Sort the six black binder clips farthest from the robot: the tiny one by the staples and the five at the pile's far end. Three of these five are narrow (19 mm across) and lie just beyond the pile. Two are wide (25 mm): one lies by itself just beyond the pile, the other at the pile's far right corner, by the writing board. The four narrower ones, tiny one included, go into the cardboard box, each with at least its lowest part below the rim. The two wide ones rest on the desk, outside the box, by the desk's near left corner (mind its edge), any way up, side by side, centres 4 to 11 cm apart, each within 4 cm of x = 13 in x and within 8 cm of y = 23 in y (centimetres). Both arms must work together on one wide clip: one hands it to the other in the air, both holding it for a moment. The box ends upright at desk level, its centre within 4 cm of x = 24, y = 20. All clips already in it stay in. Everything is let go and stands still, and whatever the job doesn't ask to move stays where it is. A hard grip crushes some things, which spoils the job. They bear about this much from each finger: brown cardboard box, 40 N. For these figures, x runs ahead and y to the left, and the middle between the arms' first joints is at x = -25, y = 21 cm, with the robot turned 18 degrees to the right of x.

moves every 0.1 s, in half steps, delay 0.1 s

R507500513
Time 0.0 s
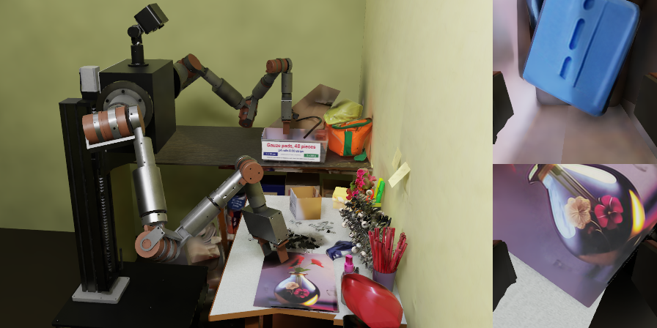C520 R523693585531595497554480418072e448670556 L546663808502600499491499400072e507643850

R515498529502502500500 L497502494
R533498559506506499500 L497502494
R545498584508510499500
R556496605510510499500
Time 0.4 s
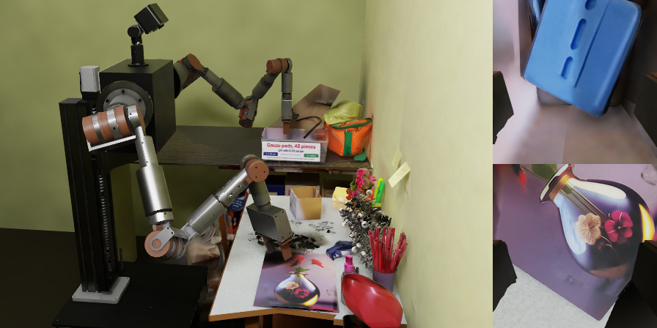C520 R527694593530595498551482416072e453671563 L546663808502600499491499400072e507643850

R559498614512510499500
R563496618512510499500
R563496618510510501500e556484590
R561496614510510501500e550478589
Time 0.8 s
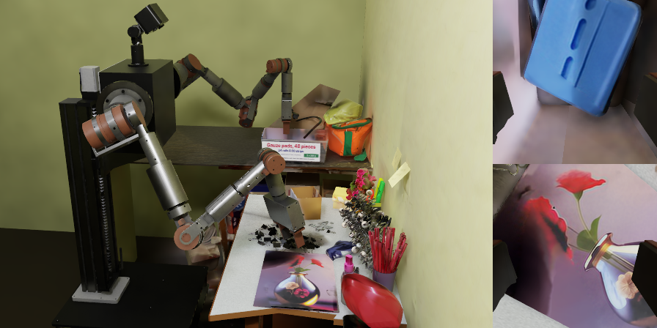C520 R540695616530595502543488411072e464671582 L546663808502600499491499400072e507643850

R563496616510510499500
R559496614510510499500
R561496618512510501500
R556494609510510501500
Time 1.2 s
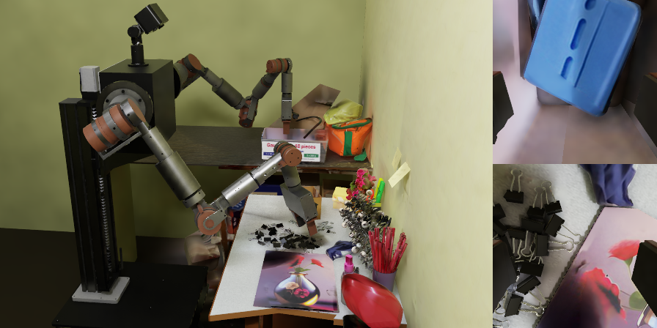C520 R554697639530595506535495407072e473666601 L546663808502600499491499400072e507643850

R549496595508510499500
R536492571508506499500
R519492544
R510494521
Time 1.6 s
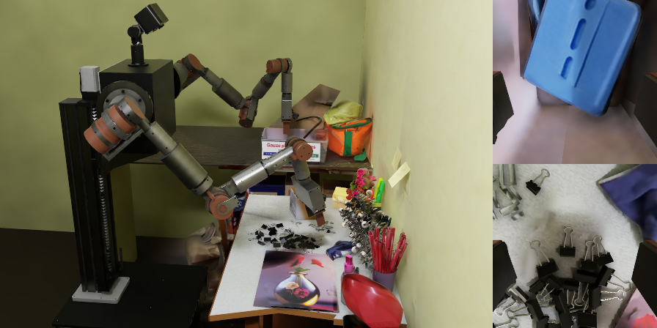C520 R562697656530595509530499405072e478660615 L546663808502600499491499400072e507643850

R503492508
R500494504
R500494504
R500494504
R500494504
hold
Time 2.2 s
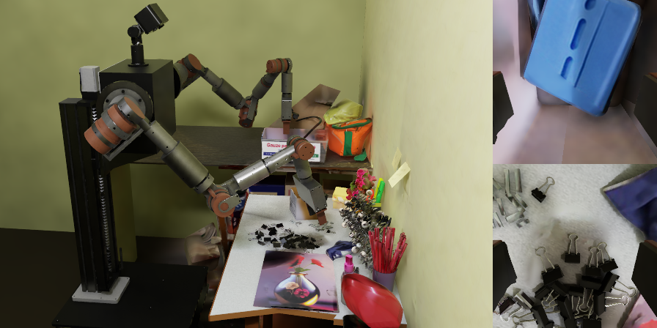C520 R563697658530595509530500405072e479658617 L546663808502600499491499400072e507643850

hold
hold
R505504506500510498464
R509508511499520494464
R521518528501538490484
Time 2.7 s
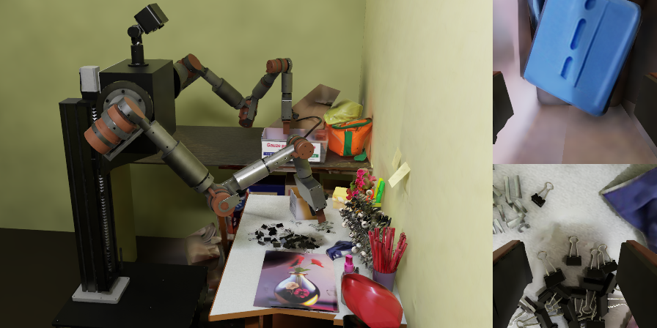C520 R565696658533594508524500403046e478658619 L546663808502600499491499400072e507643850

R528528539500556486500
R531536549500560484500
R537542548500558484500
R535544540499536490500
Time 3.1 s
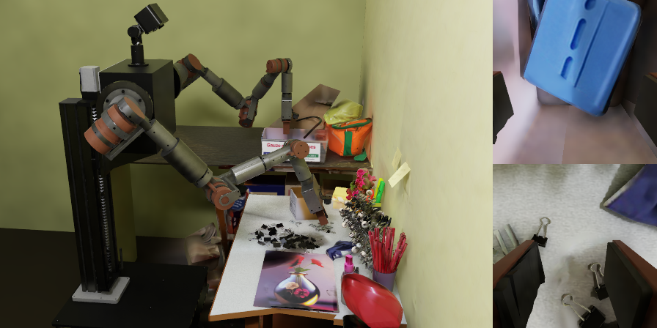C520 R571704666543590492482499402037e476656631 L546663808502600499491499400072e507643850

R529544529500514496500e529448523
R522530514e528460503
R515516504
R506506503
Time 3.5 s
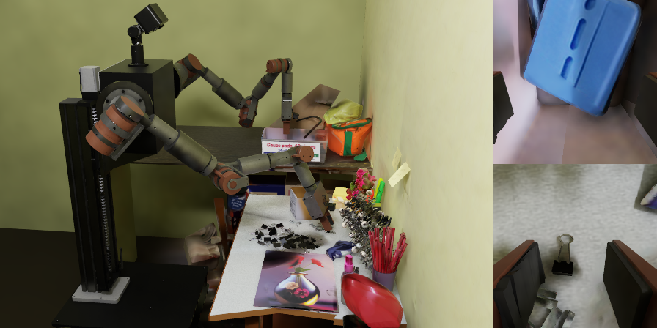C520 R577712670545588486470500405037e480648637 L546663808502600499491499400072e507643850

hold
hold
hold
R500504500500498502495
R500506502500496502495
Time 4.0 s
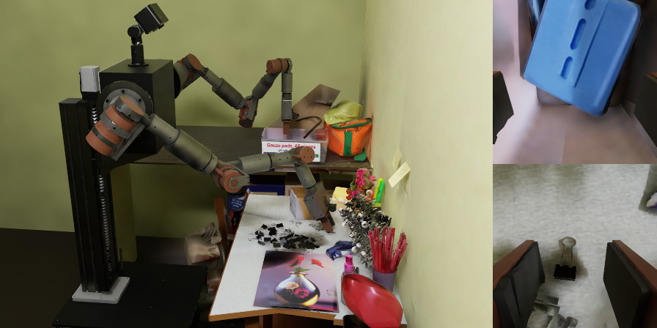C520 R577713671545588486471500404035e481646638 L546663808502600499491499400072e507643850

R502510502500498500490
R504514502500500500490
R504512502498500500495
R504510502
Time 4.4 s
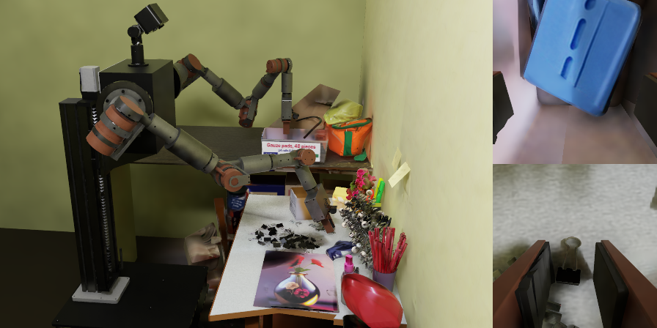C520 R578715671544589487472500404024e481645638 L546663808502600499491499400072e507643850

R502506502500500500490e509492489
R500502502500500500495e509494487
R502502496500498500492
R502500500500500500495
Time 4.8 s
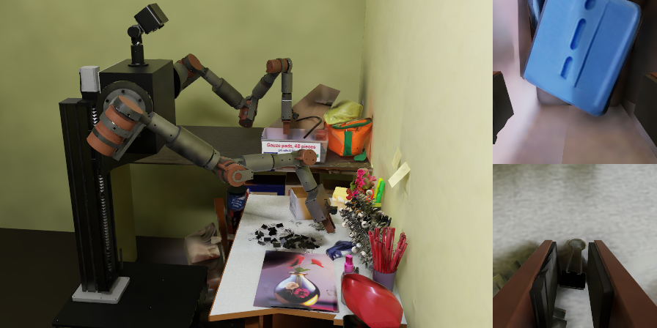C520 R579716672545589487472500404016e483643638 L546663808502600499491499400072e507643850

R500500500500500500493
R500498500500500500495
R500502498500500500495
R500500500500500500505
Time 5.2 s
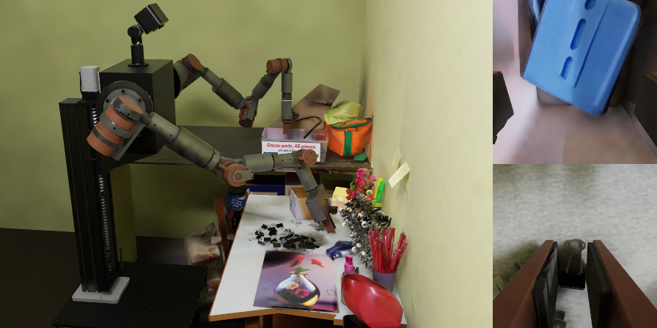C520 R579716672545589487472500404015e483643637 L546663808502600499491499400072e507643850

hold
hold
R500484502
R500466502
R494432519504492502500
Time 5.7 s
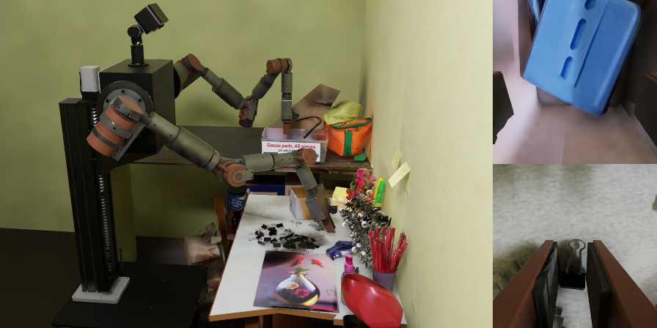C520 R578714672544589486472499404015e483643637 L546663808502600499491499400072e507643850

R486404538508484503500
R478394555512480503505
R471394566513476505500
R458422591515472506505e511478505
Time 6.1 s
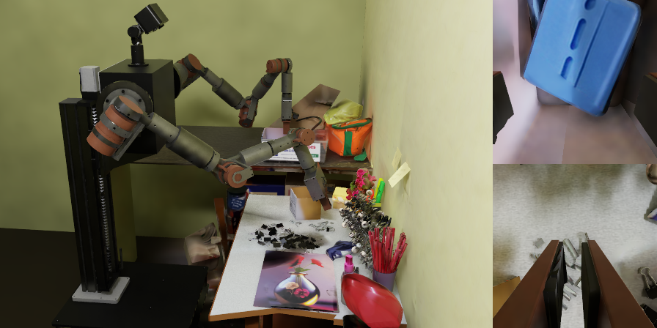C520 R574694680542591498484505401009e483644636 L546663808502600499491499400072e507643850

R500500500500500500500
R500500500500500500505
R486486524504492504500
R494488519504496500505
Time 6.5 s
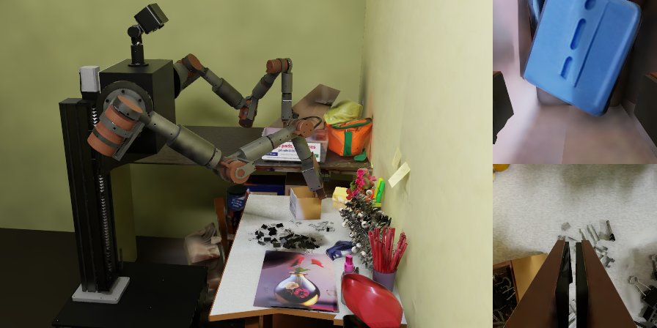C520 R571689688540591505491509401002e484642635 L546663808502600499491499400072e507643850

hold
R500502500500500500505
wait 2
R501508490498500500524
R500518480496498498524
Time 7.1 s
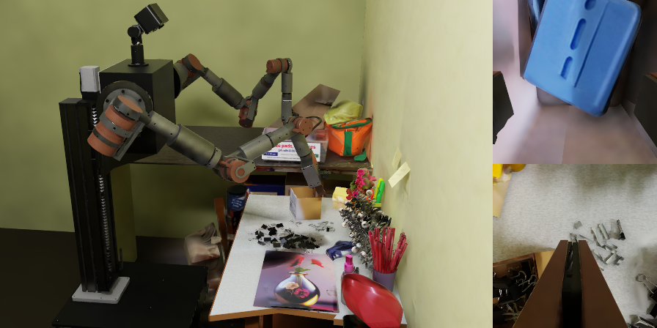C520 R571688689540591506492510401008e484642635 L546663808502600499491499400072e507643850

R501538456492494499508
R503558435490492499500
R506572429490492497500
R509578433488494497500e492534447
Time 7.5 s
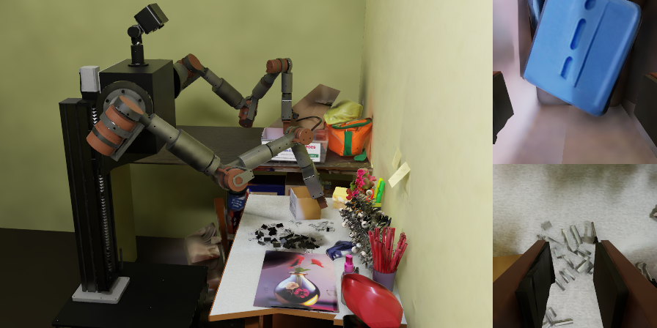C520 R572697678542591502497504400024e483647629 L546663808502600499491499400072e507643850

R514570462492496499500e499512474
R521556492
R515536504
R509520505
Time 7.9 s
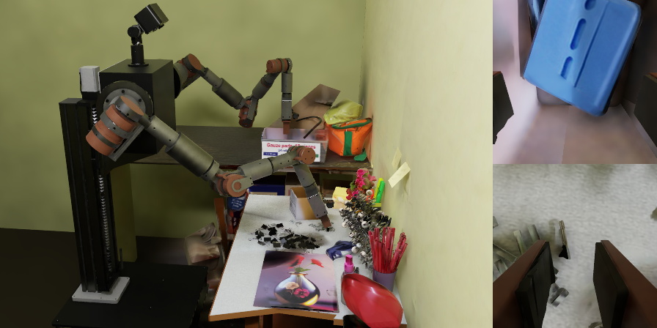C520 R574711672542591499500500400024e483651625 L546663808502600499491499400072e507643850

R504508504
hold
hold
hold
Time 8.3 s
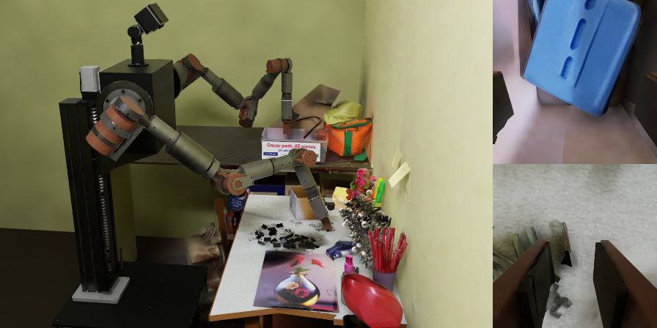C520 R575712673542591500500500400024e483649626 L546663808502600499491499400072e507643850

hold
R504504502
R508510503
R506512503
R504512504
R502508502500500500495
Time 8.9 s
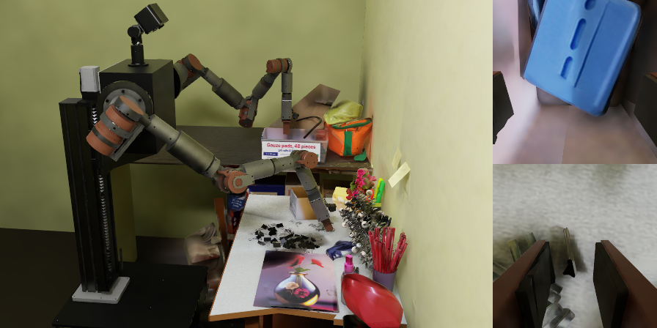C520 R577714673542591500500500400024e483648627 L546663808502600499491499400072e507643850

R502502502500500500495
R500500500500500500490
R500500500500500500490
R500500500500500500493
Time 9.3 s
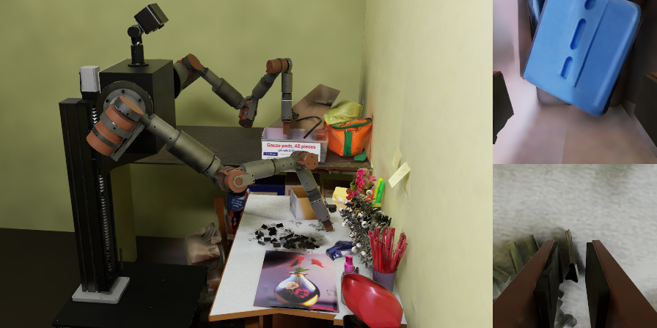C520 R577715674542591500500500400013e484648628 L546663808502600499491499400072e507643850

R500500500500500500494
R500500500500500500495
R500500500500500500495
R500486502500500500495
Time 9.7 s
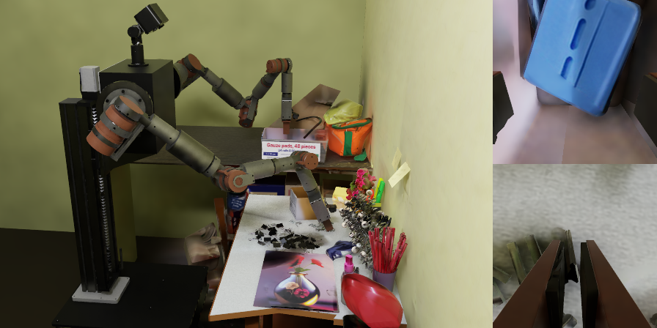C520 R577715674542591500500500400008e484648628 L546663808502600499491499400072e507643850

R502470502500500500505
R496438519504498502500
R486412536508494503500
R478402557512492503500
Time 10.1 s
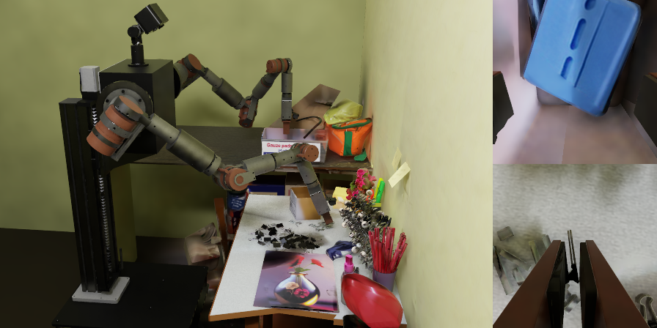C520 R576706676541591501501501400007e485646628 L546663808502600499491499400072e507643850

R469402570513492505500
R459434589515490506500
R454460610517488506500
R451488608515488506500
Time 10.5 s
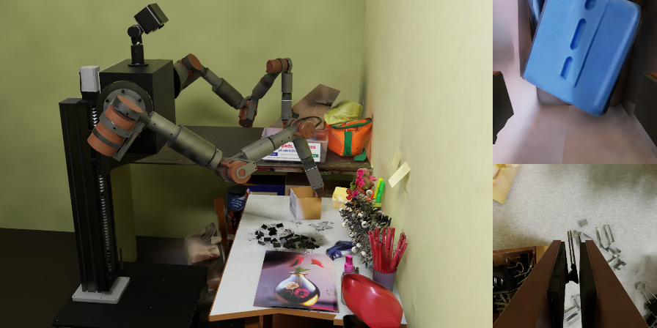C520 R569689693537592514507512401007e485642633 L546663808502600499491499400072e507643850

R453504600515490504500e489490531
R465506570510492503500e496492515
R480504540504494502500
R492502519
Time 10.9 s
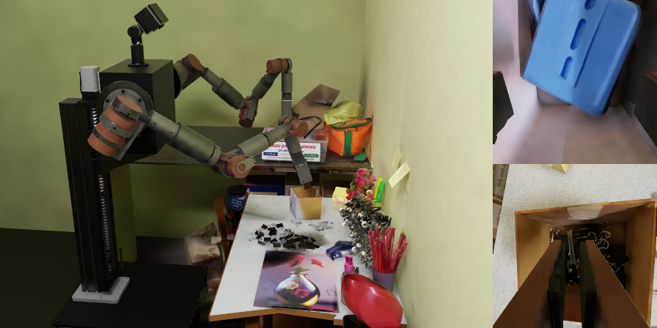C520 R560689711532591525513521403007e483640639 L546663808502600499491499400072e507643850

R496500504
hold
hold
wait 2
R500512502500500500490
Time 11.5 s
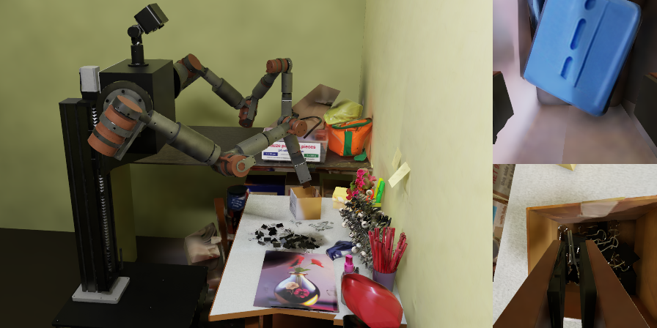C520 R559689712532591525514522403007e483640640 L546663808502600499491499400072e507643850

R500524502
R498546500
R498564502
R496554502e501502494
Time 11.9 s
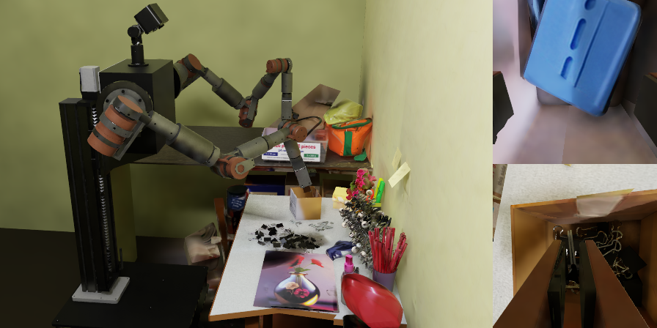C520 R560695713533591526514522403007e482642640 L546663808502600499491499400072e507643850

R496534500e507494493
R500518498498500502526
R500506498500500502526
R500500500500500500512
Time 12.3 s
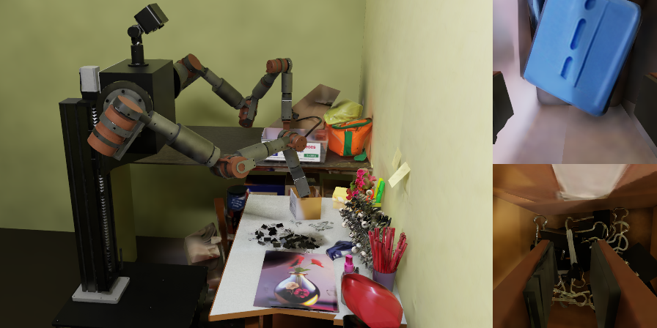C520 R559703712532592524514521403026e482642639 L546663808502600499491499400072e507643850

hold
hold
hold
hold
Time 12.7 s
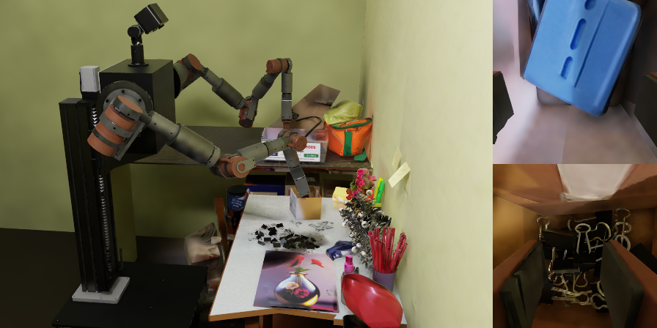C520 R559702713532592525514521403032e482642639 L546663808502600499491499400072e507643850

R500484500
R500470500
R504432496
R503404490
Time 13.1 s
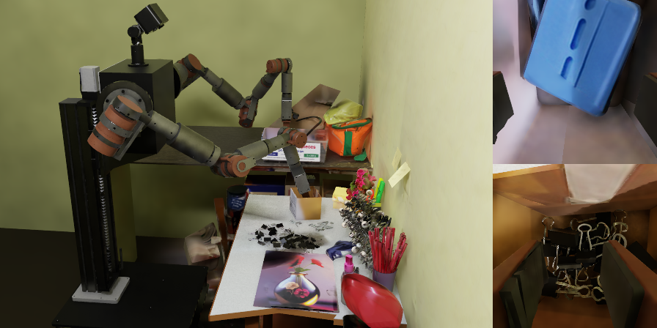C520 R559698712531592524514521403032e483641638 L546663808502600499491499400072e507643850

R507438439492496501500
R512476390484494504500e530500428
R516504370482494504500e527508417
R516516370484494504500
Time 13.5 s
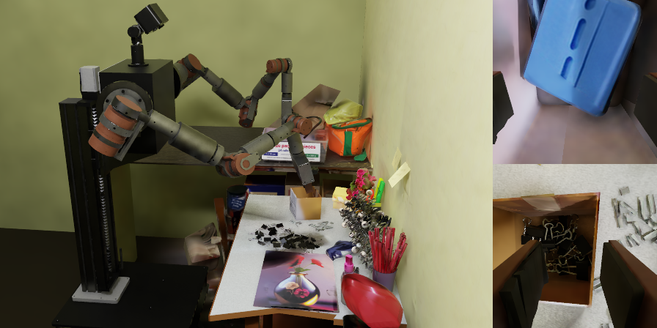C520 R560687697528594519516514402032e488640629 L546663808502600499491499400072e507643850

R512538374484496504506
R512554384486494504506
R508568390489494505500
R509574398488496503500
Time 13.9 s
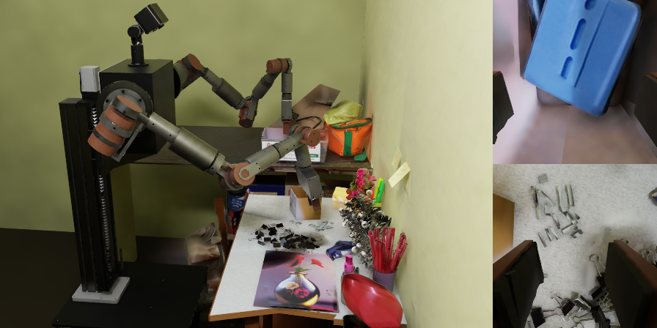C520 R563695671525596510521505402038e489644614 L546663808502600499491499400072e507643850

R504576429492498503500
R502572460496500502500
R500552482
R497530494
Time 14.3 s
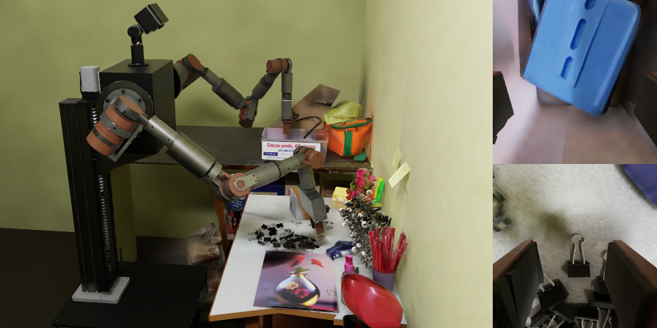C520 R564710659523597506523501403038e487649606 L546663808502600499491499400072e507643850

R498514500
hold
hold
hold
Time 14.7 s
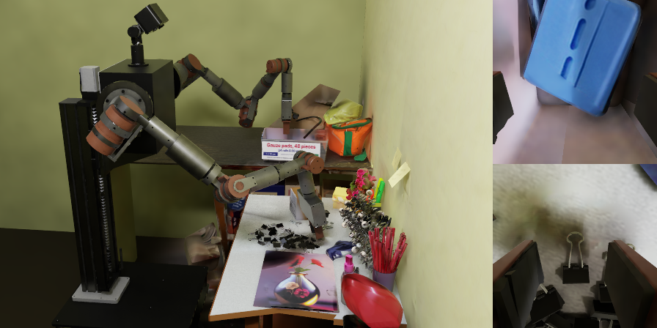C520 R564713658523597506523501403038e486650606 L546663808502600499491499400072e507643850

R498508498500498500495
R496514498500496500495
R496514498500498500490
R498514500498500500491
R500514500
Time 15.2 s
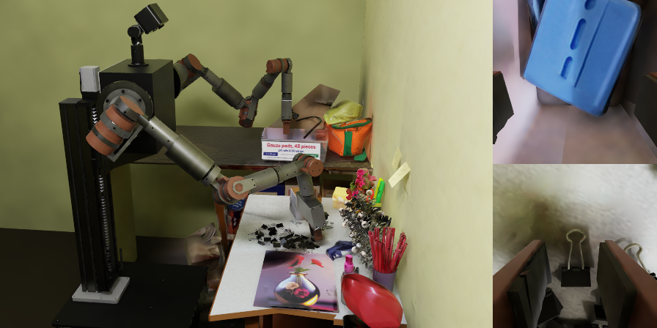C520 R563715658523597506524500403027e486651606 L546663808502600499491499400072e507643850

R500512500
R500508500500500500495
R500504500500500500495
R500502500500500500490
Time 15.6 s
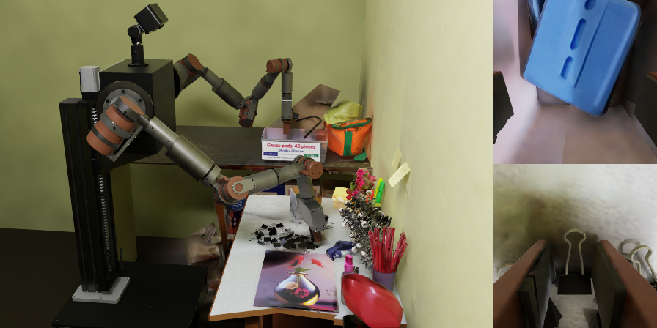C520 R563717658523597506524500403022e485651606 L546663808502600499491499400072e507643850

R500500500500500500490
R500500500500500500491
R500502500500500500495
R500486500500500500495
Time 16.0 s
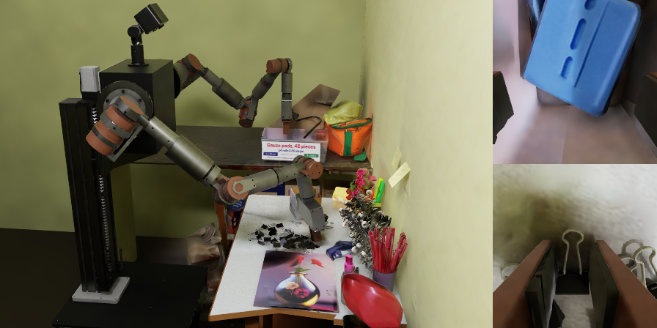C520 R563717659523597506525500403019e485651606 L546663808502600499491499400072e507643850

R500472500500500500495
R500444518504498498505
R500420536506498497500
R500406552508498495500
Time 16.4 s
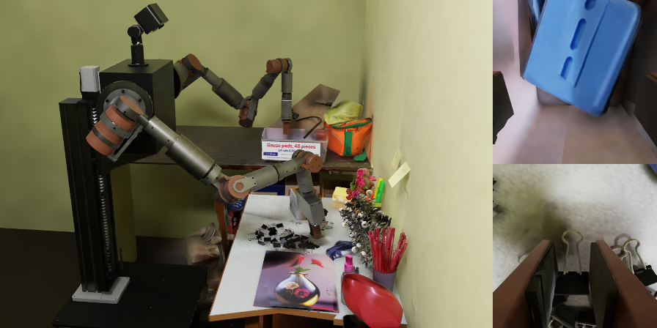C520 R562710660523597506525500403019e487650607 L546663808502600499491499400072e507643850

R500398570509494493500
R496418591509494493500
R495438605511494493500
R492468615511494493500
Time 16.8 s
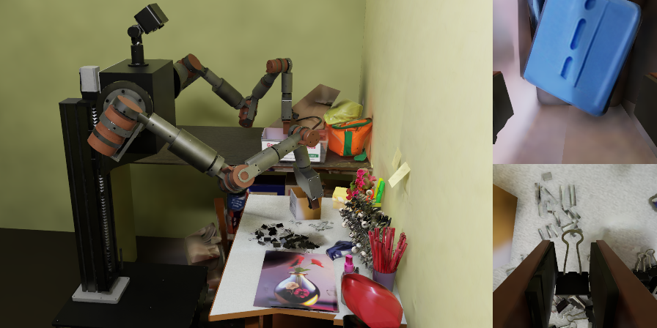C520 R562691677527595514529506404019e489644614 L546663808502600499491499400072e507643850

R493490623509494493500
R490502616510494495500
R491504606510494495500
R492506571506496497500
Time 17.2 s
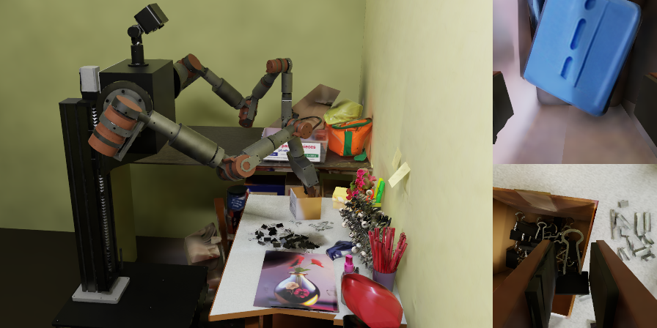C520 R561689701531592523533512406019e488640628 L546663808502600499491499400072e507643850

R495502543
R498500520
R499500506
hold
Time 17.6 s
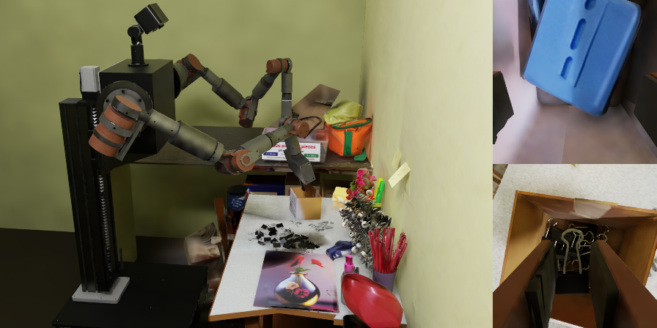C520 R560690709531592525534513407019e487638634 L546663808502600499491499400072e507643850

hold
hold
R500510500502500500490
R500520500
R500542500
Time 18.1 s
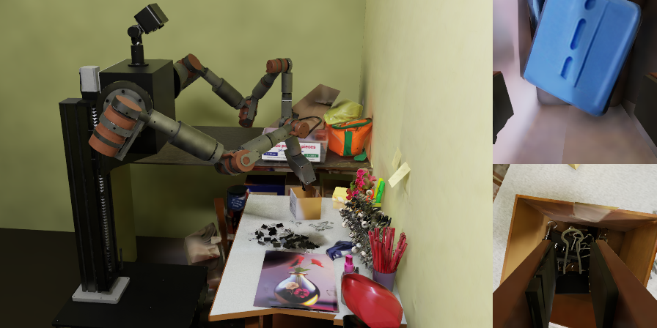C520 R560691710532591525534514407019e486639634 L546663808502600499491499400072e507643850

R502558502
R498550502
R498534500
R500516500498498500516
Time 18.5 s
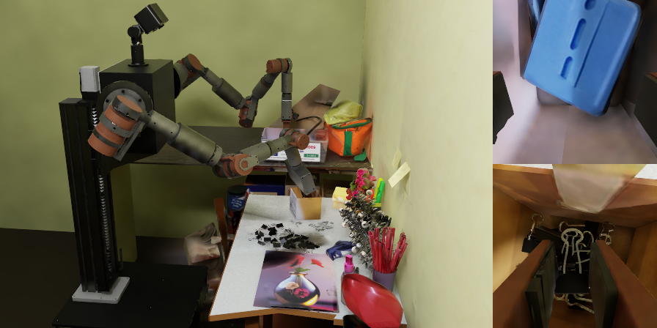C520 R561701710532591525534514407019e485641635 L546663808502600499491499400072e507643850

R498508500498498500516
R500502502500500500505e507494491
R500500500e507494491
hold
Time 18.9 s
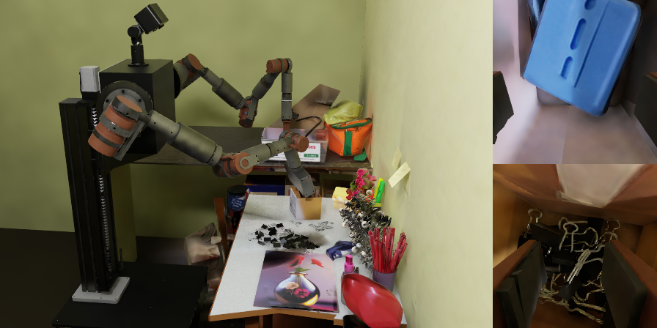C520 R560703710531592525535513407034e485641635 L546663808502600499491499400072e507643850

hold
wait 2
R500486500
R500474500
R502440498
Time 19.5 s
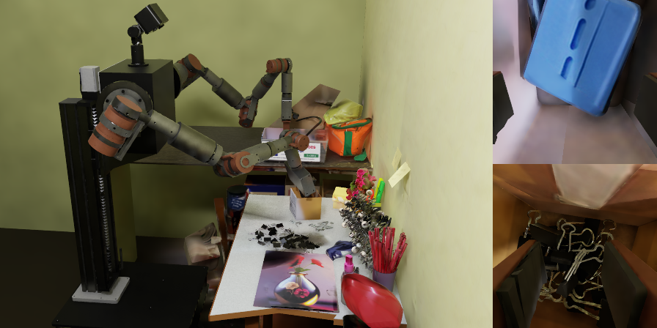C520 R560701709531592524534513407034e486640634 L546663808502600499491499400072e507643850

R501414494
R506438447498498498500
R507472401492498501500
R507498377490500501500
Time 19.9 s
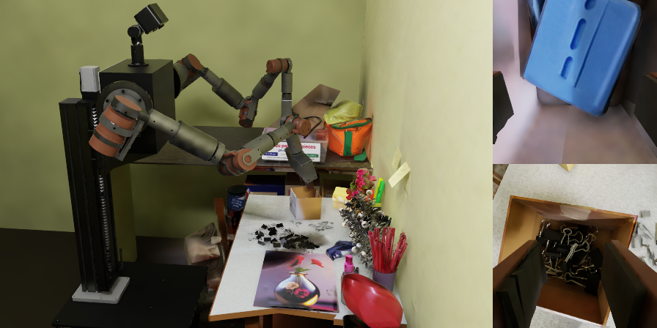C520 R561687702531592524535512407034e489638628 L546663808502600499491499400072e507643850

R507504379492498501500
R505524377490498503530
R505532381490500501530
R506546389492500501511
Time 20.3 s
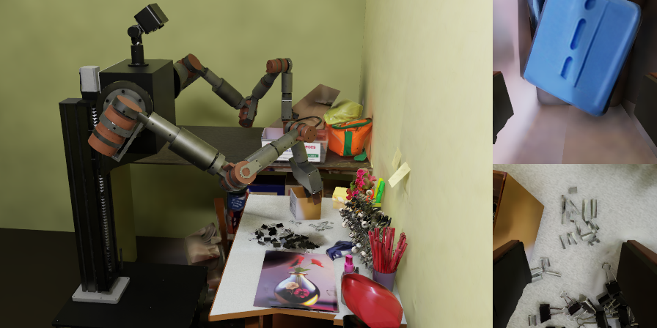C520 R562690677530594517536506407058e490644609 L546663808502600499491499400072e507643850

R504558391492500501500
R501566399494500503500
R500566409494500503500
R499568436
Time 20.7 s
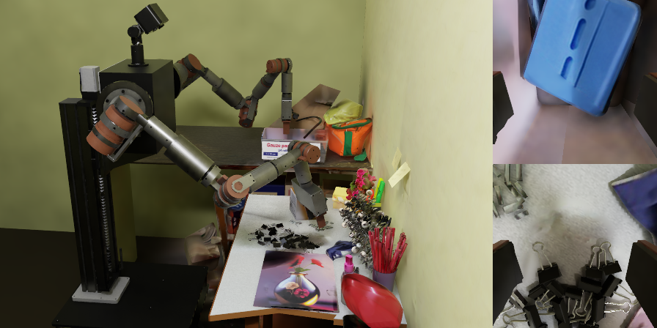C520 R563702655529595513537501407064e486649595 L546663808502600499491499400072e507643850

R500566464
R498544486
R498528496e489516507
R498512500e493512509
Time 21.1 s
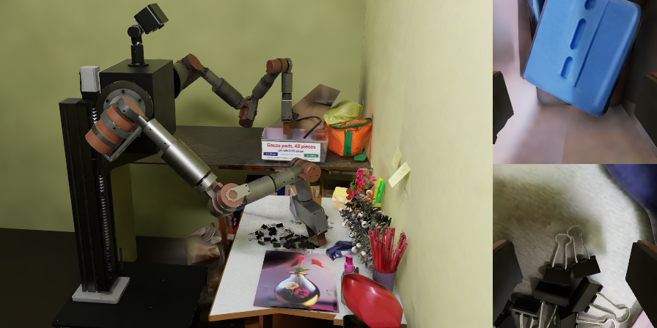C520 R562713648528595512537500407064e483654590 L546663808502600499491499400072e507643850

R498504500
hold
hold
R500502502498498500495
R502502502498498500495
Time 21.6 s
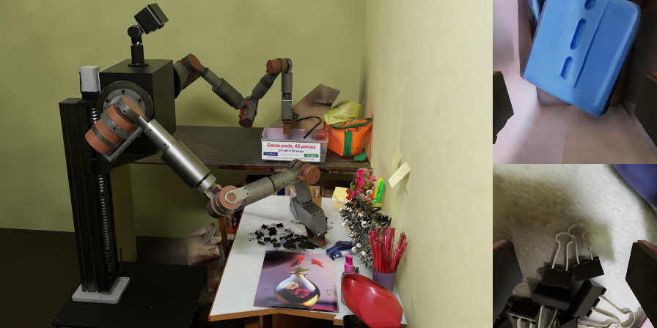C520 R562714648528595512537500407063e482655591 L546663808502600499491499400072e507643850

R502506500500500500490
R500512500500500500490
R498514500500500500495
R498514500
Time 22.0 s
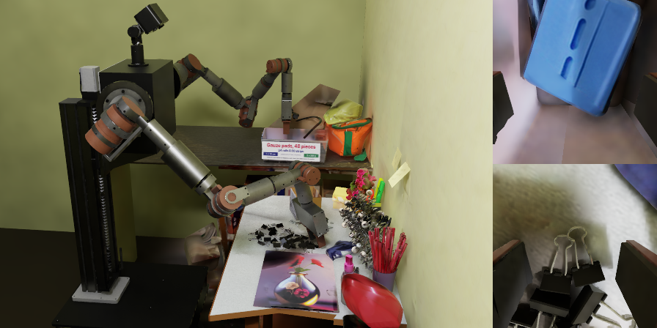C520 R563715648528595512537500407051e482655592 L546663808502600499491499400072e507643850

R500510500500500500490
R500504500500498500495
R500502500500498500490
R500502500500500500495
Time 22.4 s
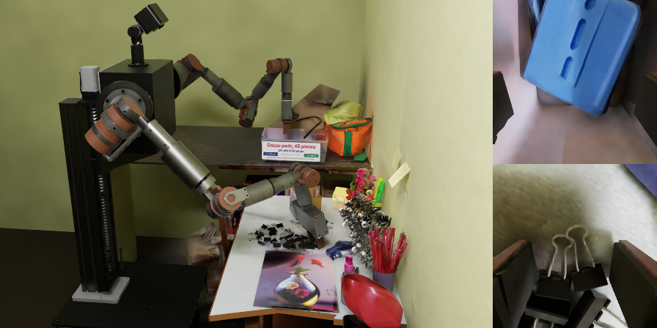C520 R563717648528595512538500407041e482656592 L546663808502600499491499400072e507643850

R500500500498500500490
R500500500498500500495
R500500500500500500490
R500500500500500500495
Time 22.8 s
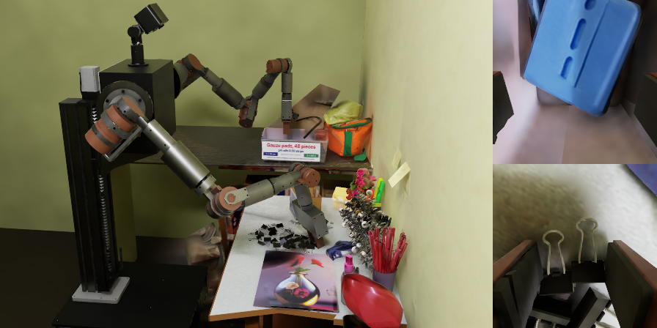C520 R563717649528595512538500407037e482655592 L546663808502600499491499400072e507643850

R500500500500500500495
R500486500500500500495
R500474500500500500505
R500448520502500500500
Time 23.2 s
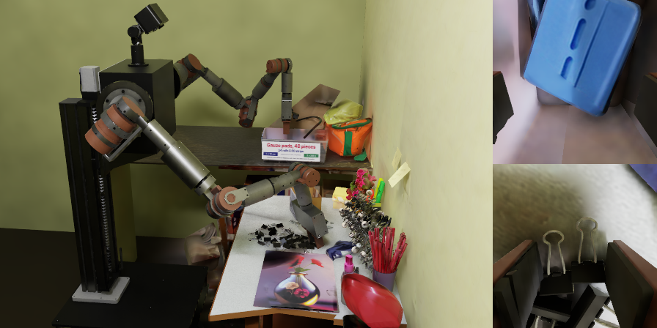C520 R562716648528595511538500407037e482655592 L546663808502600499491499400072e507643850

R500426540504502500500
R501410562506502497500
R500404572508502497500
R499420587508502497500
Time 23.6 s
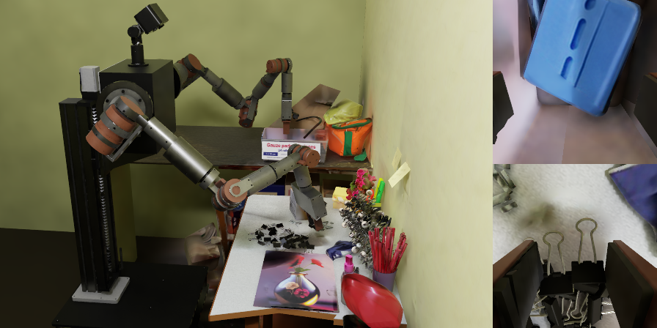C520 R562700657528595513536502407037e486650597 L546663808502600499491499400072e507643850

R497432601508502499500
R494458613510502499500
R495478621510502497500e496486595
R493496623508502499500e491488598
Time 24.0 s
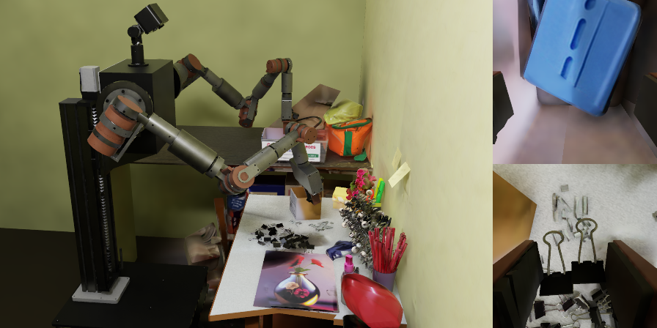C520 R562688679530593519534508406037e489644612 L546663808502600499491499400072e507643850

R491504624508502501500
R490504612508502499500
R493504601506502499500
R495504569
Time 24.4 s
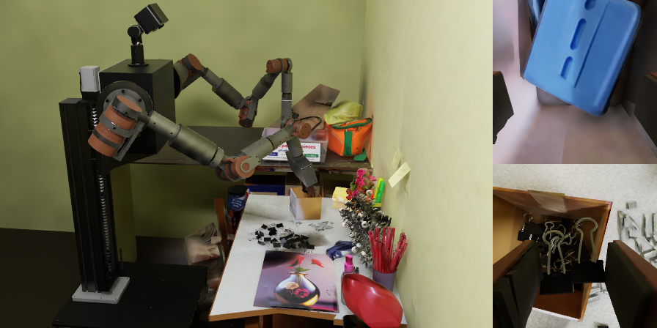C520 R560690703531592523532513406037e487641629 L546663808502600499491499400072e507643850

R495498545504500500500
R498500518
hold
hold
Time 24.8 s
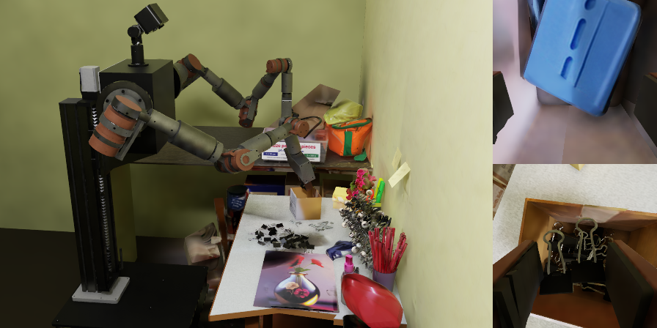C520 R560689711532591525532515407037e486638636 L546663808502600499491499400072e507643850

hold
R500510500500500500490
R500520500
R498538498
R498554496
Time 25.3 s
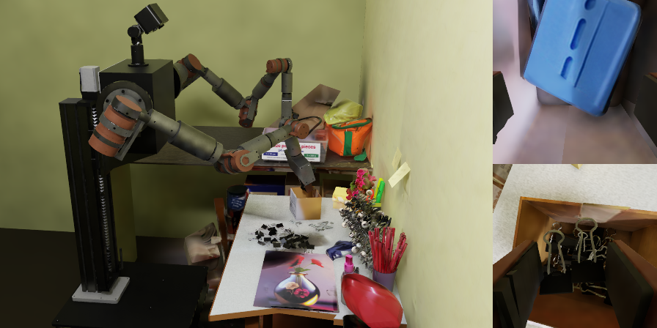C520 R560692711532591526532515406037e486639636 L546663808502600499491499400072e507643850

R496544496
R496530498
R500514500500500500514e505496493
R500508498498500500509e507492493
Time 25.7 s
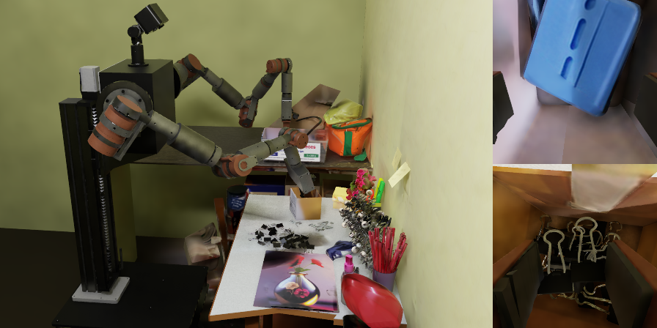C520 R559700711532591526532515406041e484641636 L546663808502600499491499400072e507643850

hold
hold
hold
hold
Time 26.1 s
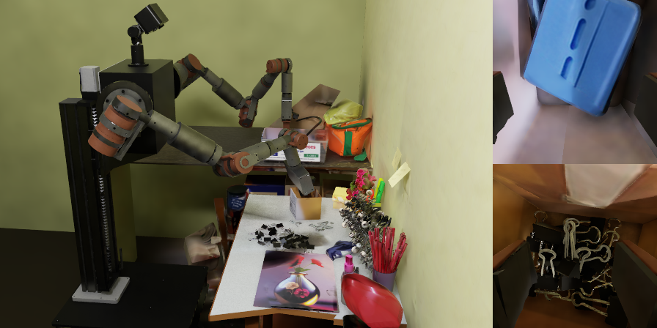C520 R560701711532592524532514406046e485640635 L546663808502600499491499400072e507643850

R500486500
R500470500
R501438492500502500500
R502414482500504500500
R507444433496514502500
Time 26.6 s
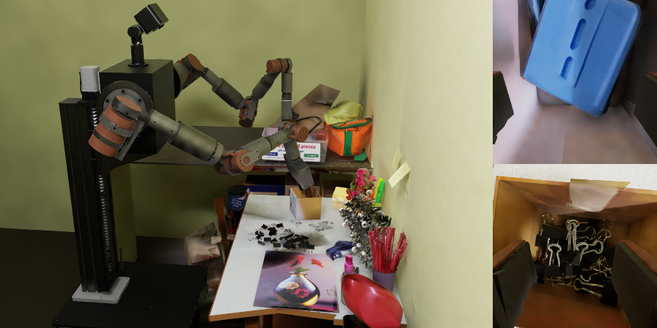C520 R559692709531592524531514406046e487639633 L546663808502600499491499400072e507643850

R510486388493524507500
R510504370491526507500
R508506372493524507500
R509518376493524507490
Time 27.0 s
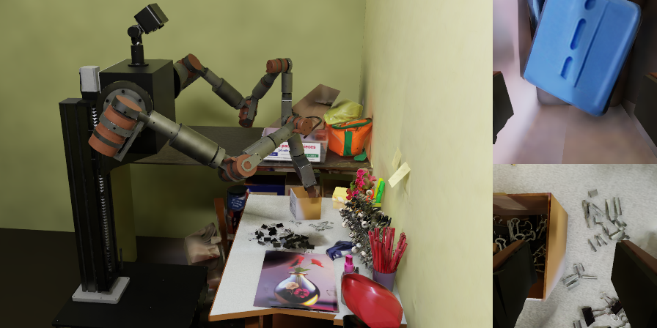C520 R561687687530594514515510402046e489641621 L546663808502600499491499400072e507643850

R508530374493524507490
R507546383495520507500
R505558383495518507500
R504562393492518505500
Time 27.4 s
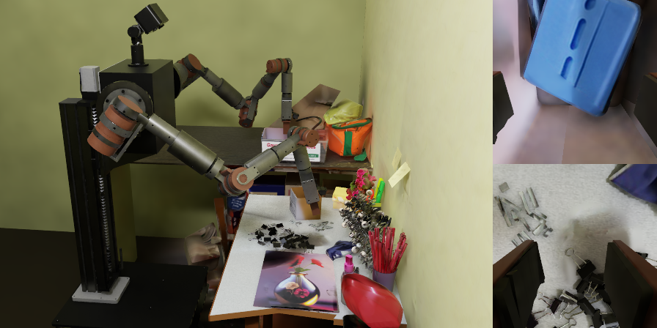C520 R562695661527596505498506400037e489646607 L546663808502600499491499400072e507643850

R505566395492518505500
R502566427496512504500
R502566460498506502500
R498550482
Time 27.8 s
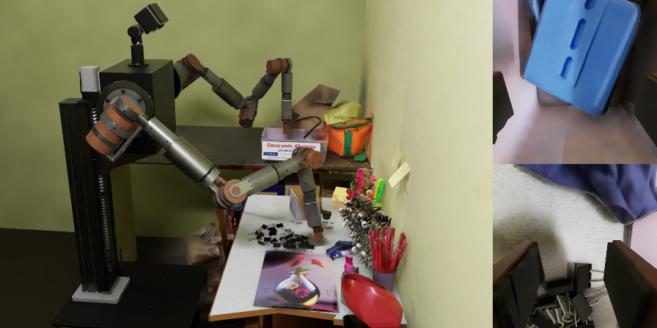C520 R563708644525597499487502401037e486651597 L546663808502600499491499400072e507643850

R497530494
R498514500
R498504500
hold
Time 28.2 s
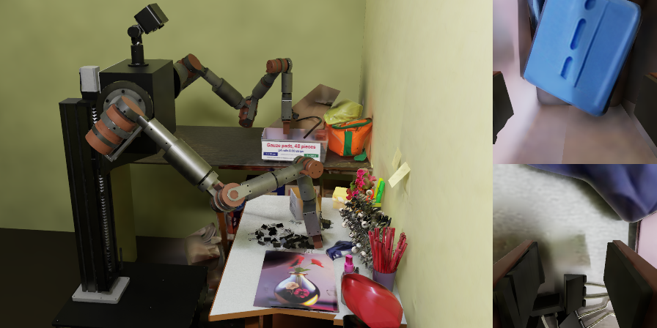C520 R563713642524597499487502401037e484653597 L546663808502600499491499400072e507643850

hold
R500504500500500500495
R500510500500500500495
R498516500500498500490
R498518500500498500490
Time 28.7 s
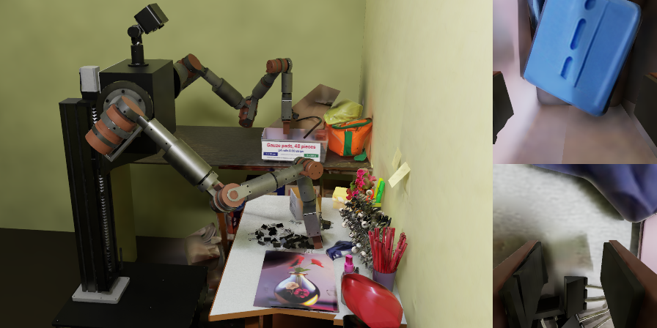C520 R563715642524597499487502401030e484654597 L546663808502600499491499400072e507643850

R496512500
R492506501
R494504501500500500495
R498504500500502502495
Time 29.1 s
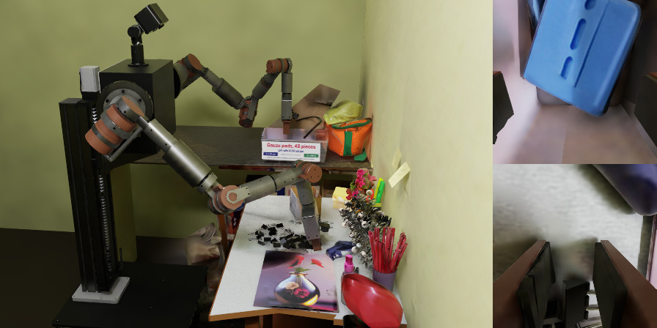C520 R562717642524597499488502401022e483655597 L546663808502600499491499400072e507643850

R500502500500502502490
R500500500500500500490
R500500500500500498492
R498500500500500500495
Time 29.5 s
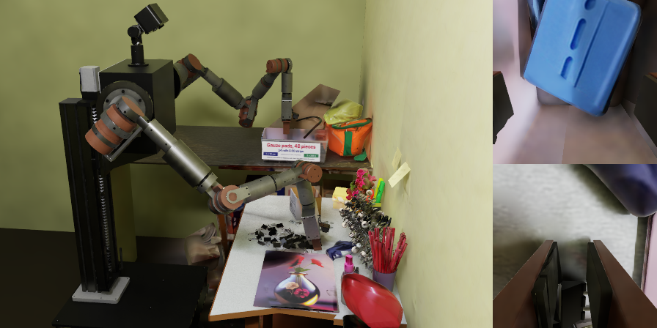C520 R562717642524597499487502401015e483655597 L546663808502600499491499400072e507643850

R498500500500500500495
R500500500500500500505
R502484500
R502468500
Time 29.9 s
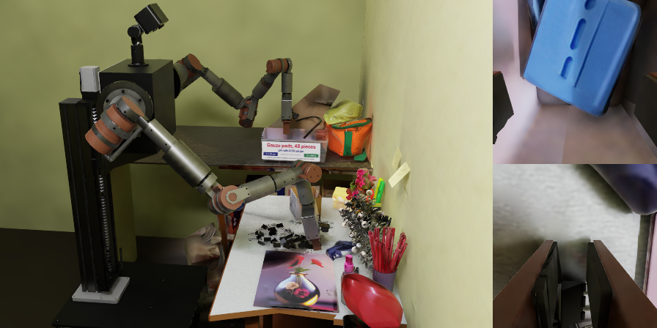C520 R562717642524597499487502401015e483655597 L546663808502600499491499400072e507643850

R489440525
R475418551
R461430583502488500500
R447452602502480500500
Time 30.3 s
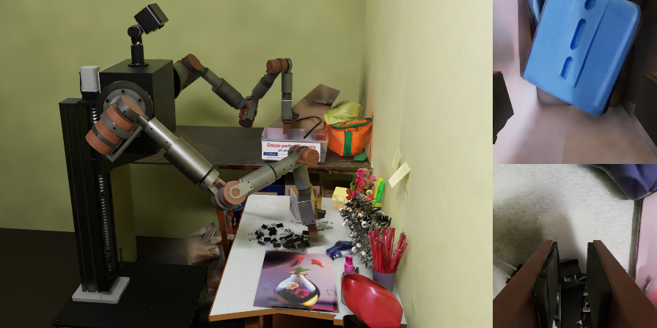C520 R558704649523597499488502401015e485652600 L546663808502600499491499400072e507643850

R438476615502472502500
R436494618502466502500
R436500618502466504500
R434500618502466504500e482508572
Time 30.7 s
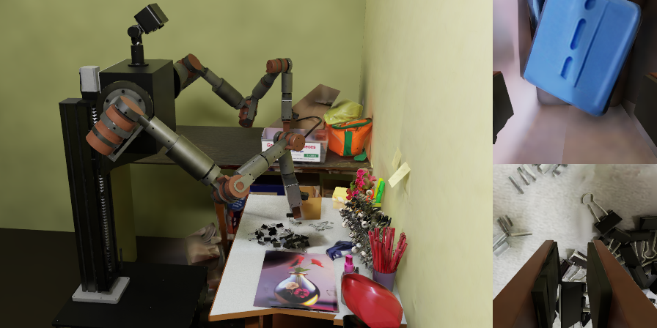C520 R545700673521598505509503400015e484652611 L546663808502600499491499400072e507643850

R434500618502466504500e478506575
R433502620504466504500
R433502620504466504500
R434504616502466504500
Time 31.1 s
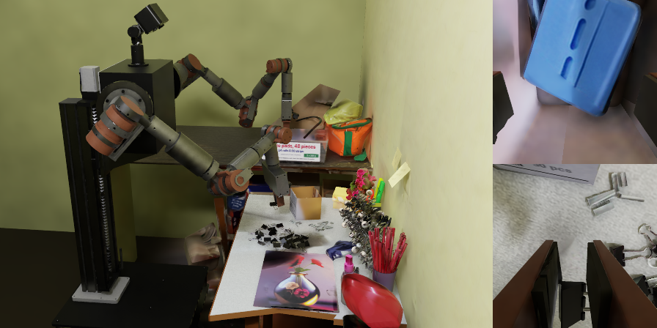C520 R531701698516598512534506406015e480652626 L546663808502600499491499400072e507643850

R437526609502474502500
R443546601502482502500
R457556571500490502500
R473556543
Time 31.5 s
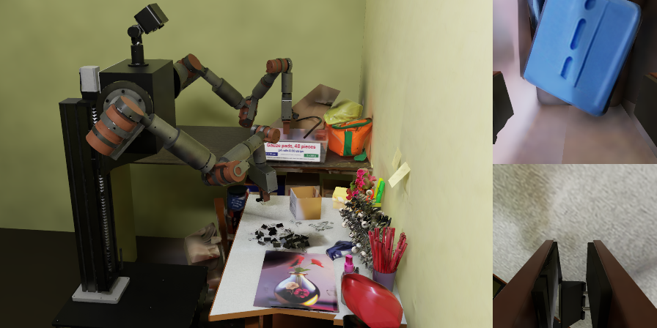C520 R519707720513598517549508413015e476650640 L546663808502600499491499400072e507643850

R486544518e495498509
R493528507e504498498
R502514498500500498529
R500506498500500500529
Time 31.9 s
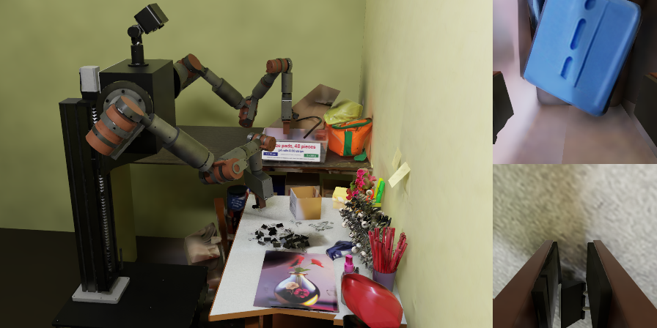C520 R517715724513598516550508414024e473650643 L546663808502600499491499400072e507643850

R500502500500500500511
hold
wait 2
R500484500
R500472500
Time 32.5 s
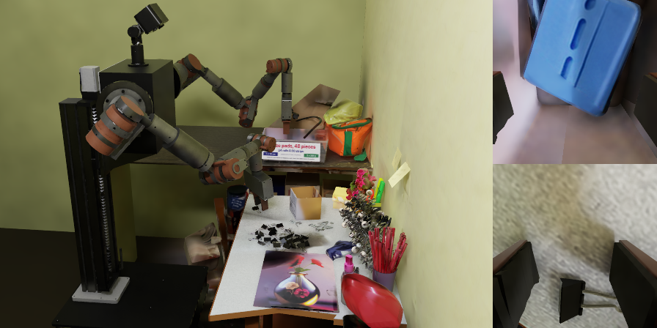C520 R517716724513598516550508414044e474650642 L546663808502600499491499400072e507643850

R512446483
R522422465
R545434435500496498500
R563456411500492496500e546488423
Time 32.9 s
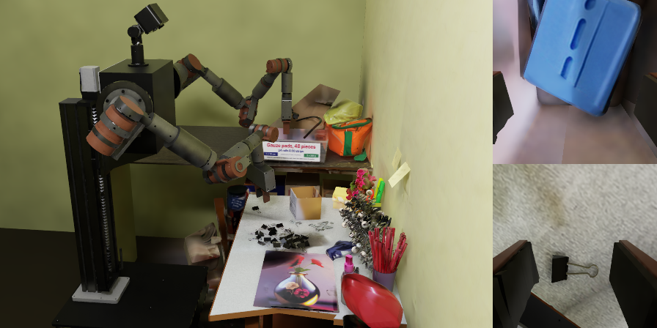C520 R520704718512598516551508415044e478648638 L546663808502600499491499400072e507643850

R568484402500492496500e539494415
R573504395497490494500
R569512398497490494500
R567512396498490496500
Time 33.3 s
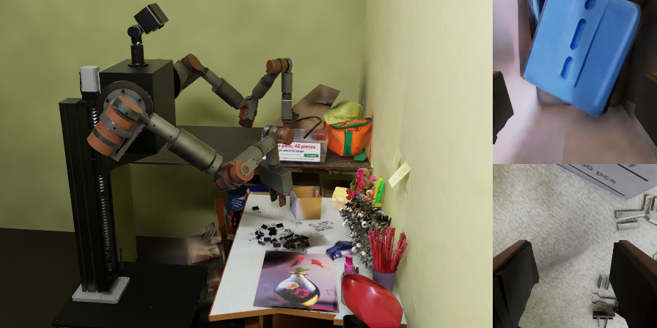C520 R534701697514598516558505419044e485647621 L546663808502600499491499400072e507643850

R569512394498490496500
R571512394497490494500
R567514398497490494500
R562518403498490496500
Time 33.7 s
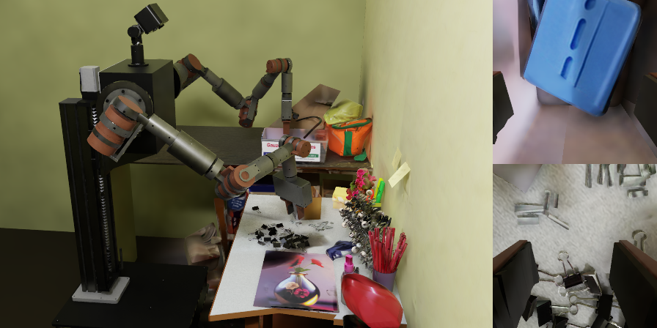C520 R548704676516597516565501424044e488647606 L546663808502600499491499400072e507643850

R541536435500494498500e493512471
R522554465e485522494
R505544487
R498526496
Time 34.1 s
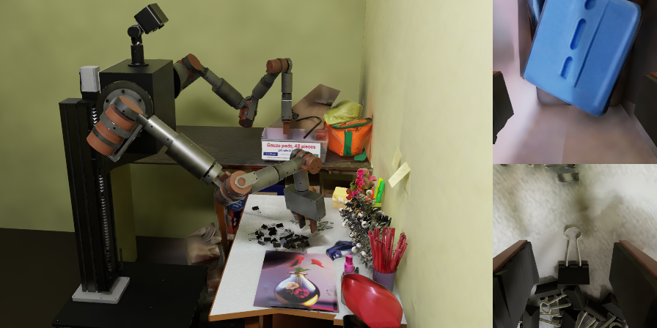C520 R556711664517597517568501427044e487649600 L546663808502600499491499400072e507643850

R498512500
R498504500
hold
hold
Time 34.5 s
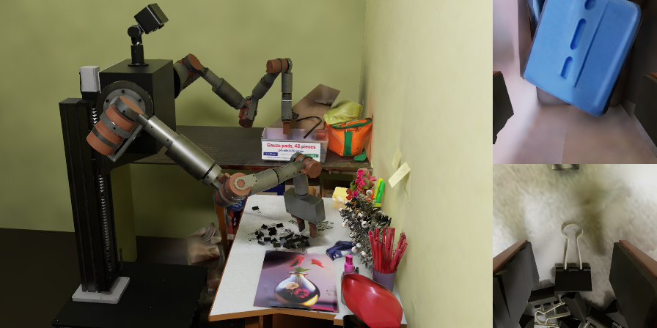C520 R556714664517597517568501427044e487650600 L546663808502600499491499400072e507643850

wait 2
R502504502500498500495
R502506502500496500495
R500512500500498500490
R500518500500500500491
R496514496
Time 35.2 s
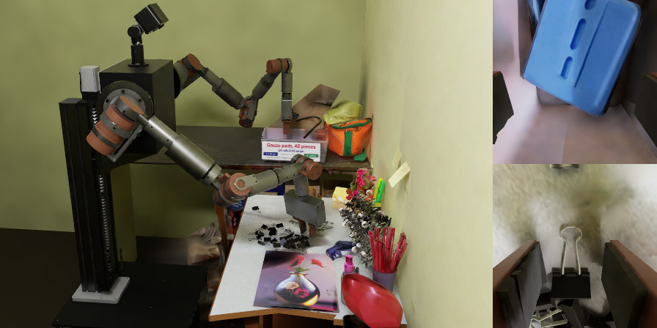C520 R557715664517597517569501428033e486650600 L546663808502600499491499400072e507643850

R491506493
R489502491
R489502491
R495504494500500500495
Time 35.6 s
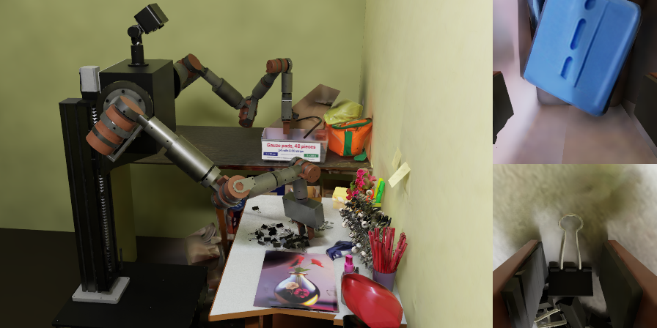C520 R555717663517597517569500428032e485651599 L546663808502600499491499400072e507643850

R500504496500500500495
R500502498500500500490
R500500500498500500490
R500500500500500500490
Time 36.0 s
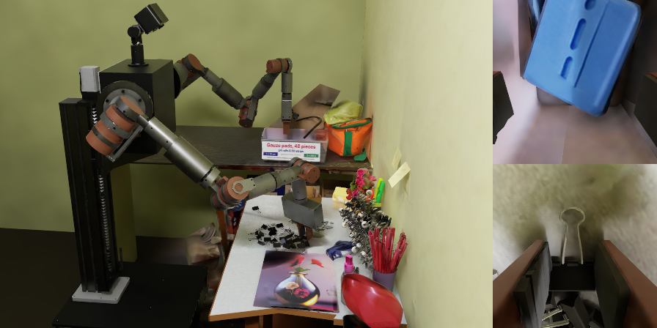C520 R555717663517597517569501428025e485652598 L546663808502600499491499400072e507643850

R500500500500500500495
R498500500500500500495
R500500502500500500495
R500502500500500500505
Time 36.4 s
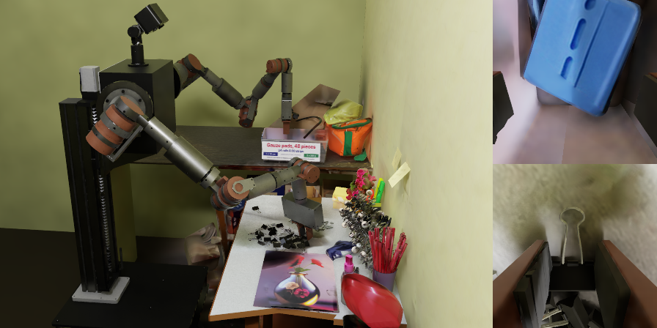C520 R555717663517597517569501428025e485652598 L546663808502600499491499400072e507643850

hold
hold
hold
R500484500 L497488492
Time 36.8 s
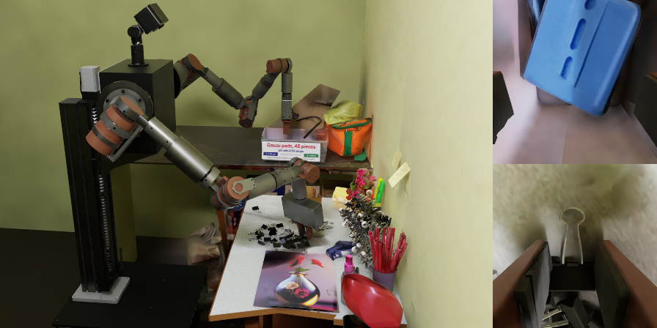C520 R555717663517597517569501428025e485652598 L546663808502600499491499400072e508642849

R500468500 L496474484
R493434511506494497500 L491458453498506496460e528456495
R486408522513486495500 L486448425495512494460e537444488
R474398537523472491500 L479468404493526491476
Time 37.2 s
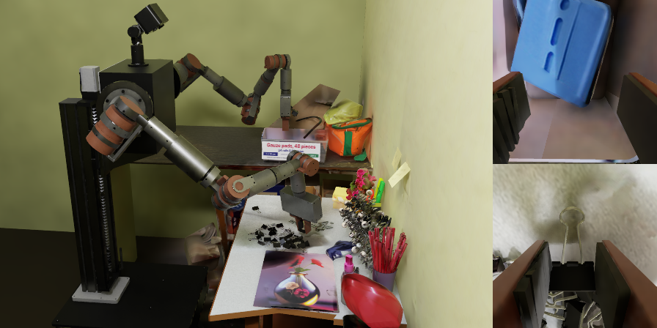C520 R553708664517596520572502430025e486651595 L545657801503600498488498401044e511639847

R461394549531464489500 L477490378486538485490
R448428562541454486500 L474500372486542483500e518490464
R438462573548444483500 L474500374486542483500e519484468
R433488572549444485500e447562490 L473504382486542485500
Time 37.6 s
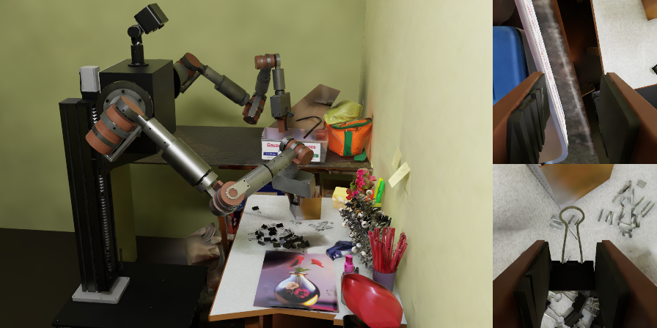C520 R544689677515585551591509459025e483653588 L540654775511598486462492408028e516636838

R431506572549442487500e447562514 L473510380486542483500
R435508571547448489500 L468522377484546482500
R440506563541454489500 L467532381484548482500
R457504547529466493500 L465546385484552482500
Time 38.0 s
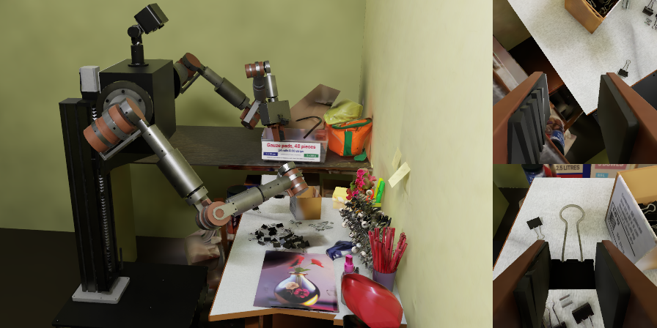C520 R530689692495560580600504504025e474664589 L535657749518594470432490428027e516640828

R477504527518482496500 L466552389482554480500
R489500513510492499500 L464560391482554480500
R496500504 L462562393482552482500
L469564405486542485500
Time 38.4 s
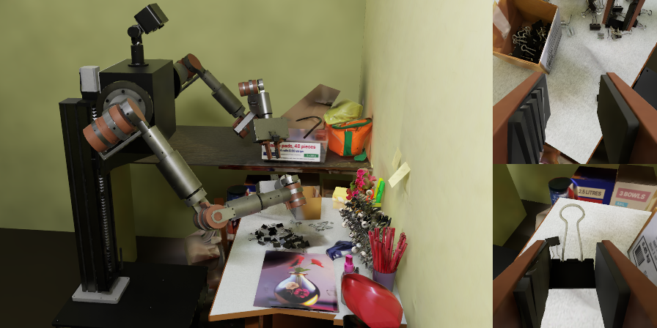C520 R525689697485551585599500517025e472666594 L528668724515585450407495463027e511651822

L479564416491532489500
L492548445495516494500
L499532470e477530470
L500514486e482522480
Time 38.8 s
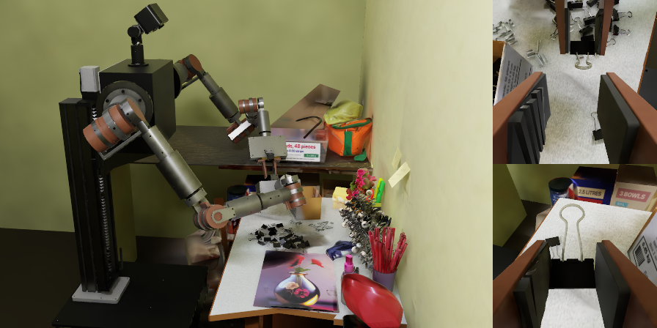C520 R525689697485551585599500517025e472666594 L525680709511581443402501482027e507657818

L497502494
hold
hold
L501510492
L500520486
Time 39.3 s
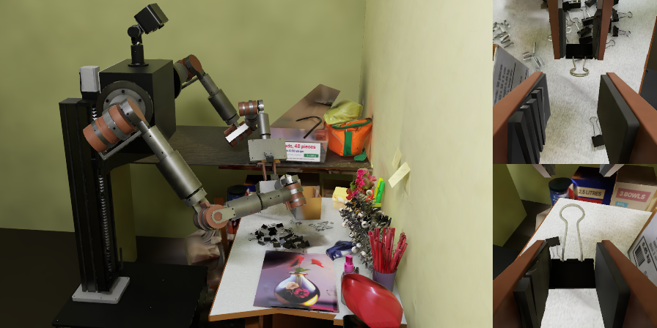C520 R525689697485551585599500517025e472666594 L524681707511581443402500482027e504660815

L498522484
L496524482e478524478
L499516488500502500495e476524481
L497504494498502500495
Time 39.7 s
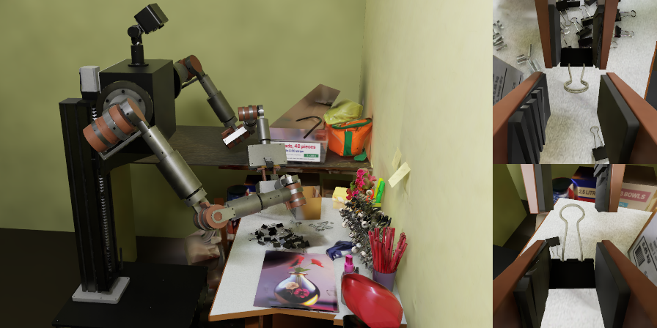C520 R525689697485551585599500517025e472666594 L524685704510581443401501483026e502663812

L500500498500500500490
L500502500500500500490
L500500500500500500491
L500500500500500500492
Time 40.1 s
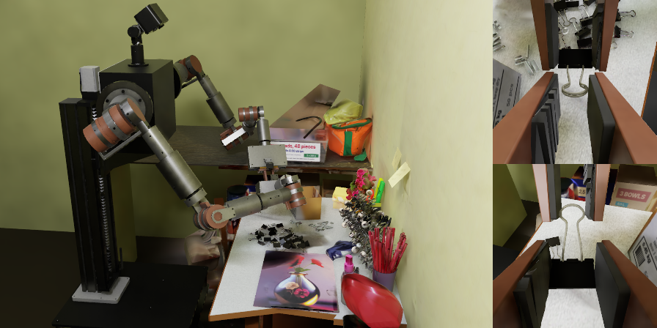C520 R525689697485551585599500517025e472666594 L524686704510581443401501483014e501664811

L500500498500500500494
L500500500500500500495
R500500500500500500514 L500500500500500500495
R500500500500500500509 L500500500500500500505
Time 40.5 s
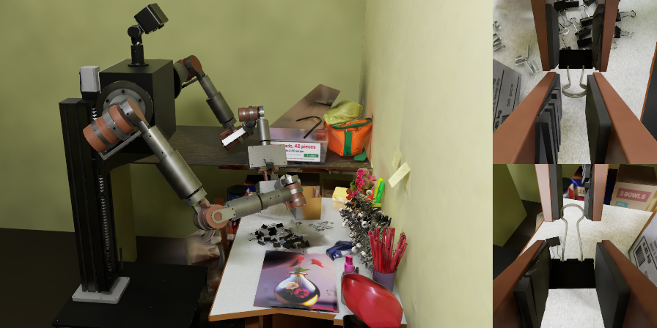C520 R525689697485551585599500517029e472666594 L524686704510581443401501483013e501664811

hold
hold
hold
hold
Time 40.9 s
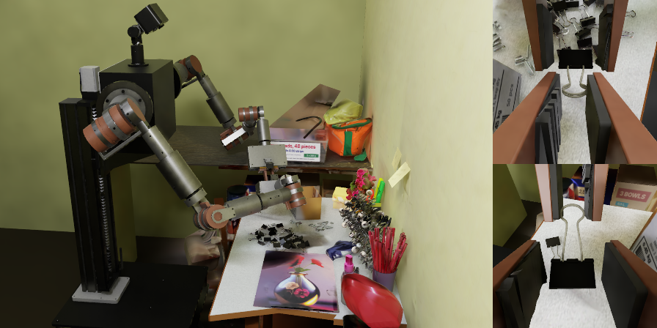C520 R525689697485551585599500517034e472666594 L524686704510581443401501483013e501664811

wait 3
R503494488
R504488477
R508478449 L495504509504508500500
R512472422 L490508517508518497500
R517478400 L480518538517536492500e517482510
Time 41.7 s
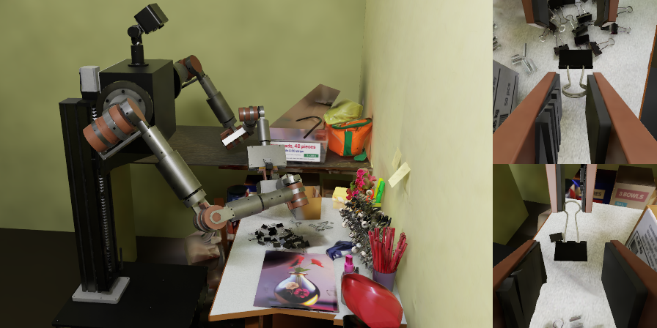C520 R526686690485550585599501517034e472665589 L523686705508582444401501487013e502663812

R518484385 L472526555527554491500e523474512
R514488392 L467528564531562491500
R514490404 L467530568531568489500
R509494435 L468532572533570486500
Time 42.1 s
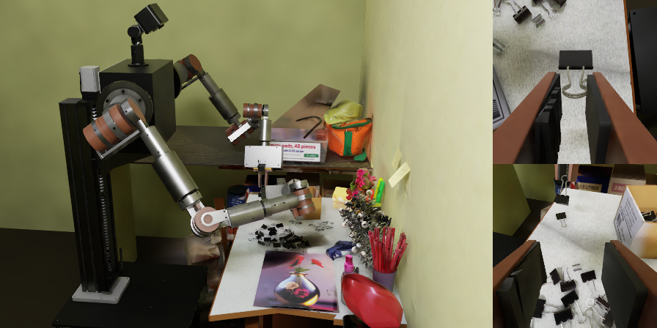C520 R529682668485550585599501517034e471662576 L517692717494592461405506530013e507657814

R508496459e496498486 L466532572533570486500e508490481
R504498481e498502500 L472542559527558491500e485518477
L475552545521546494500
L494550533511526495500
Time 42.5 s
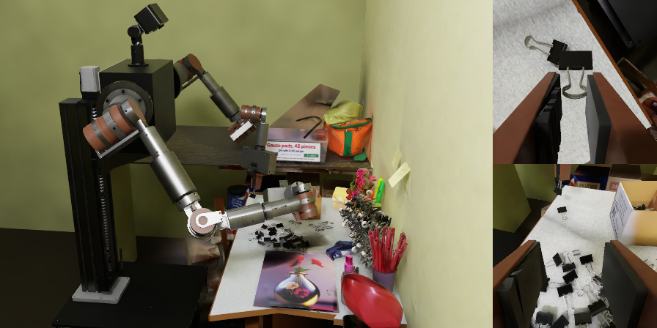C520 R530680660485550586599501517034e471662572 L510700731489599487431502572013e509655812

L512546521504506500500e467540508
L522534522e462544506
L520522520
L524516521
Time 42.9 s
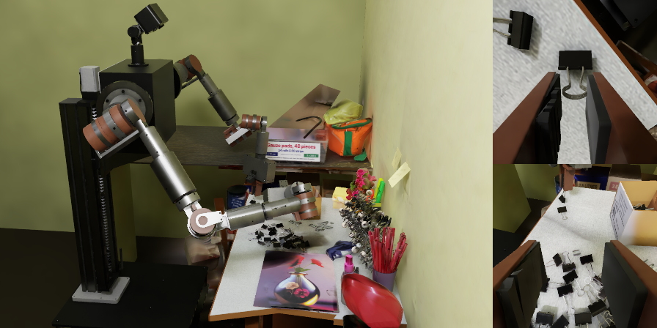C520 R530680660485550586599501517034e471662572 L513708736489599492436500577013e504660813

L522514520e483518510
L511508511500498500514e482518502
L498504502498498500511
hold
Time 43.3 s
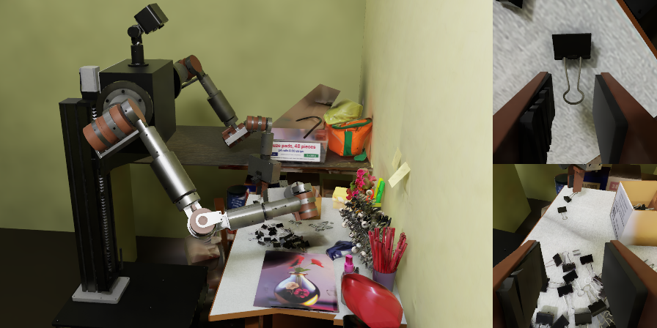C520 R530680660485550586599501517034e471662572 L517711739490599492436500577023e502662816

hold
hold
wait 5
L500486500
L500472500
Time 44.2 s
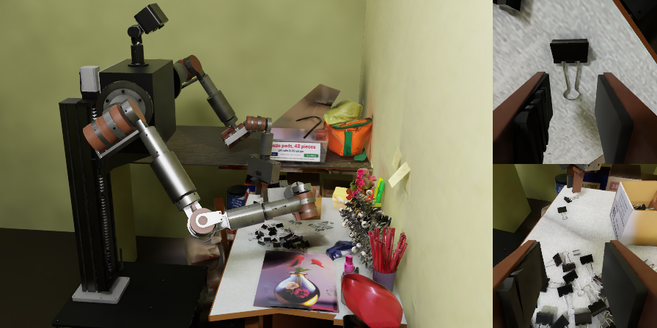C520 R530680660485550586599501517034e471662572 L516711740490599492436500577024e502662815

L502440498
L502412498e519480470
L521396490500506498500e532462458
L536396484502512498500
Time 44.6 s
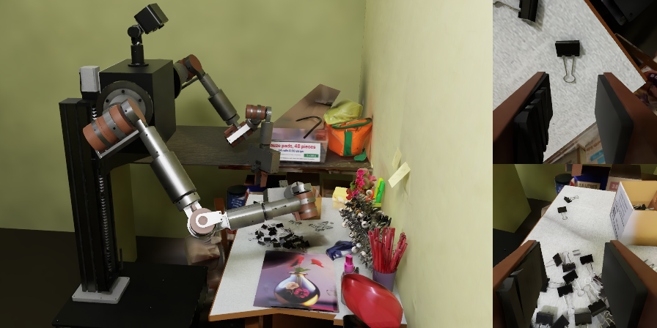C520 R530680660485550586599501517034e471662572 L516697740490599493436499577024e506658812

L575434472503526492500
L606476458503538490500
L614496459505540489500
L612504462505538489500
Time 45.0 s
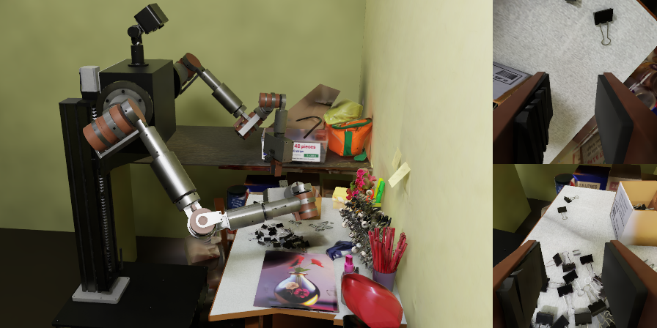C520 R530680660485550586599501517034e471662572 L534686733493600496455500589024e515644802

L605504464505536491500
L595502466505532491500
L566500475503522494500
L535498486502512496500e495490468
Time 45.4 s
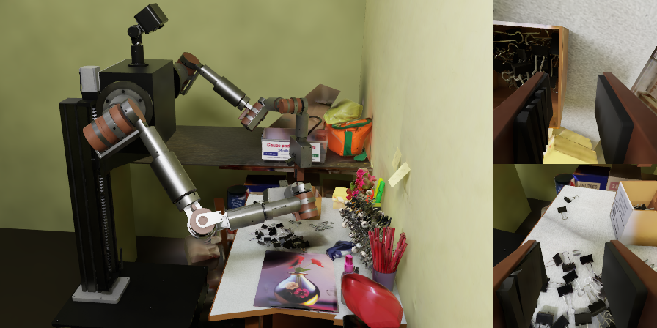C520 R530680660485550586599501517034e471662572 L555687726499600501480499598024e519631792

L517500492500506498500e494504481
L502500496
hold
hold
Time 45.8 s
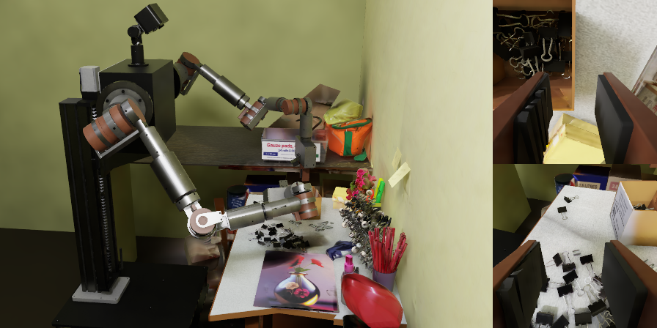C520 R530680660485550586599501517034e471662572 L558687724501600501484499599024e519630789

hold
L496514500
L492526499
L492546499
L494562499
L494554501
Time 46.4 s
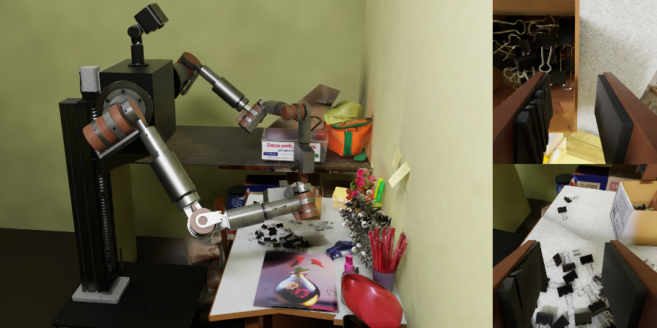C520 R530680660485550586599501517034e471662572 L557694724500600500484500599024e518633789

L496536502
L500518502500500500481e489516493
L500504500500500500481e493510493
hold
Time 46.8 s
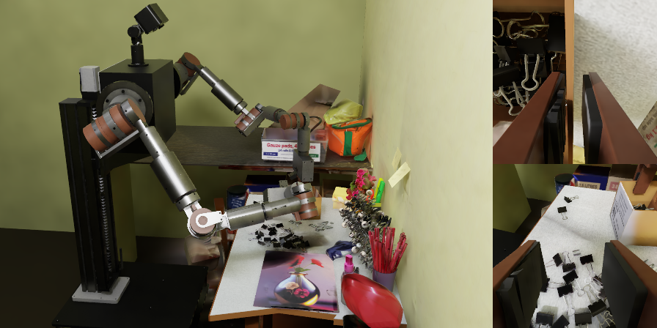C520 R530680660485550586599501517034e471662572 L557700724501600501484499599006e516637789

hold
hold
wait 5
L498490502
L496480504
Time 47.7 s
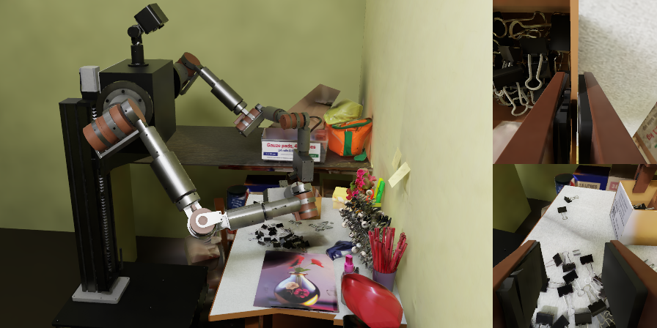C520 R530680660485550586599501517034e471662572 L556700724501600501484499599004e516638789

L482482520
L468490536
L461498547
L457502549
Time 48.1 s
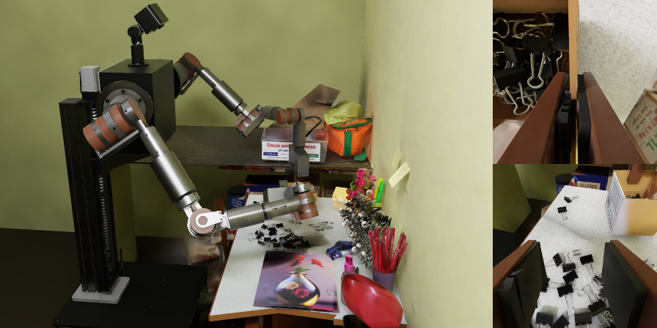C520 R530680660485550586599501517034e471662572 L552697729501600501484499599003e515641795

L455504549
L457502549
L464508542e482536536
L471514533e481534526
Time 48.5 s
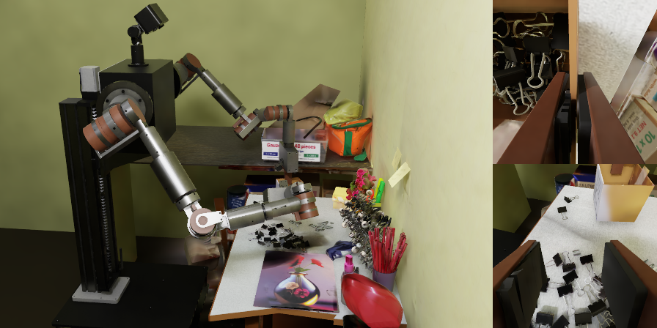C520 R530680660485550586599501517034e471662572 L543697739501600501484499599003e513648806

L482516518
L495516507
L498510502
hold
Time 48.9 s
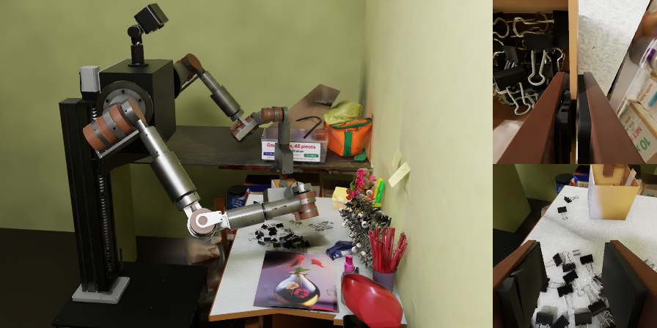C520 R530680660485550586599501517034e471662572 L539700742500600501484500599003e511652809

hold
hold
L500500500500500500517
L500500500500500500517
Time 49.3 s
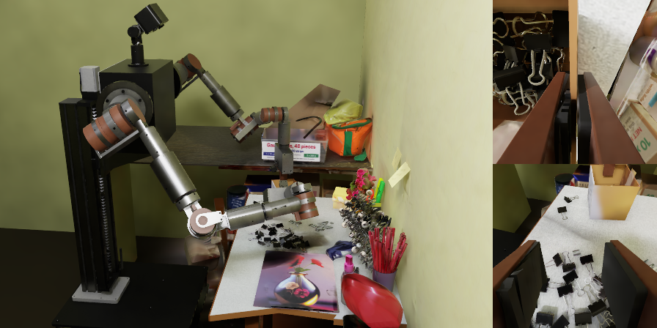C520 R530680660485550586599501517034e471662572 L539700742500600500484500599009e511652809

hold
hold
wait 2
L500488500
L500476500
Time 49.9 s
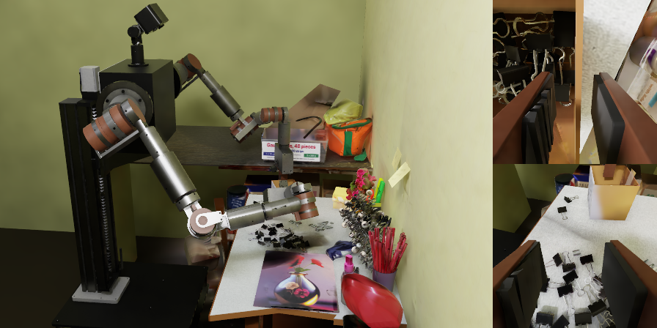C520 R530680660485550586599501517034e471662572 L539700743500600501484499599020e511652809

L500450500
L500426498
L502416498
L504416498
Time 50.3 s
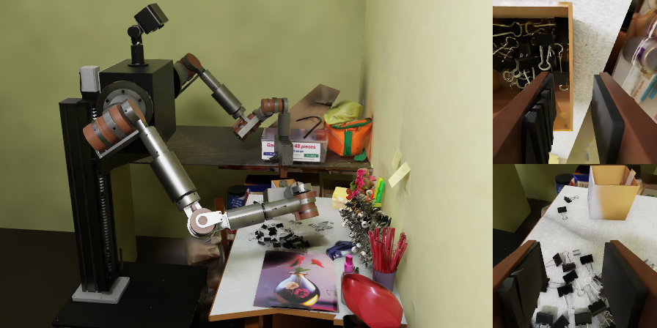C520 R530680660485550586599501517034e471662572 L539689743500600502484498599020e513648808

L504438496
L502464496
L500482500
Le506490503
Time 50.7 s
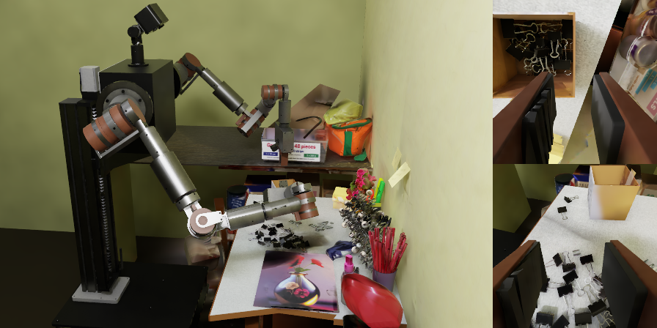C520 R530680660485550586599501517034e471662572 L539678743500600501484499599020e516642805

Le504492504
hold
hold
hold
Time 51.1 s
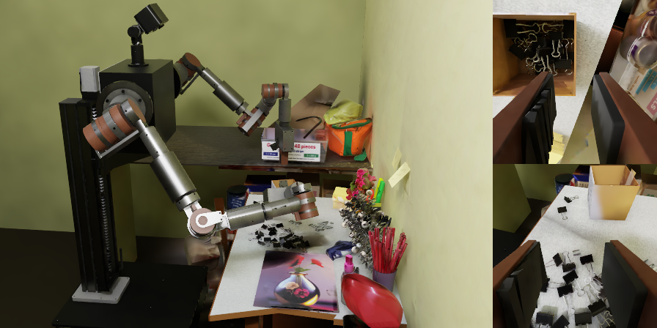C520 R530680660485550586599501517034e471662572 L539677743500600501484499599020e517642806

hold
hold
hold
hold
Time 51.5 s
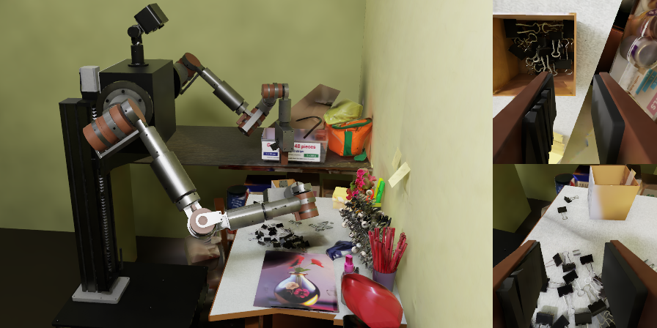C520 R530680660485550586599501517034e471662572 L539677743500600501484499599020e517642806

hold
hold
hold
hold
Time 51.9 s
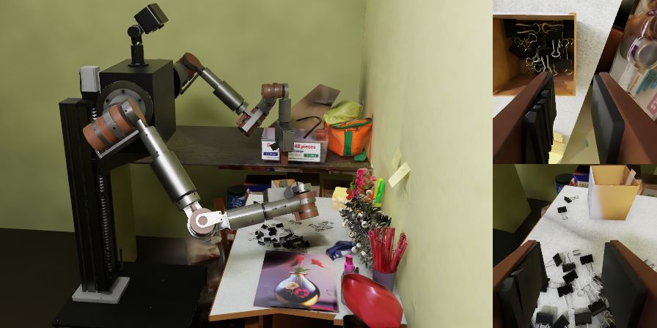C520 R530680660485550586599501517034e471662572 L539677743500600501484499599020e517642806

hold
hold
hold
hold
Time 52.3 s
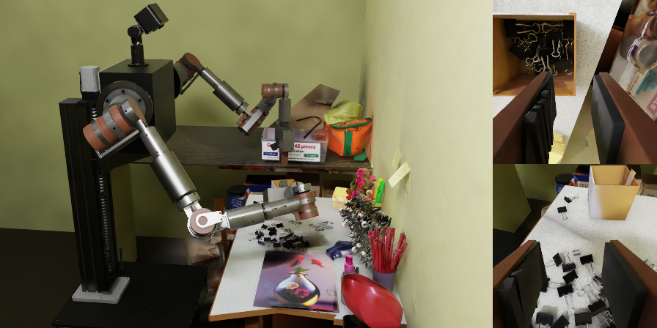C520 R530680660485550586599501517034e471662572 L539677743500600501484499599020e517642806

done
